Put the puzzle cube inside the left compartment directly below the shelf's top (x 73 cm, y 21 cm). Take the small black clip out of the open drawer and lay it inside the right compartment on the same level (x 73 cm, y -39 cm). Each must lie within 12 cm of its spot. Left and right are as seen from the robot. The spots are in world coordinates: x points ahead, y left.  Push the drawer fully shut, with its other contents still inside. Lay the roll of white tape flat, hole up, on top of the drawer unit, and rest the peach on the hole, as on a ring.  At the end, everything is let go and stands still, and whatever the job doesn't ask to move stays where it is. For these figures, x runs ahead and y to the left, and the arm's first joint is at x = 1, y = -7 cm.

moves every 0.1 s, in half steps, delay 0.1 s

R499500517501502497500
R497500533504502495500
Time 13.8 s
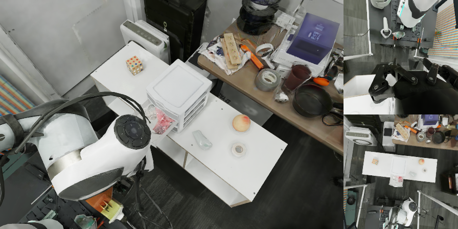C563 R448667276461592492421471555088e385556218

R497500562506504491500
R495500587508508487500
R493500600509510485500
R492500605508512483500
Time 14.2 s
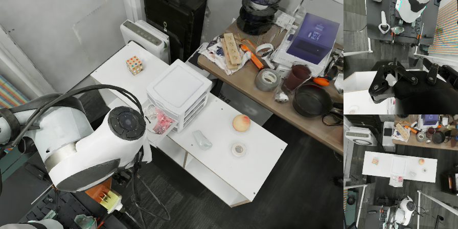C563 R448667284465593495421473554088e385556219

R492502601509512485500
R493502600509512485500
R495502601509512485500
R496500603511512483500
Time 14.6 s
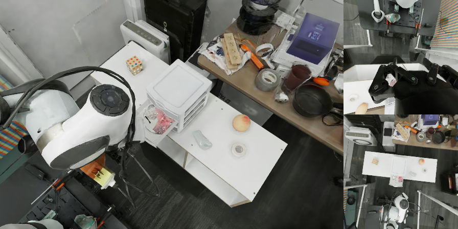C563 R447667299473596501421477556088e386555220

R498500580508510487500
R496498582507510488500
R499498587508510487500
R499496601510512486500
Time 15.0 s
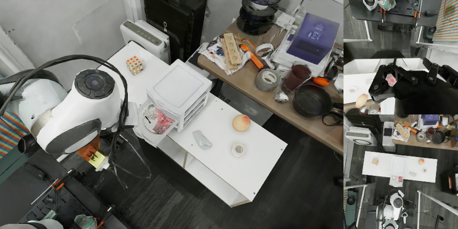C563 R446667310480598506421480558088e387555223

R497496583508510490500
R496498586508510490500
R500498591510510489500
R500496603510510486500
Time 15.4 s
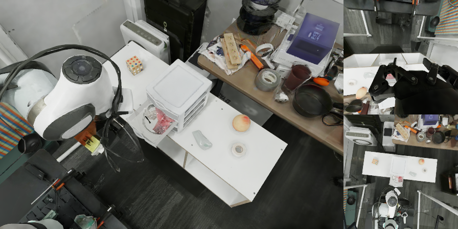C563 R445667322487599511422483560088e388555227

R498498585508510490500
R497498588508510490500
R499498594510510489500
R500498603510510486500
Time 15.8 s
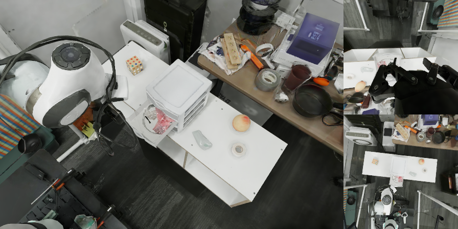C563 R445667334494599516423485562088e390554232

R500498584507508488500
R501502585507508488500
R504504590507510486500
R503506600509510485500
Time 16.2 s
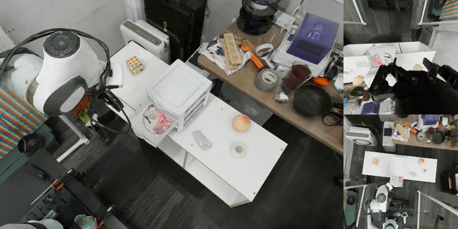C563 R444667346500598521424487563088e392554238

R501506583507508488500
R501514585507508488500
R503520589507510486500
R502526599509510485500
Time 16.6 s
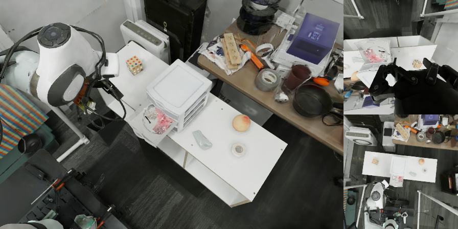C563 R444668358508597524425490566088e395555245

R499524582508508487500
R499530582510508489500
R501536585510508489500
R502542594510510486500
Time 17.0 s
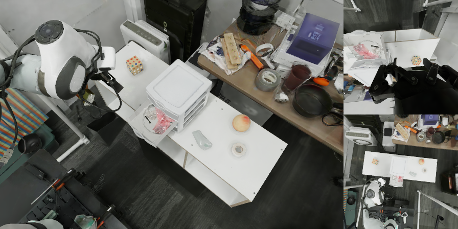C563 R443672369516595528427492568088e398557253

R501534578510508489500
R500538581510508489500
R504540583511510488500
R505544592512510485500
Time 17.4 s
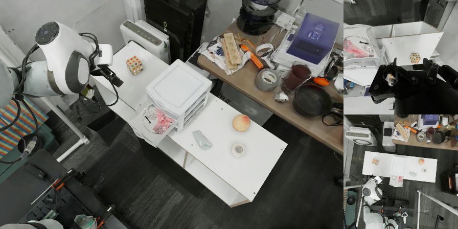C563 R442678379523592531428494570088e402561263

R504536576510508489500
R503540582510508489500
R506540587510508486500
R507544595512510485500
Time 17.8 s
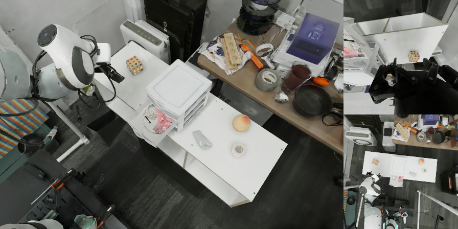C563 R442684389530589534431496572088e404566272

R505536578510508489500
R505536578510506489500
R508532574511506488500
R508528571510506486500
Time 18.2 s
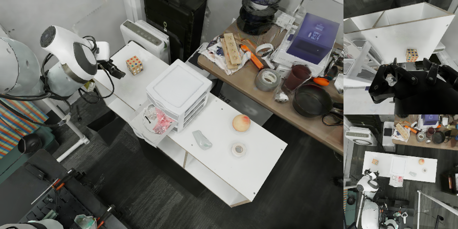C563 R441690399536586536433497574088e403571282

R506524561508506490500
R504520554508504490500
R507516548506504491500
R510512541506504491500
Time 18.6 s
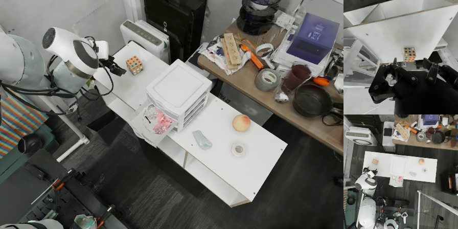C563 R441694406540584538434497575088e401577289

R509510535505504492500
R509508532505504492500
R508504526504504495500
R508504523504504495500
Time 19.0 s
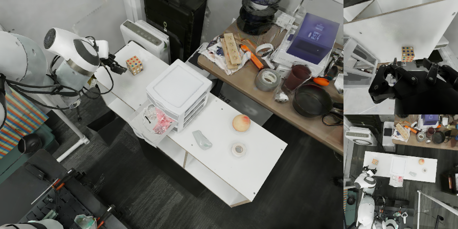C563 R441696410542582539435498576088e400580292

R508504523503504493500
R508506523505504492500
R508504519503502493500
R506502513501502494500
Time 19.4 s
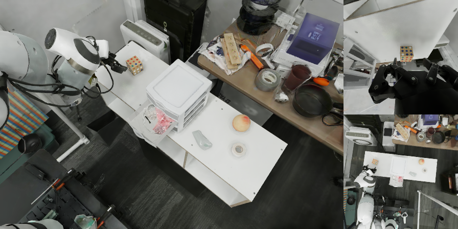C563 R441697413543581539436497576088e399582294

R507498510
R507496507
R509496506
R508496505
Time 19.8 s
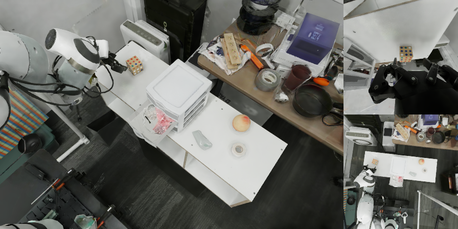C563 R441698414544581540435497576088e399582295

R508496505
R508496505
R508496505
R508496505
R507498503
R504498502
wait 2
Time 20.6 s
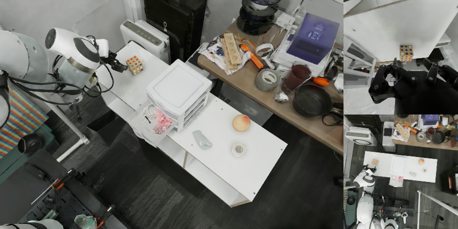C563 R442697414545580539436498577088e399583295

hold
hold
R509512506
R515524512
R528544520501502497500
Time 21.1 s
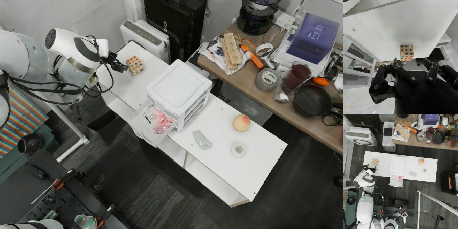C563 R442698414545580539436499577088e399583295

R536558529
R529548526
R527548530
R525542531503500501500
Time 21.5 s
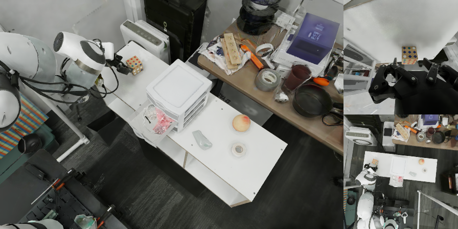C563 R447705416548579537438501578088e400589299

R525538531
R522532526
R520530523
R516526521
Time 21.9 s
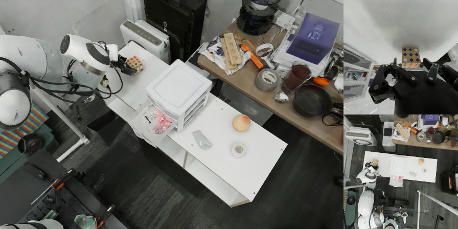C563 R450710419549579537438502578088e400594303

R512522518502500503500
R511520517
R510518515
R510518512
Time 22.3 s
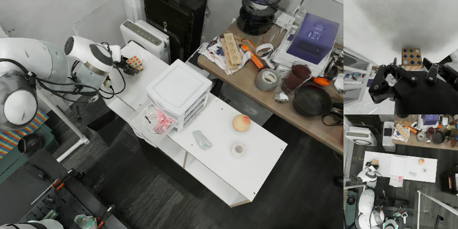C563 R452713421550578537438502578088e401598305

R512520511
R508516509
R505512508
R502508506
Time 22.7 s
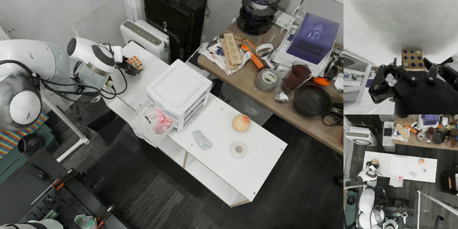C563 R454715422550578537438503579088e402600306

R501504504
R501502502
R501504502
hold
R501504502
R501504502
R501504502
R501504502
R501504502
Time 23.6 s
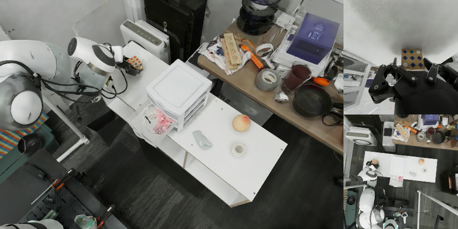C563 R454715422551578537438502579088e402601306

R498504501
R498504501
R497502502
R496502501
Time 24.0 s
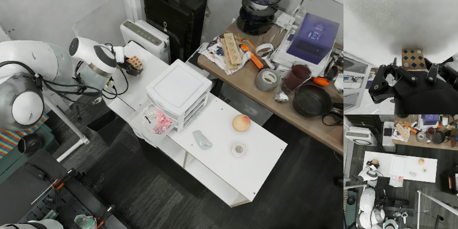C563 R455715422549578537439501579088e403601306

R494502502
R494502502
R494502502498498501460
R494500502498498501460
R494500502498498501460
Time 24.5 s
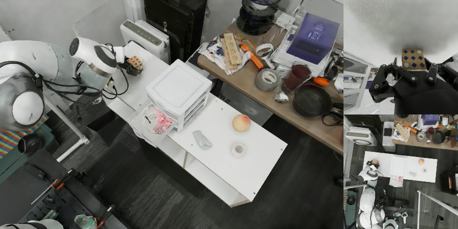C563 R455715422549579537439500579081e403601306

R496502501498498501460
R494502499498498501460
R496504498498498501460
R496504498498498501460
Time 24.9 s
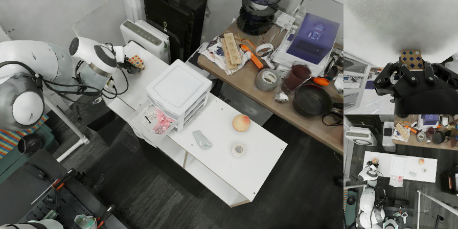C563 R455715423549578538439500579060e403601306

R494504499498498501460
R496504498
R496504498
R496504498
R494504499
R492488495
R490472492
R485444484
R478416474498496501490
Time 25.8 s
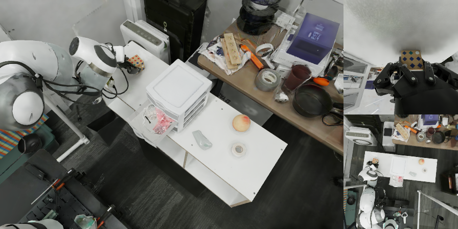C563 R454714423549578538439500579060e403600306

R463414447494490506490
R449426419492484510490
R440444401490480514490
R434462388489478517490
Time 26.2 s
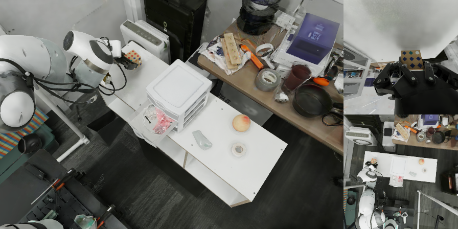C563 R451705421546579540435499576060e403593302

R431472380489476517490
R429478379489474517490
R441480398492480513490
R441478398492480513490
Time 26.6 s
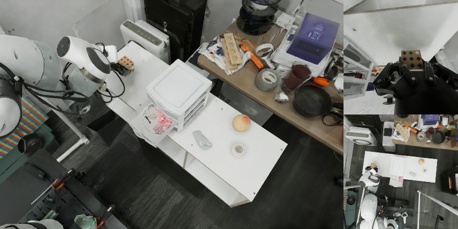C563 R443704409535584542427497568060e404583294

R439476399492478513490
R434476392493474514490
R446476406493480512490
R447478404493480512490
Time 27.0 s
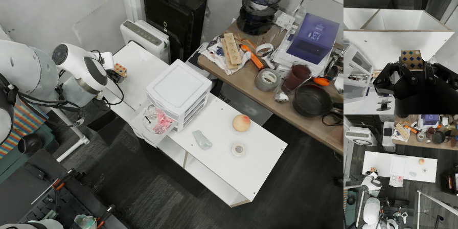C563 R436703398525587542420494560060e406577287

R442478400493478512490
R436478394493476514490
R447480408495480510490
R451498410494482509490
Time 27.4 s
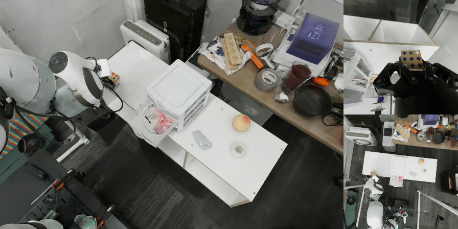C563 R429703388514590542415490552060e409572280

R452518412494482506490
R447536411494480509490
R459526429494486506490
R473540451497490502490
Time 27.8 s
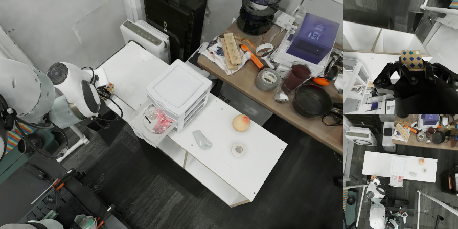C563 R423707378507591540411487544060e411570277

R484556472
R485578481
R484572487
R484578494497500499490
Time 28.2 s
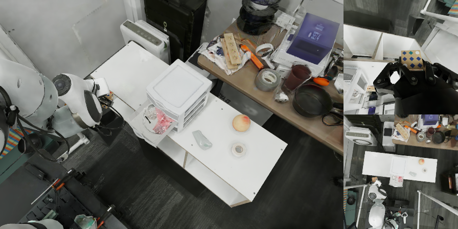C563 R422713373506592540410488542060e410572280

R489580502
R494586506499502496490
R495572508
R495578508
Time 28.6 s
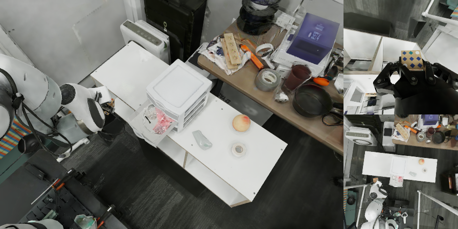C563 R421727372506592538410489541060e404580292

R497582509501500497490
R501588509499498496490
R502572506
R501576509501494494490
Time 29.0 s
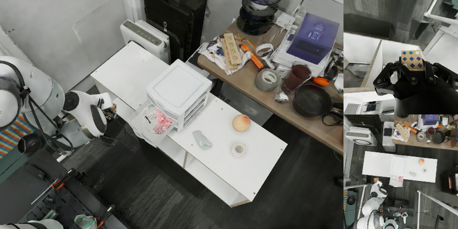C563 R420739372507593537410490542060e399590301

R501580509500494493490
R503588508500492493490
R501572509500492493490
R501576509500492493490
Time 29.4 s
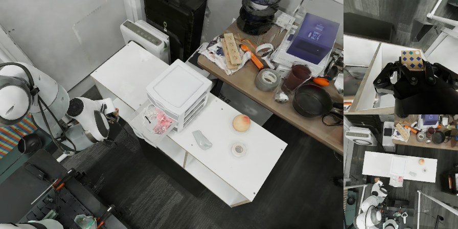C563 R420752372508593536409492540060e396601307

R502580511500490493490
R502586511500490493490
R501572509500490493490
R504574517502492492490
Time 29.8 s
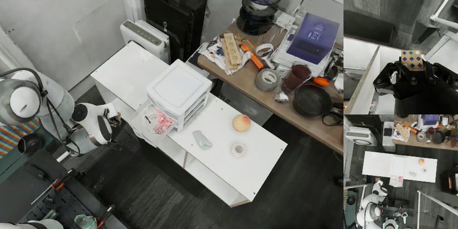C563 R421764372509593535407495537060e394612312

R506578524505490492490e493584519
R510584529505490492490e494592516
R515578548509492492490
R521572565513492491490
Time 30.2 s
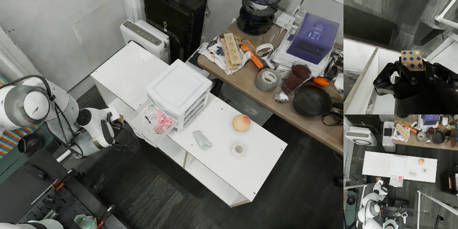C563 R422775374512592536406499534060e393624314

R519552566514494493490
R526534576516496492490
R532520586521496491490
R530510579519496492490
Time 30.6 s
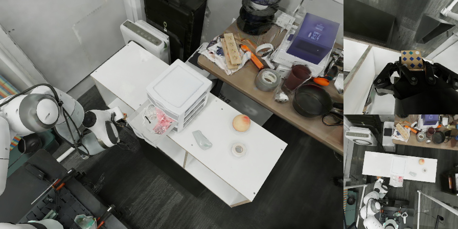C563 R426784382514590542406500533060e393637315

R531506585519496492490e514556496
R530506583519498492490e517556494
R528504575517498494490
R522506567516498495490
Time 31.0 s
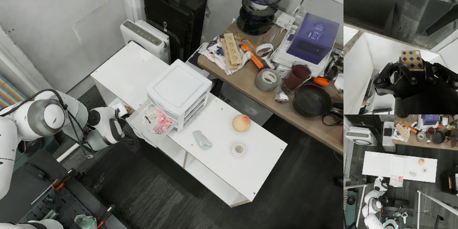C563 R431784394518585550405501533060e394645315

R518508557514498496490
R515508552512498497490
R512506540511498498490
R509510532508498497490
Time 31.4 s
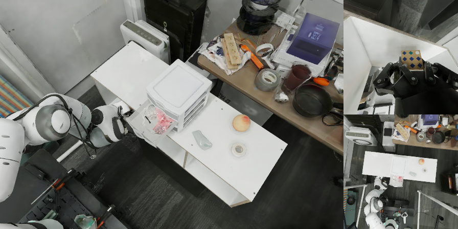C563 R434785401519581555406500533060e396651314

R509514525
R507516522
R506514517
R506514513
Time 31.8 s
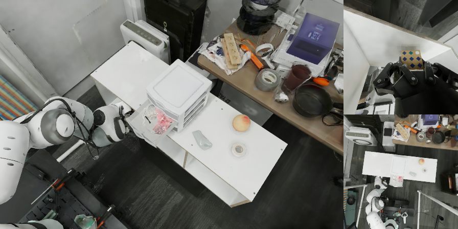C563 R434787404519579558405499532060e397656313

R505516511
R505516508
R504512507
R504506507
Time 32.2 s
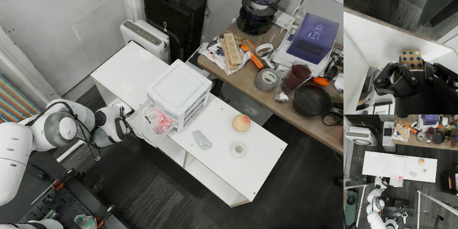C563 R435790405519579558405499532060e398659312

R504502507501500497529
R504500507499500498529
R502500503499500498529e507496500
R503500501499500498522
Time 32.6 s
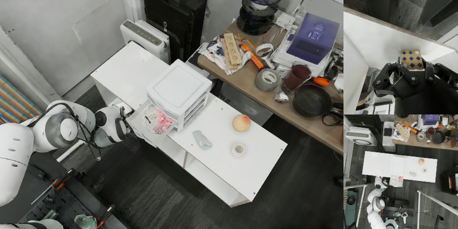C563 R435790406519579559405499532071e398660311

R500502500497500499513
R497502499497500499505
hold
R496500501
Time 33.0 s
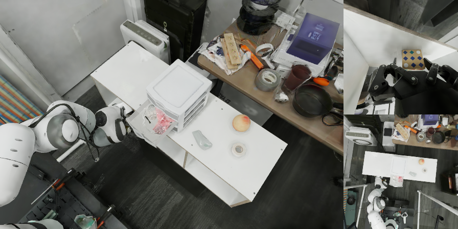C563 R436790406520578559405500532089e398660311

R494502499
R494502499
R493502497
R493502497
R493502497
R493502497
R493502497
R494502499
hold
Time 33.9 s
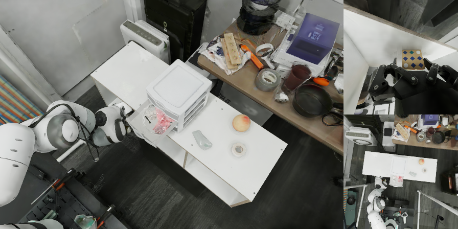C563 R435790406520578559405501532089e398660311

hold
R500496500
R501496502
R501496502
R500496500
R500496500
R500496500
R500496500
R500496500
R496494486497500502500
R489492472492500503500
R479490447487500506500
R472486425483500506500
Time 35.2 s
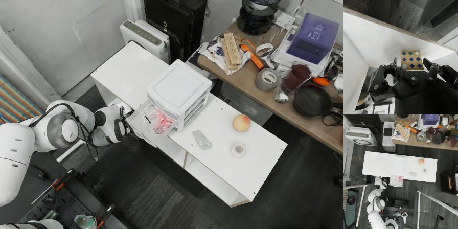C563 R434791405520579557405500532089e398659312

R465482406478498507500
R460476395477498508500
R464474404480496506500
R463466403480498506500
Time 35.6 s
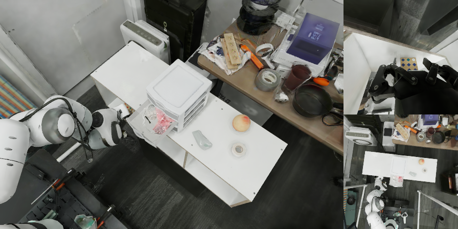C563 R431791395518585550405500532089e397651313

R460460399478498507500e501398509
R464460404481498508500e506402506
R467434405479498509500
R474408405478500507500
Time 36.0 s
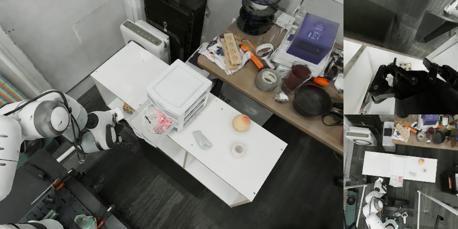C563 R425788383514589543405501531089e397640315

R485372422480500506500
R489344436481500508500
R496324450483500506500
R502364458487502506500
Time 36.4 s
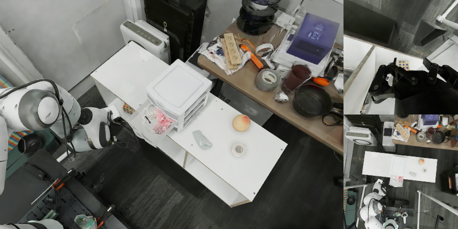C563 R422774377512593536405501530089e397622313

R503364460489502505500
R501362461491502504500
R500350464491502504500
R503336467491502504460
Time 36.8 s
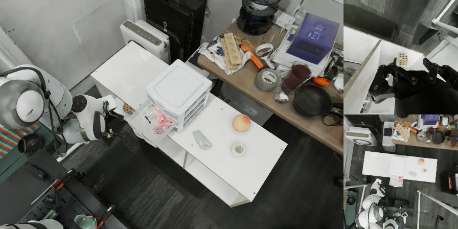C563 R422754375511594532405500530089e400601306

R505326468491502504460
R507322467491502504461
R510324465491502504471
R510326465489502502480
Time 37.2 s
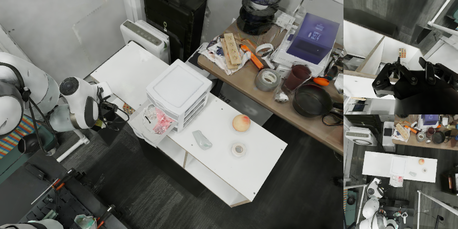C563 R421731375509596528405500530063e403582293

R511330466491502501489
R516334466491504501500
R520336465492506503500
R543352453491516504500
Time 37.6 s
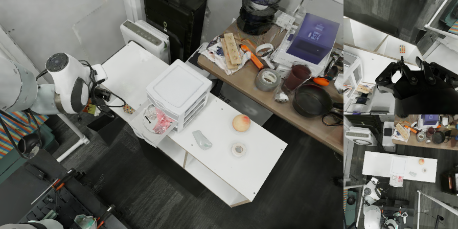C563 R422706373507597523404500529047e404567275

R568364444491524504500
R585406437493532504500
R594440439493534504500
R595470440493536504500
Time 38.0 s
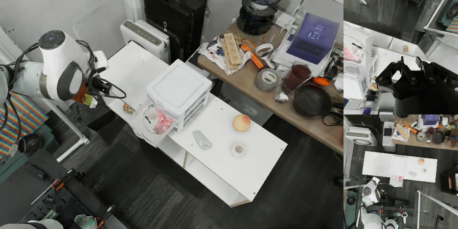C563 R430687367507598517408500538047e401560261

R571488456495528503500
R574500459498530504500
R576504460498534504500
R588506455497538502500
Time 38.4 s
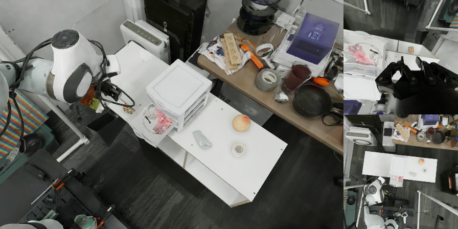C563 R441685360507599513413499548047e401559257

R574504464498534501500
R577504464497536502500
R580506462497538502500
R583506463497538502500
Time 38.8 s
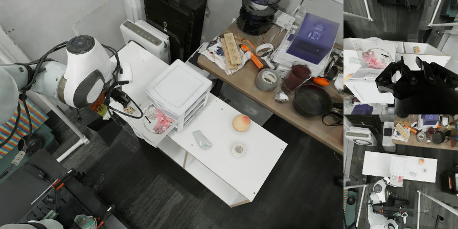C563 R450686353507599510419499559047e403559256

R587506465497538502500
R581506471497536502500
R572508479497534502500
R557508489498528501500
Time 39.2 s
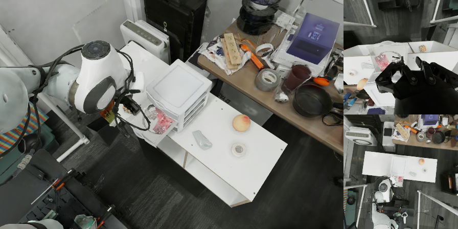C563 R460686346506600507427500569047e405559256

R551508493498524501500
R546508497498522501500
R546508497500522500500
R546506497500522500500
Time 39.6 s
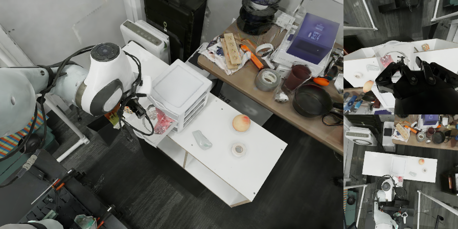C563 R465687344506600505432500573047e406559256

R543506496500520500500
R541506497500520500500
R540506495498520501500
R538506496498518501500
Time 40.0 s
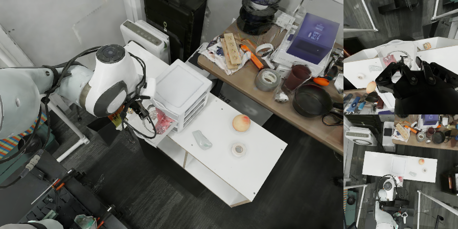C563 R467687343505600505435500576047e407560257

R533506500500516500500
R530506502499516498500
R527506504499514498500
R527504504501514497500
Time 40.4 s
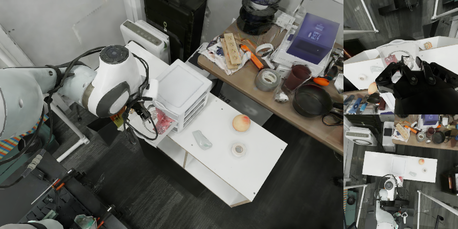C563 R469688342505600504436500577047e408560257

R527504504501512497500
R525504505501512497500
R525504505501512497500
R527504504501512497500
R527504504501512497500
R527504504501512497500
R527504504501512497500
R525504505501512497500
R522504505501510497500
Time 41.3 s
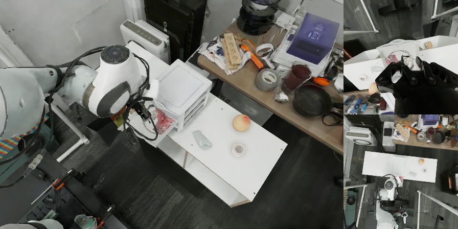C563 R470688342505600504438500578047e408560257

R515504505499508498500
R510502505
R509502503
R508502502
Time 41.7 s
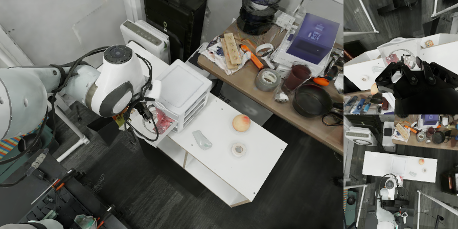C563 R471688342505600504440500580047e409560258

R507502500
R507500500
R507500500
R506500501
R504500499
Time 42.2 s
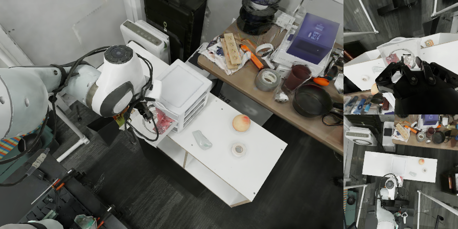C563 R472688342505600504441500581047e409560258

R504500499
R504500499
R504500499
hold
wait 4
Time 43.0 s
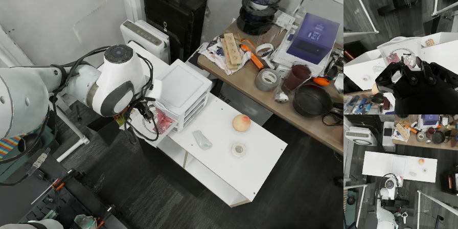C563 R472688342506600504441500581047e409561258

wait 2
R500516500
R500530500500504500500
R501546502
R502552503502506499500
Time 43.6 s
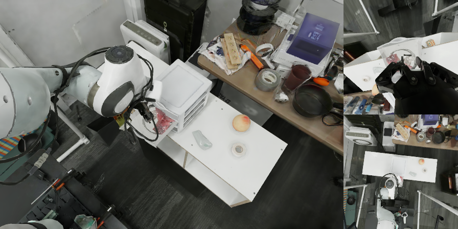C563 R472690342505600502442501581047e410561259

R503544505
R504538507
R504532507
R504526507
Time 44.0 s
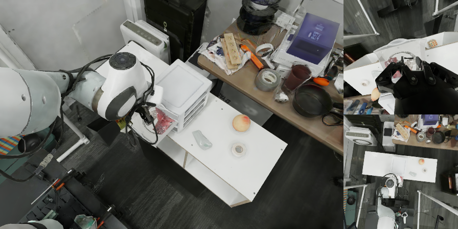C563 R472696342505600501444501583047e412563263

R503522505
R503520505
R503518505
R503518505
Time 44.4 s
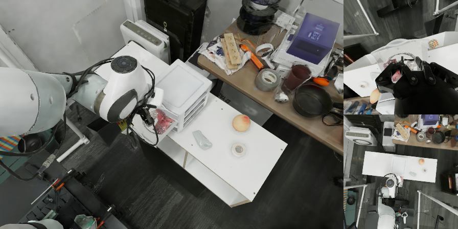C563 R472700342505600502444501583047e413564264

R503518505
R502514503
R501510504
R501504504
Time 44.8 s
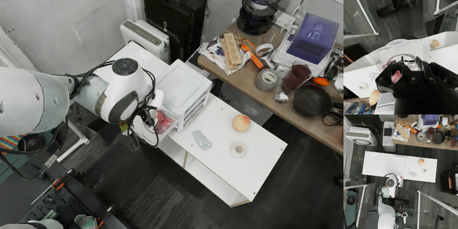C563 R472702342505600501444501583047e414565266

R501502504
R502500503
R502500503
R502500503
R502500503
R502500503
hold
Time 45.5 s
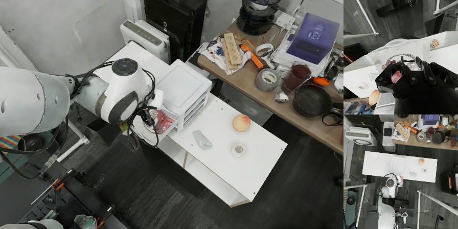C563 R472702343505600502444501583047e414565266

hold
R498502497
R498502497
hold
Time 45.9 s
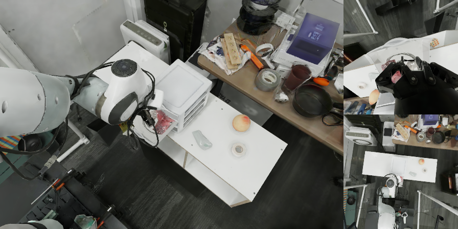C563 R473702343506600503444501583047e414565266

hold
hold
R499500498500500500460
R499500498500500500460
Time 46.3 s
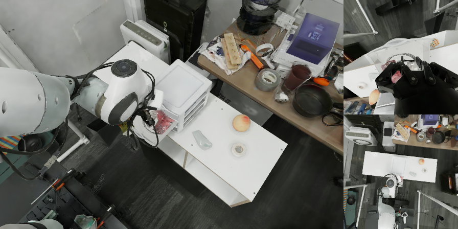C563 R472703343506600503444501583046e414565266

R499500498500500500460
R499498498500500500463
R499498498500500500463
R499498498500500500463
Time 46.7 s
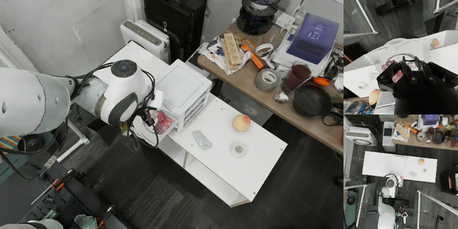C563 R472703343506600503444501583037e414565266

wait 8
R499482498
R499466498
R498440497
R494420494
R477416484499494503490
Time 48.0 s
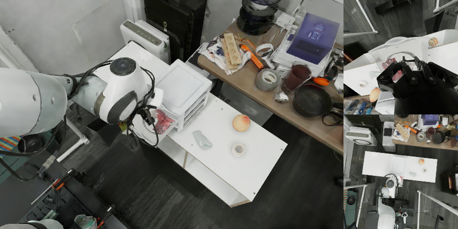C563 R473699343507600504444500583037e413564264

R463420476498486504490
R437444462496474505490
R418468451496464505490
R427484457496468505490
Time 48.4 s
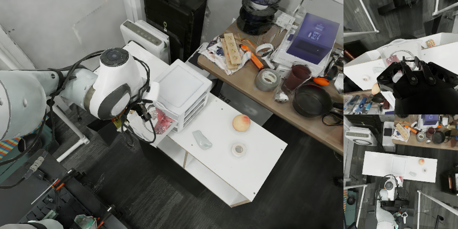C563 R469689341507600504439501579038e408560257

R422492453497466507490
R419494453497464507490
R433494463499468506490
R440508470499472506490
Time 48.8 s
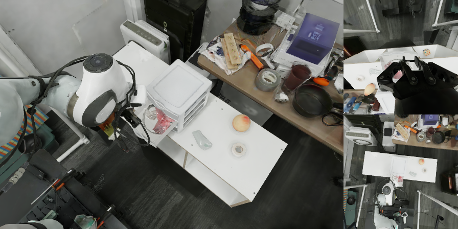C563 R459689334505600502428502569038e402557251

R450520478502476506490
R459526484503480505490
R472530494503486505490
R484528501502490503490
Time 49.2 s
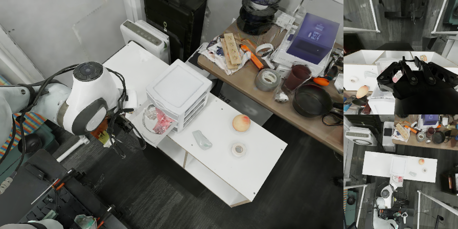C563 R452692329504600501421502561038e400556248

R491526508504494502490
R494526513504494502490
R497526514502496503490
R497522514502496503490
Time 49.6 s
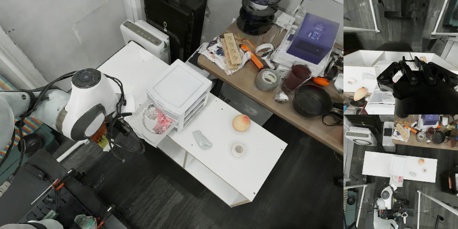C563 R451695328504600502420502560038e400556249

R498522516
R500522514
R500522514
R500518514
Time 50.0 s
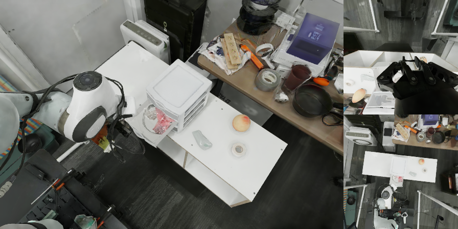C563 R451698328504600502420502560038e401557250

R500512514
R500508514
R500506514
R500504514
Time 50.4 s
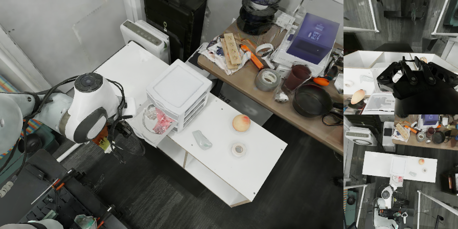C563 R451699328503600502420502560038e402557251

R500504514
R500504514
R500504514
R500504514
R500504512
R500504512
R504502509
R503502508
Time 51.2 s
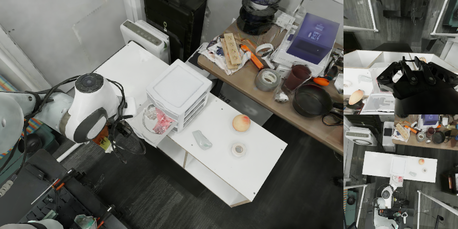C563 R450700329503600503419501559038e402557252

R504500507
R504500507
R504500507
R504500507
R504500507
R504500507
R503500505
hold
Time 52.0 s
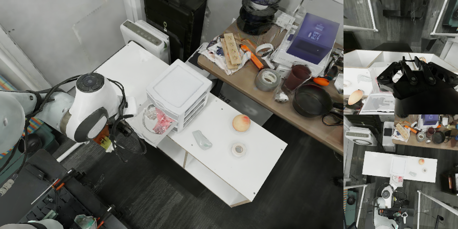C563 R450700329502600503419500559038e403558252

hold
hold
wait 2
R511498510503500498490
R521496522508500495490
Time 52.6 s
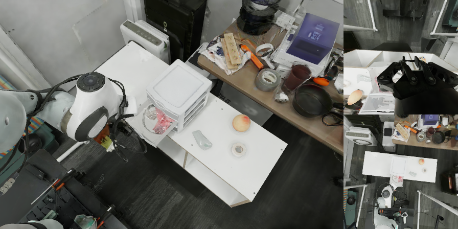C563 R451700330502600503419500559038e403558253

R538496540514500488490
R548498552517500486490
R557500561521500484490
R563502564521498481490
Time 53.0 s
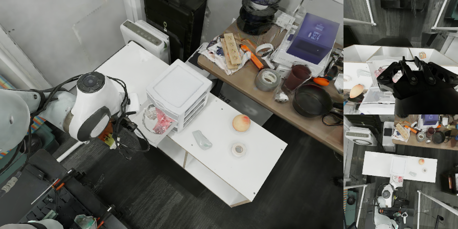C563 R455699336507599511419499559038e404558255

R568500568523498480490
R568500568523498480490
R552502550515500486490
R547502543513500487490
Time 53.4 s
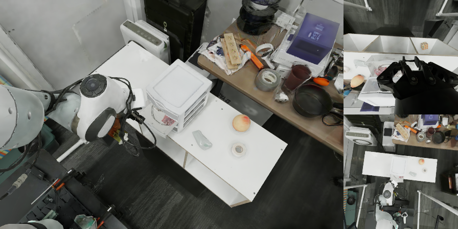C563 R464698345515596523419499559038e408561259

R543500541513500487490
R536498536511500488490
R532498534509502492490
R525498531507502493490
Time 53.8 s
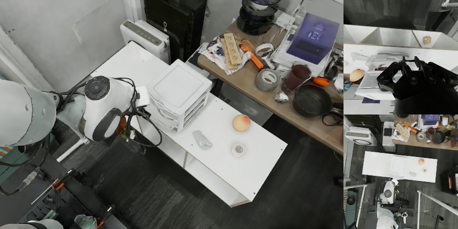C563 R470698351520594529418500558038e411563263

R519498526506502494490
R518498524
R516498521
R517498522
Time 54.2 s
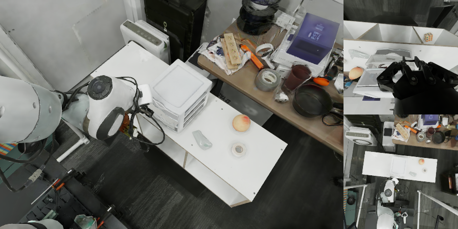C563 R472698354522593531418500558038e412564265

R514498517
R514498517
R514498517
R513498516
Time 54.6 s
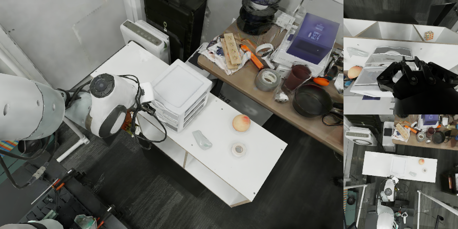C563 R474698356522592532418500558037e413565266

R509498511
R506498506
R505498504
R505496504
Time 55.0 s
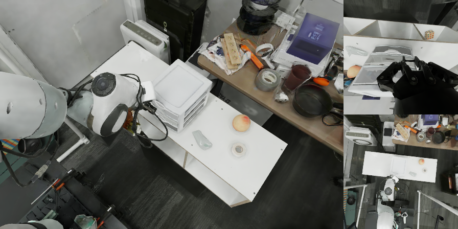C563 R475698357523592532418500558037e414565267

R505496504
R505496504
R505496504
R505496504
R505496504
R505498504
R505498504
R504498502
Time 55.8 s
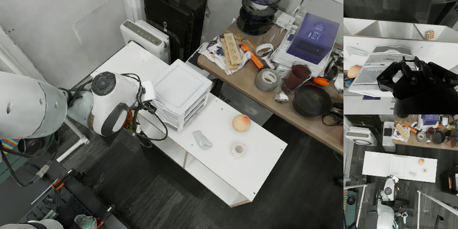C563 R475698357523592531419500558037e414565267

R502498503
hold
hold
hold
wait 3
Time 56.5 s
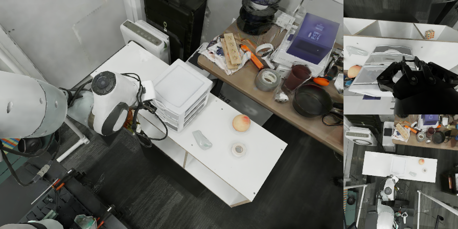C563 R475698357523592531419500559038e414565267

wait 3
R488498486
R478498474500498500490
R462500449
R444500425501496502490
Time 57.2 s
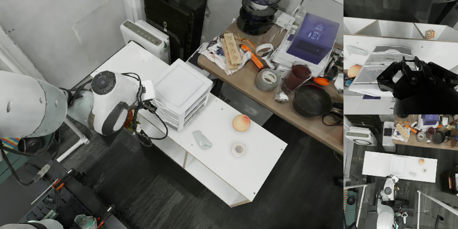C563 R475698357523592531419501558038e413565267

R445498426
R461498411501500502490
R479498399500504500490
R491502391500506500490
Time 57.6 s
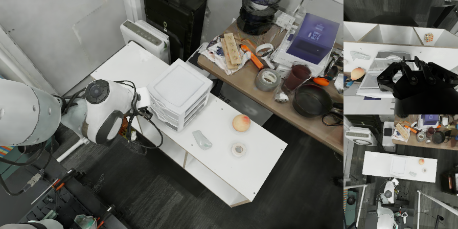C563 R471699350523592531419500559038e412563264

R513506391498508501490
R528508396498510501490
R542508403500512500490
R530506425500510500490
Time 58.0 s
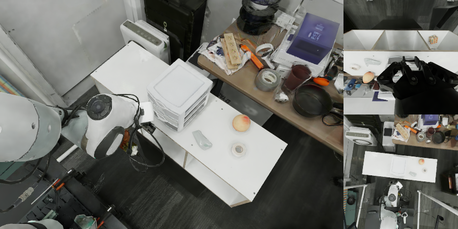C563 R475701339524592529422500563038e412562260

R530508428501510502490
R531510430501510502490
R540514422501512502490
R530514433500510500490
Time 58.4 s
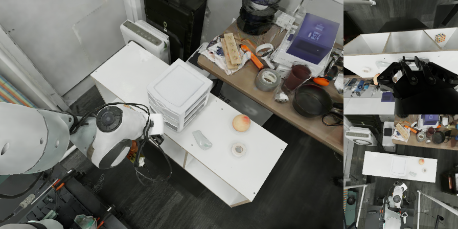C563 R485701328527593527428500570038e415562257

R533518433500510500490
R534522435501512502490
R542524429499514503490
R534522439498510501490
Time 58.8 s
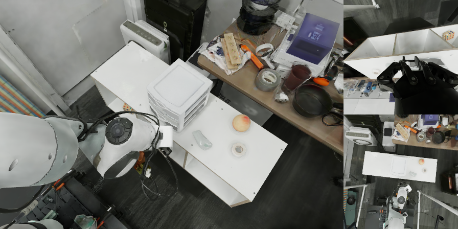C563 R493703319528593525434500575038e418563254

R539522443500510500490
R544524443500512500490
R553526435501514502490
R542524444500510500490
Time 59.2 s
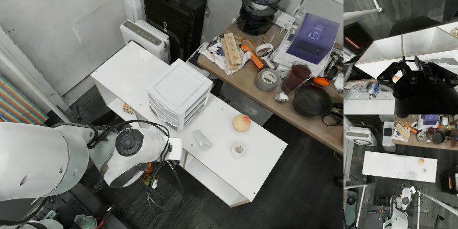C563 R501705310530593522440500580038e422564253

R543530446500510500490
R543538448501510502490
R548544442501512502490
R540540452500510500490
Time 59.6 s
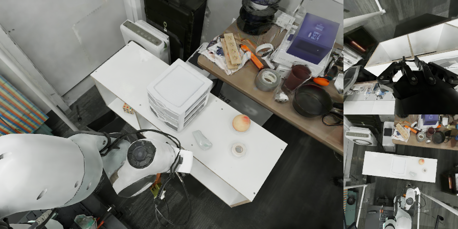C563 R509708301531593519446500584038e427566252

R536552457500508500490
R534562461500508500490
R536574457502508499490
R530564461502508499490
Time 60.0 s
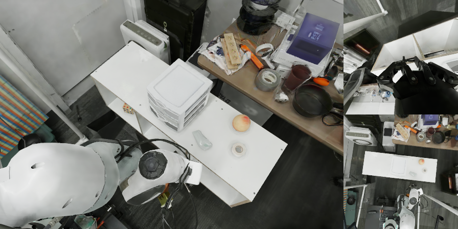C563 R516714295532593517451501587038e434570252

R526574466502506499490
R520582472
R520592475502504499490
R514580481
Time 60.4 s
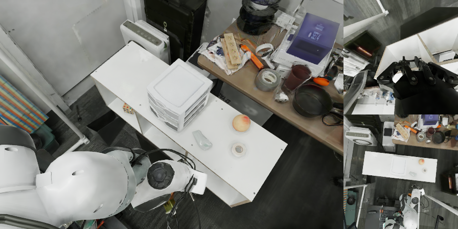C563 R521724290533593517455500589038e443577253

R509586485
R505590490
R505598492501500497490
R502582492
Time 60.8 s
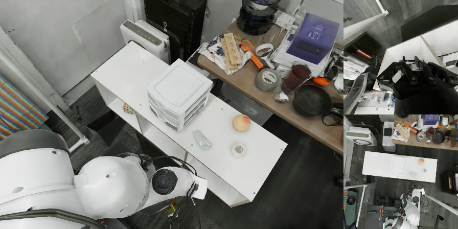C563 R523736288533593516456500590038e451586255

R500586493
R499588496
R499596498499498496490
R497580499
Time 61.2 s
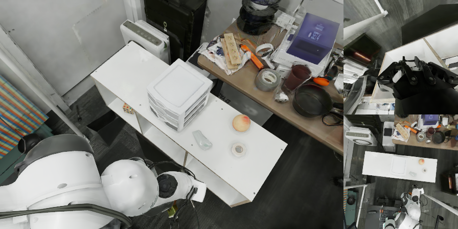C563 R524748288533593516457500590038e457597257

R496584498e535580506
R499588498501498494490e534586504
R499596498
R497580499
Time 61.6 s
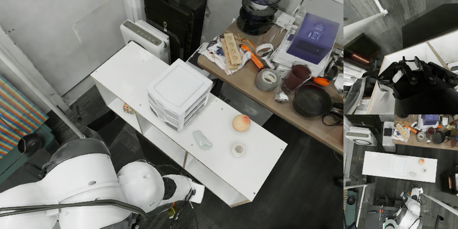C563 R524761288535592516456501590038e461608259

R506582506504500495490
R518582510505498492490
R526584514505498492490
R541578523507498488490
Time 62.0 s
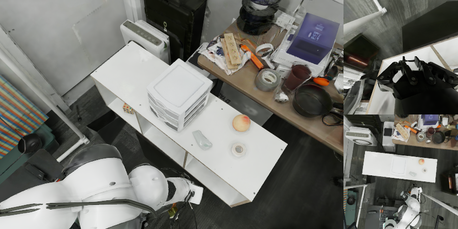C563 R525772289536592517456501590038e465620261

R555570533507500486490
R552552533507500486490
R560538540509500485490
R567528544511500483490
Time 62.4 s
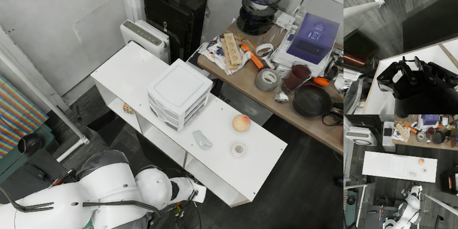C563 R533781292541589519456501590038e466633262

R560520540509500485490
R565518541509500485490
R565518541509500485490
R559518536507500486490
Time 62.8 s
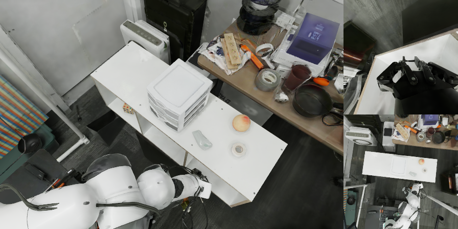C563 R543783299547585523456500590037e466642262

R552522533506500487490
R544524526505500490490
R536524522505500492490
R526520514
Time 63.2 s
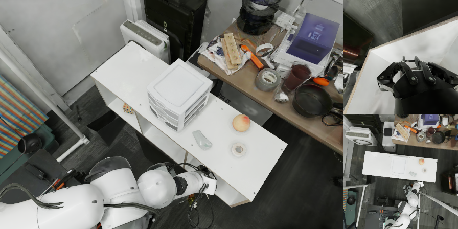C563 R552784304553581526456501590038e464650262

R517524508
R510526505502500499490
R507528503
R502526503
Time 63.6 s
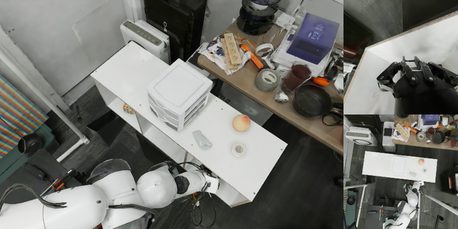C563 R555786306555579526456501590038e463655262

R500528500
R497528499
R496528498
R493522497
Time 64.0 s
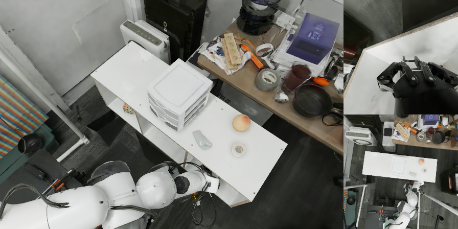C563 R556789306555579527456501590038e462659262

R493518497
R493512497500500500528
R493510497501500502528
R492508495501500502528
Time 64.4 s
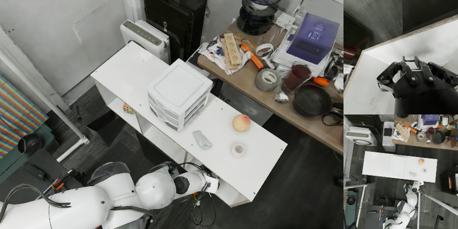C563 R556791307556579527456501590041e462661262

R493508493501500502521
R493508493501500502512
R493508493
R493508493
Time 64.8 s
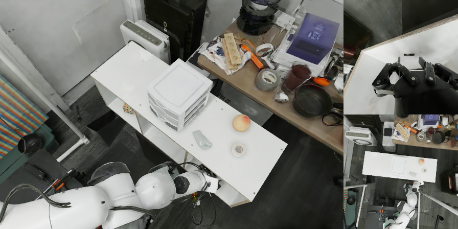C563 R557791307556579527455501589066e462661262

R492508491
R492508491
R495506492
R495504492
R496504493
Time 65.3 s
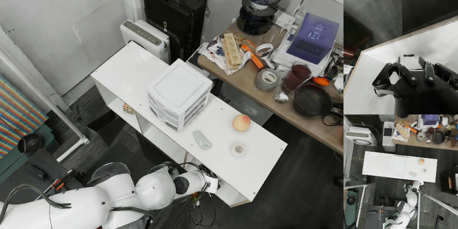C563 R556791307555579527455501589065e462662262

R496504493
R496504493
R496504493
R496504493
R497502492
R498502494
R498500497
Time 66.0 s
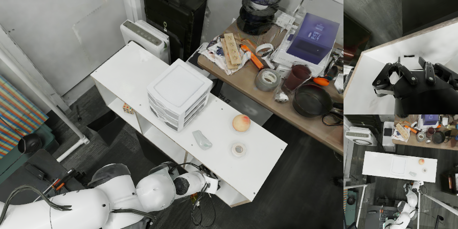C563 R556792306555579527455500589065e462662261

hold
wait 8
R483498489498502504500
R469496482497502507500
R446490468493502512500
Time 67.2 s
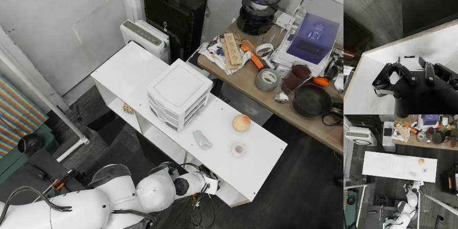C563 R555792306555579527456500590065e462661261

R428482459491500515500
R417474449489500519500
R411466441488502522500
R418464441487502520500
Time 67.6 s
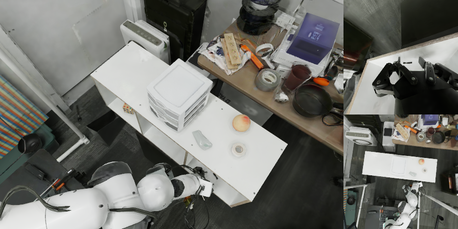C563 R546793302550583525456499590065e464655261

R416458438487502520500
R414454437487502520500
R420454440489502519500
R421428442489502519500
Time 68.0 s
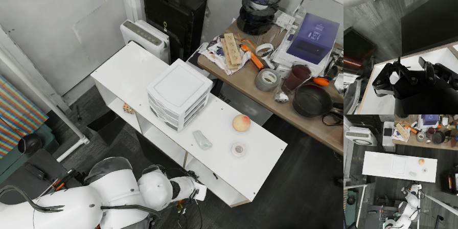C563 R534791295542588521457500590065e466644261

R422404443488502522500
R439366454489502519500
R453338461489502519500
R469366470491502515500
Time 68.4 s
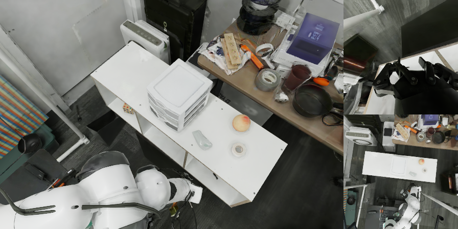C563 R526781291536592518457500590065e466629261

R474358474493502514500
R475354476492502513500
R476342478492504513500
R478328481492504513500
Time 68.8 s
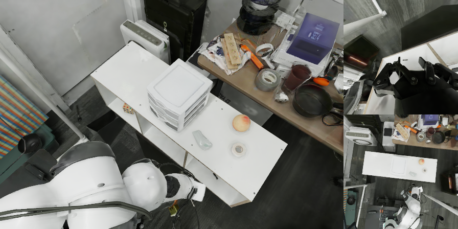C563 R524762290531594516456499590065e462608259

R477318484492504513500
R477362484492504510500
R476364482494504509500
R478362481494506509500
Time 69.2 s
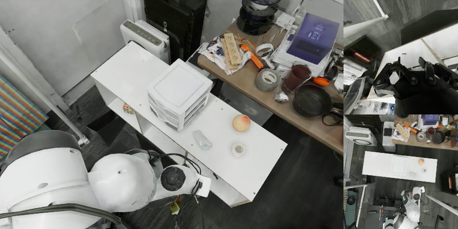C563 R524740290527595514455500589065e452589256

R481348482493506512500
R490330488493506512500
R493320493495506510500
R518330510495504508519
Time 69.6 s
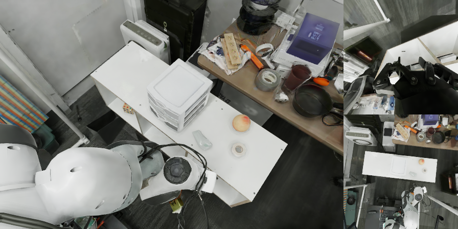C563 R523721289523597512454500589065e440575253

R540346524495502508519
R565396537496502505517
R583440544496500505508
R592478545
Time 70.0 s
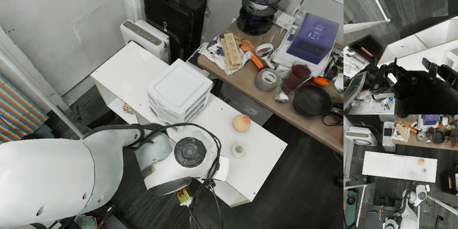C563 R527699294520597511452499588084e430567250

R578500532
R585516535497500502500
R590522539496498501500
R599522545
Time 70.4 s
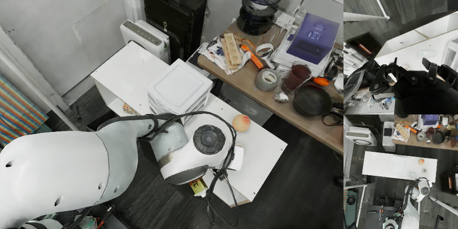C563 R536698300518598511451499587084e435571252

R585516538497498499500
R588516540497498499500
R594516541496496501500
R602514546496496501500
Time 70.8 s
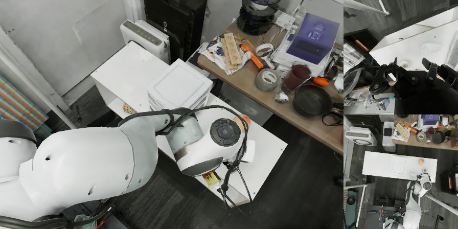C563 R546700306518598512449499586084e442578256

R582512535
R583522536497498499500
R582532535496498501500
R574528528
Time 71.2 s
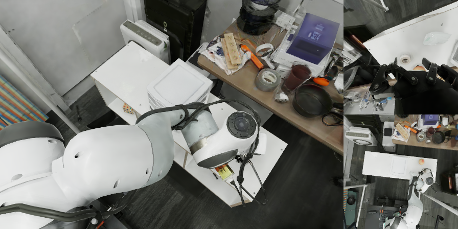C563 R556703312517598513447498585084e449586259

R565540522
R553546515
R545546511496500498500
R536534508
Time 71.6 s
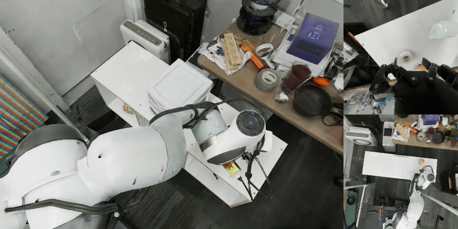C563 R562709316516598513446498584084e454595261

R531526504
R530520502495502496500
R527516501495502496500
R526516500495502496500
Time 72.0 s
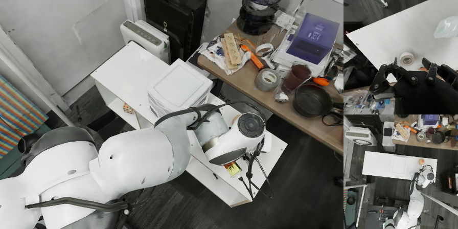C563 R563714317516598513445498584084e457600263

R523512499495502496500
R522512497495502496500
R522512497495502496500
R522514497497502495500
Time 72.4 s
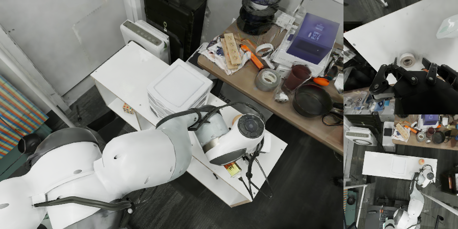C563 R564717317515598513445498583084e457602263

R522510497497502495500
R522504497497502495500
R522500497497502495500
R522496497497502495500
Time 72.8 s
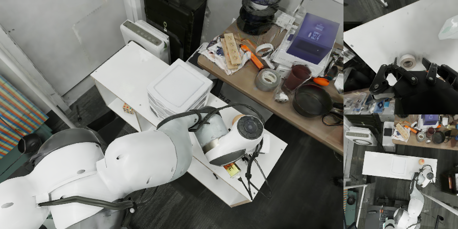C563 R564719317515598513445498583084e458603263

R522496497497502495500
R521496496497502495500
R521496496497502495500
R519496497497502495500e499510513
R519496497497502495500e499510513
R519496497497504495500
R521496496497504495500
R521496496497504495500
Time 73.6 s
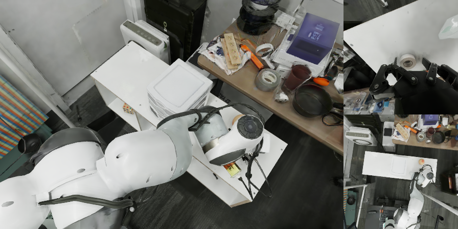C563 R564719317515598513445498583084e458603264

R521496496497504495500
R521496496497504495500
R521496496497504495500
R518498498
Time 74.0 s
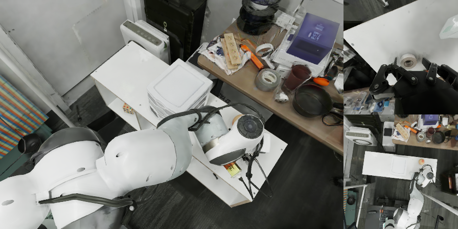C563 R565718317516598512445499583084e458603264

R512500500
R507502500
hold
hold
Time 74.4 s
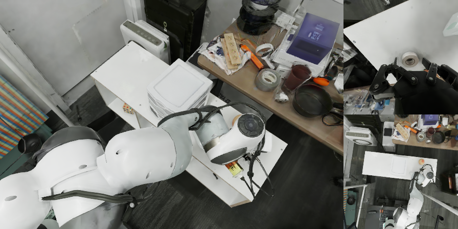C563 R566718317518598511445501583084e458604265

hold
hold
hold
hold
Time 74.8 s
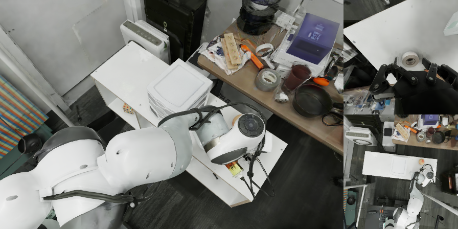C563 R567718317518598511445500584084e458605265

hold
hold
hold
R497498499500500500460
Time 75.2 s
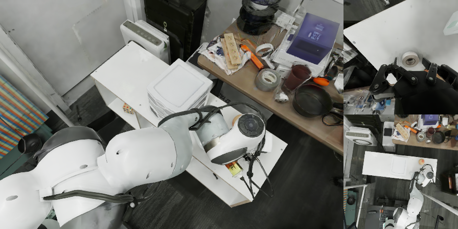C563 R567718317518598511446500584084e458605265

R497498499500500500460
R497498499500500500460
R497498499500500500460
R497498499500500500460
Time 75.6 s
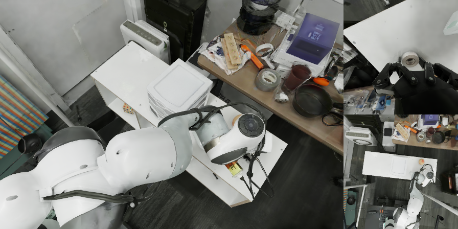C563 R567718317518598511446500584059e458605265

R497500499500500500460
R497500499498500501460
R497500499498500501460
hold
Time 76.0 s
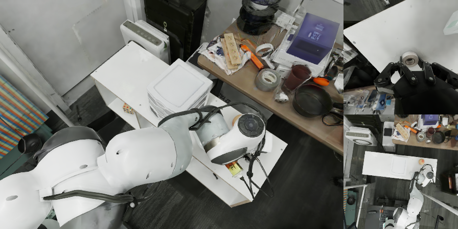C563 R567718317518598511446500584054e458604265

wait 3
R495486492
R490470488
R484444482
R475420476
R453396483499496503490
R435380492499494503490
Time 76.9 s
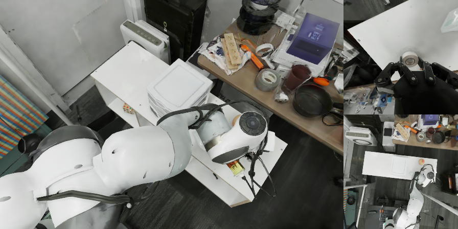C563 R567713316519598511447501585054e456601265

R414374515498490504490
R401372536498486504490
R391374549498484504490
R390378555498484504490
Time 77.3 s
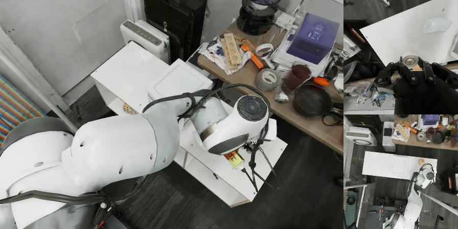C563 R561695321519598512443501583054e449589263

R392382554498484504490
R397384551499484503490
R393398556499486503490
R388410559498486501490
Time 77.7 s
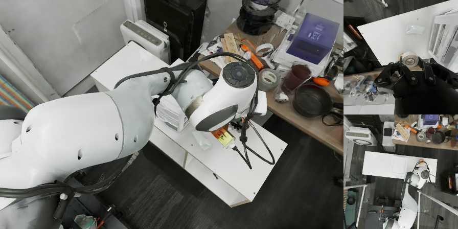C563 R548677332517598514437500578054e439579263

R392436558497486502490
R397460555497488502490
R406476550498488501490
R433488529498492501490
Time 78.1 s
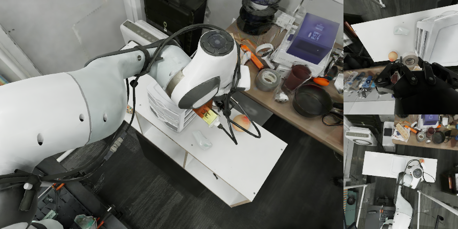C563 R534667343516598515433500574054e432573263

R435494528498492501490
R434494534497492499490
R424494545497490499490
R435494535499492498490
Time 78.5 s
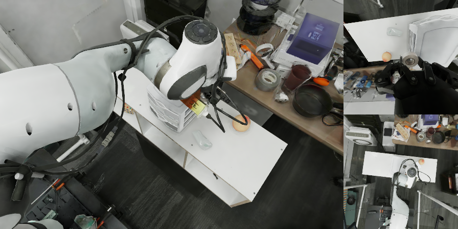C563 R525667350514598515430500571054e429571264

R432492539500492500490
R432492539500492500490
R432492539501492497490
R429494544501492497490
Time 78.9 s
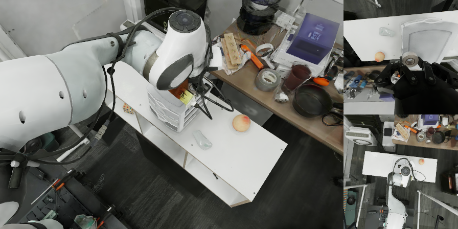C563 R516667358513598515427499569054e427571266

R432496542501492497490
R444496534501492497490
R459508522501494497490
R472518511
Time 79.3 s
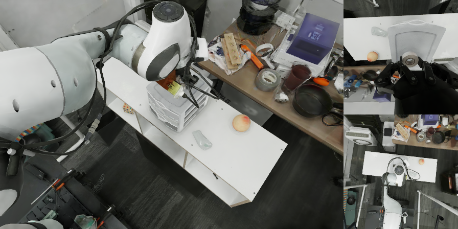C563 R507667365513598515425500566054e424570268

R483518504
R488522500
R494522502
R495522503
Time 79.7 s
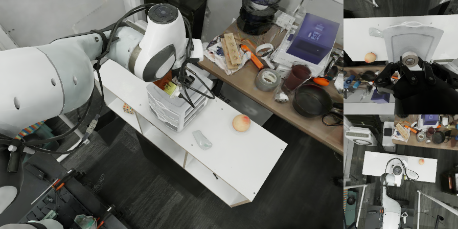C563 R505670366513598514425500566054e424571268

R496520505
R496520505
R496520505
R496520505
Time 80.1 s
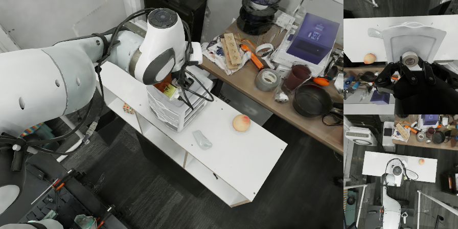C563 R505673366513598514425500566054e424571269

R498514504
R498508504
R499504506502498496528
R499502506502498496528
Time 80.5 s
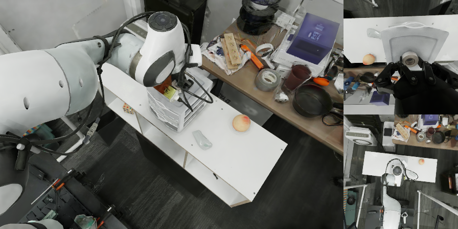C563 R505675366513598514425500566054e425571269

R498502504502498499528
R496502505502498499527
R496502505502498499519
R496502505502498499510
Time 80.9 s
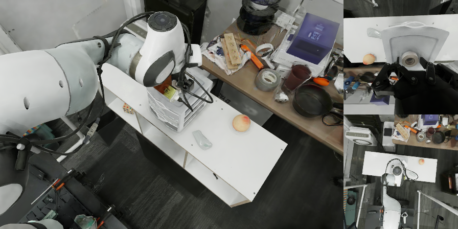C563 R505675366513598515425500566076e425571269

R496502505
R496502505
R498502504
hold
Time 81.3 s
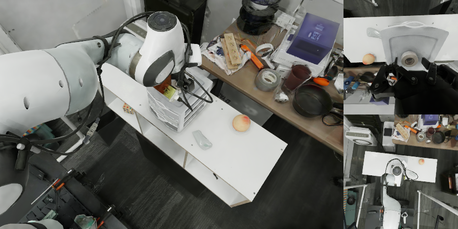C563 R505675366513598515425500566082e425571269

hold
hold
hold
hold
hold
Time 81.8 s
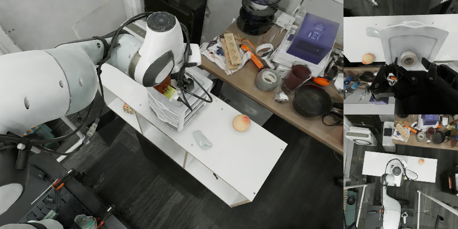C563 R504675366513598515424500565082e425571269

hold
hold
hold
hold
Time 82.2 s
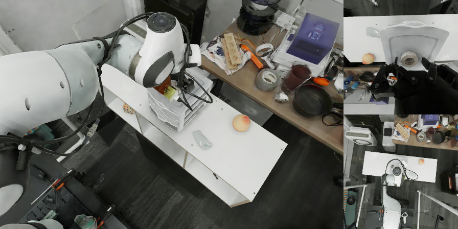C563 R505675366513598515424500565082e425571269

R499484498
R499470498
R499442498
R499418498
R522418483501502497507
R547428469501504497507
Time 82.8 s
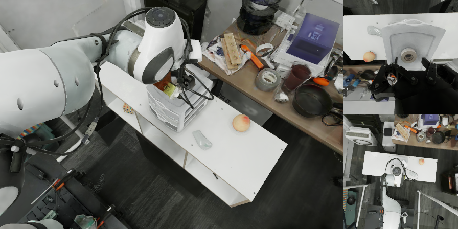C563 R505669367515598517424500565083e424570268

R547452467502504499505
R560474461502504499500
R566488459502502499500
R576492460503502498500
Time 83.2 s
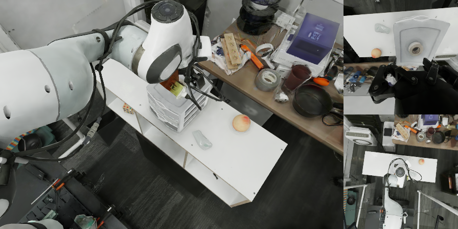C563 R513662362518597518427501568089e424569265

R558494476
R563498480505502497500
R570504483507502496500
R581506478508502495500
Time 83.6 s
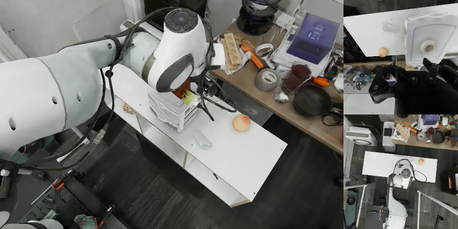C563 R523662355521596518429502570089e426569263

R564504485506502498500
R569510481506502498500
R573512484508502497500
R584518479508502495500
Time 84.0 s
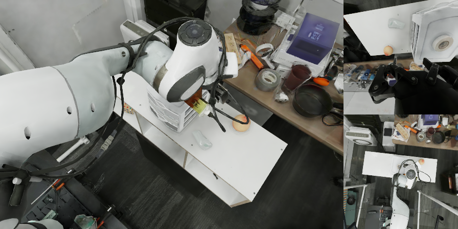C563 R533663351524595520431502573089e430571263

R565514486507500496500
R565528486507502496500
R564538489507502496500
R571548485508504495500
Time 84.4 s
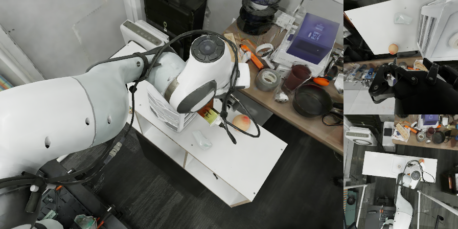C563 R542667346528594522433502575089e434574263

R573560484508504495500
R572570482507504493500
R567570485507504493500
R560568489506504494500
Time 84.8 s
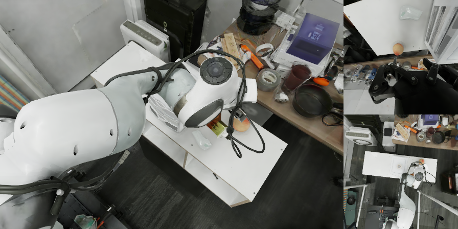C563 R551676342532592524436502577089e439578263

R553560494507502496500
R547548498507502496500
R539532501
R533526503
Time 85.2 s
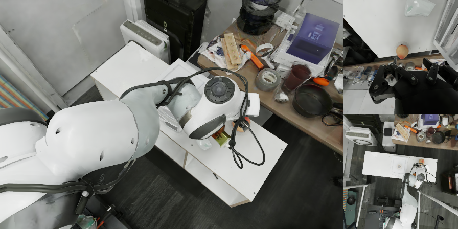C563 R557686339535590525439501579089e444584264

R530520502502498496500
R528518503
R525516502502500496500
R523516502
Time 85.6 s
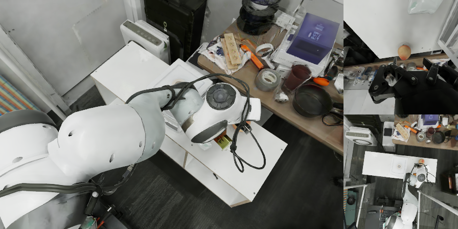C563 R560689339536590526440501580089e446586265

R521510503
R520510501
R522510500
R522512500
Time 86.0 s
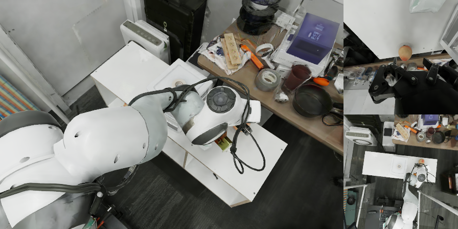C563 R561691338537589526440501580089e447588265

R520508501
R518506502
R515502505
R513500506
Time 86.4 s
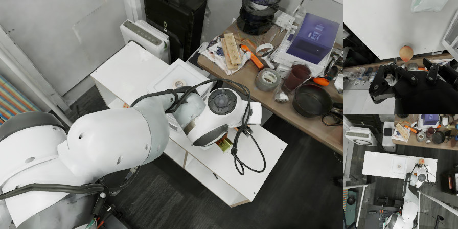C563 R562693338537589526441501580089e448589265

R513500506
R512500504
R512500504
R512500504
R512500504
R512500504
R510500505
R507502503
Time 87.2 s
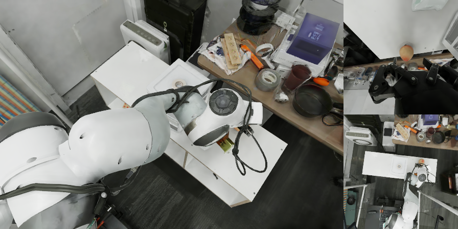C563 R563692338537589527440501580089e448589265

R502502503
hold
hold
hold
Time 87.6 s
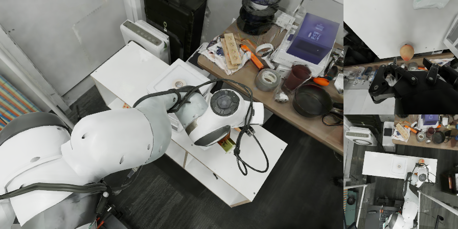C563 R564693338537589527440501580089e449590266

hold
hold
hold
hold
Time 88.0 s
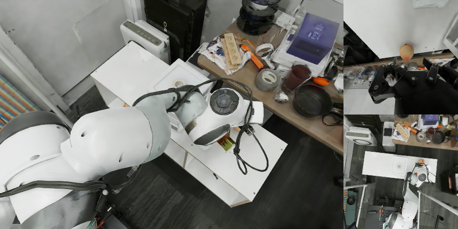C563 R563693339537589527439501580089e448590266

hold
hold
hold
hold
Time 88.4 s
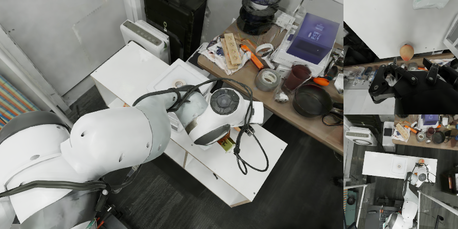C563 R563693338537589527440501580089e449590266

R505510504
R510522508502500499500
R518540512
R524554518
R534566526
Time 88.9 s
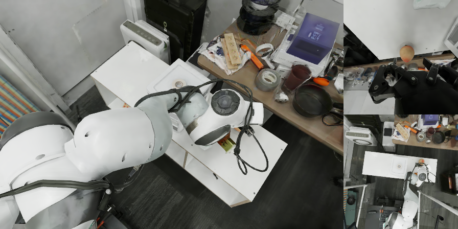C563 R564696339536589526440501580089e450592267

R539570530
R535556528
R534548526504500495500
R533538521504502495500
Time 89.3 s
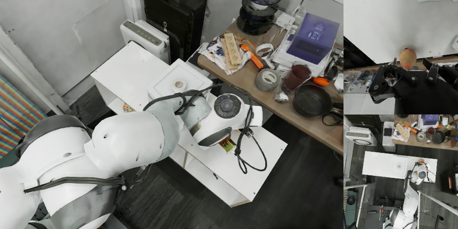C563 R567706341535590526439501580089e454600269

R531530518504502495500
R527522516504502495500
R523520514
R520518513
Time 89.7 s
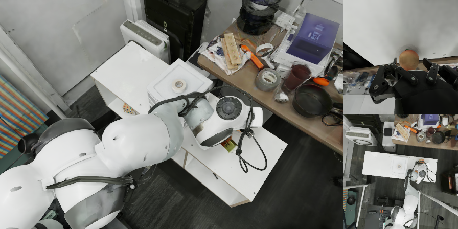C563 R570711343536589527439500580089e456607271

R518516512
R517516511
R514512507
R514512507
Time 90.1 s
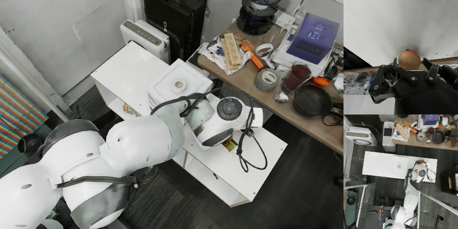C563 R571713345536589527439500580089e457610272

R513512506
R510508505
R509506503
R508502502
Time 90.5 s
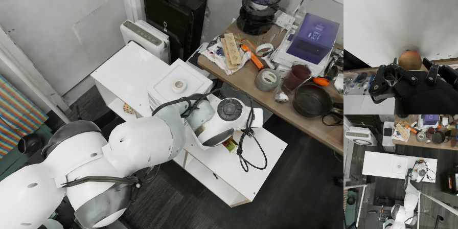C563 R572715345537589527439500580089e457612272

R506500501
R506500501
R504500499
R504500499
R504500499
R504500499
R504500499
R504500499
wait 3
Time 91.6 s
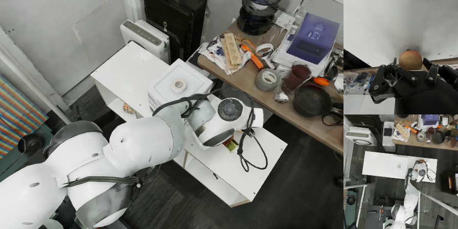C563 R573715345537589527439501580089e457613272

hold
R501500502502500499460
R500500500502500499460
R500500500500500500460
R500500500500500500460
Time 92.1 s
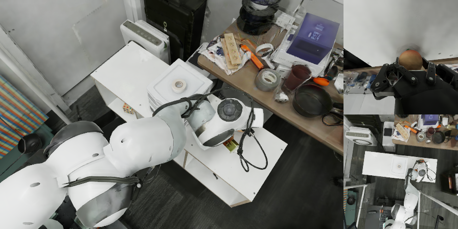C563 R573715346538588528440501580074e458613272

R497504499501500502460
R497502499501500502460
R497502499501500502460
R497502499
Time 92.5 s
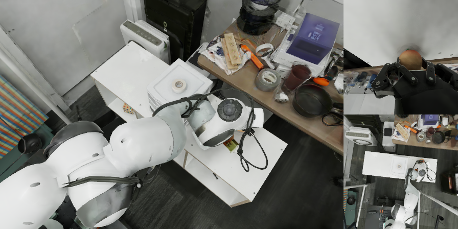C563 R573715346538588528440501580071e457613272

R497502499
R497502499
R497502499
R495486496
R493470493
R486442490
R481414486
R462384489499498503490
R441366491498496504490
R417354497497492507490
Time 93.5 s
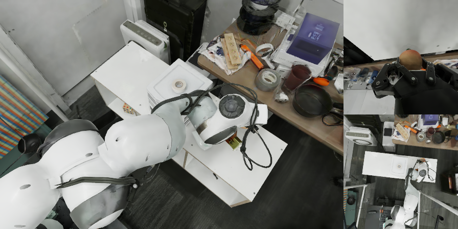C563 R575705346540587529440501580071e456607271

R400350501495490508490
R390350503495488508490
R384354502494488506490
R377364502494486506490
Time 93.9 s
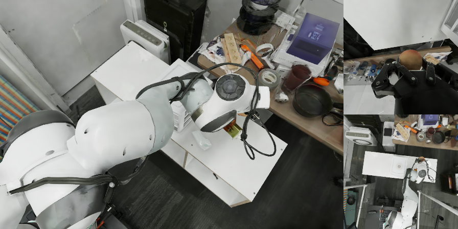C563 R567683350539587532437500577071e449592269

R371374503492486505490
R368404503493488504490
R371432503493490504490
R374454501493492504490
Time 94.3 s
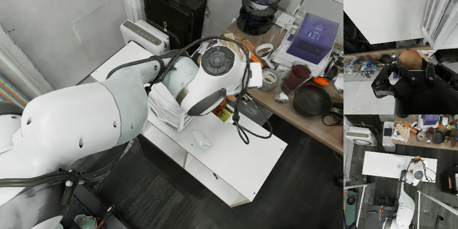C563 R553664355536587534432499573071e439579265

R402474492493494504490
R405482493494494502490
R404484496494496502490
R394482502494496502490
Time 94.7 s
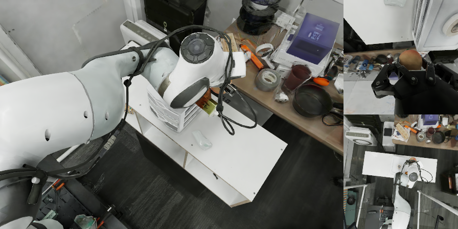C563 R540660359533588535429499571071e432573264

R411482499496496501490
R407482501496496498490
R405484500496496498490
R400486503496494498490
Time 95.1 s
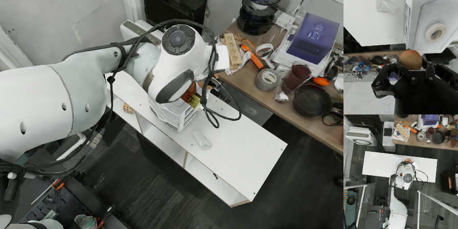C563 R529659362531588535428498569071e426569263

R393486508498494497490
R399486506498494497490
R415486498498496497490
R431494493
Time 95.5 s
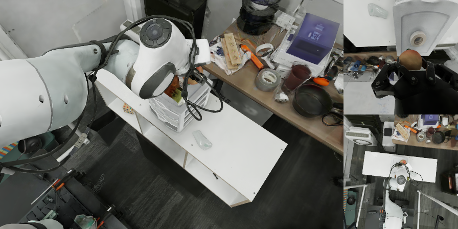C563 R516658367530588536425498566071e421566262

R443502489
R454506487497498495490
R464512485
R473512484
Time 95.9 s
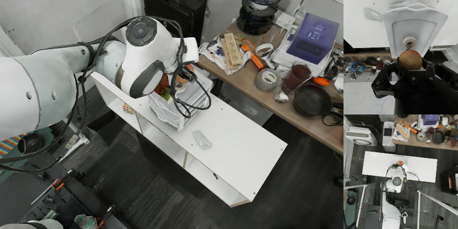C563 R509659369530588536425499566071e418565261

R479512483
R483510485
R484510487
R485512488
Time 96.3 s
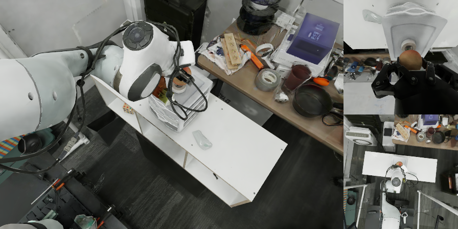C563 R507662368530589536424499565071e418565261

R488512489
R489508490
R492504491
R493502493
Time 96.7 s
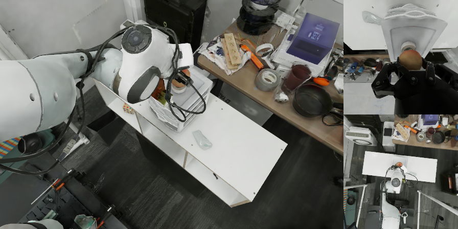C563 R506664368530589536424499565071e418565261

R493500493
R493500493
R493500493
R493500493
R493500493
R493500493
R495498492
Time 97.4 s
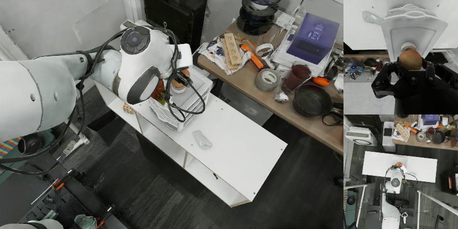C563 R506664368530588536424500565071e418565261

R497496492
R497494492
R498492494
R498492494
R498496494
R498500494
R498504494
R499508496
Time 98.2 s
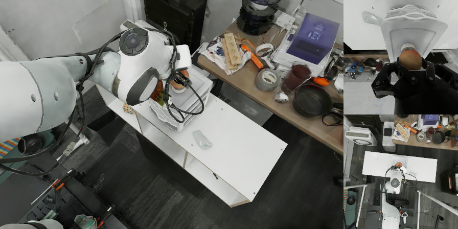C563 R505665367531588535424500565071e418565261

R501508497
R502510499
R502506499
R503504501
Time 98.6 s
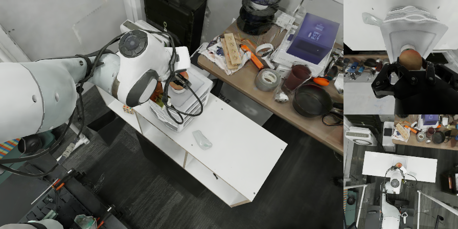C563 R505666367531588535424500565071e418565261

R506502501
R504502499
R506502501
R504502499
R504502499
R504502499
R503502501
R503502501
R503502501
R503502501
R503502501
R503502501500500500518
R503502501500500500518
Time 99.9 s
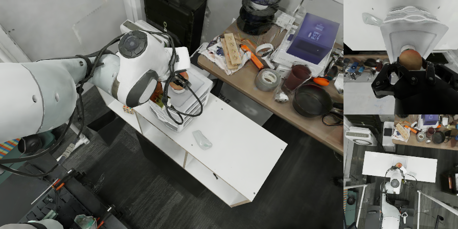C563 R505666367531588535424501565071e418565261

R503502501500500500518
R504502502500500500512
R502502503
hold
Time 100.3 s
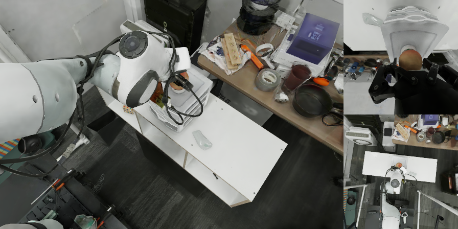C563 R505666367531588535424501565089e418565261

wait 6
R498488497
R493476493
R487456484
R479440475
R470420465
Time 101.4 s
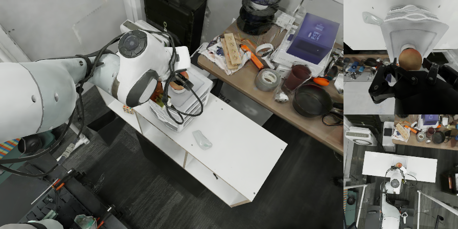C563 R506665367532588536424501565089e417564261

R458410454
R452412448
R448418446497498507500
R448432450496496505500
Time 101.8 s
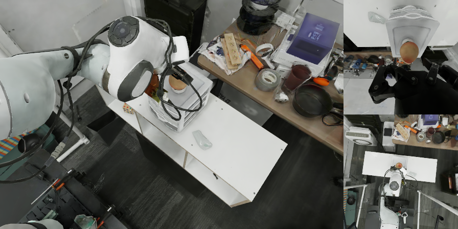C563 R504652364533587536425501566089e412561256

R452444455496496505500
R459462462496496505500
R463474469498496504500
R469488475498494504500
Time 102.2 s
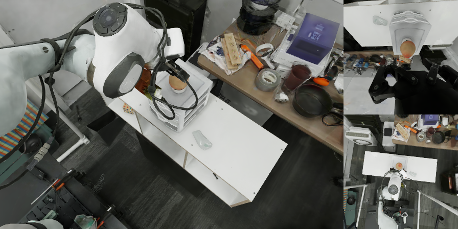C563 R501643360533587536426501567089e406558251

R472496480498494504500
R475500483496494505500
R477502484496494505500
R479500485498496504500
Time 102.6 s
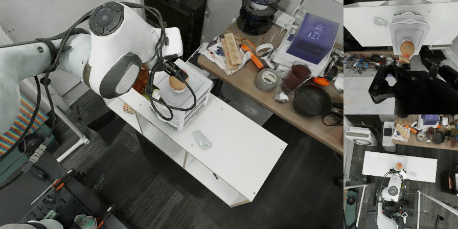C563 R500642359533587536426501567089e405557249

R479498485498496504500
R479498485498496504500
R479498485498496504500
R479498485498496504500
R479498485498496504500
R481498486
R488498489
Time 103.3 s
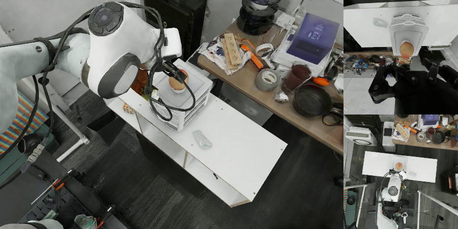C563 R498643358532588535425501566089e404557249

R495498492
R499500496
hold
hold
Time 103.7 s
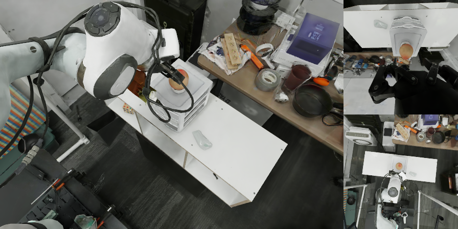C563 R497642357531588535424501565089e402557248

R502502503
R502502503
R502502503
R502502503
R504502502
R504502502
R502502503
R502502503
R502502503
R502502503
R502502503
R502502503
R502502503
R502502503
R502502503
R502502503
R502500503
R502500503
R502498503
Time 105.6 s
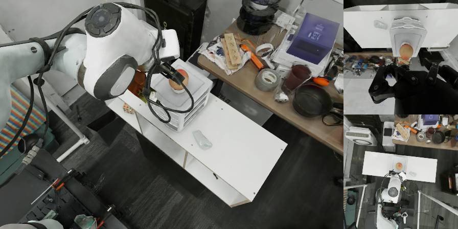C563 R497643357531588535424501565089e403557248

done
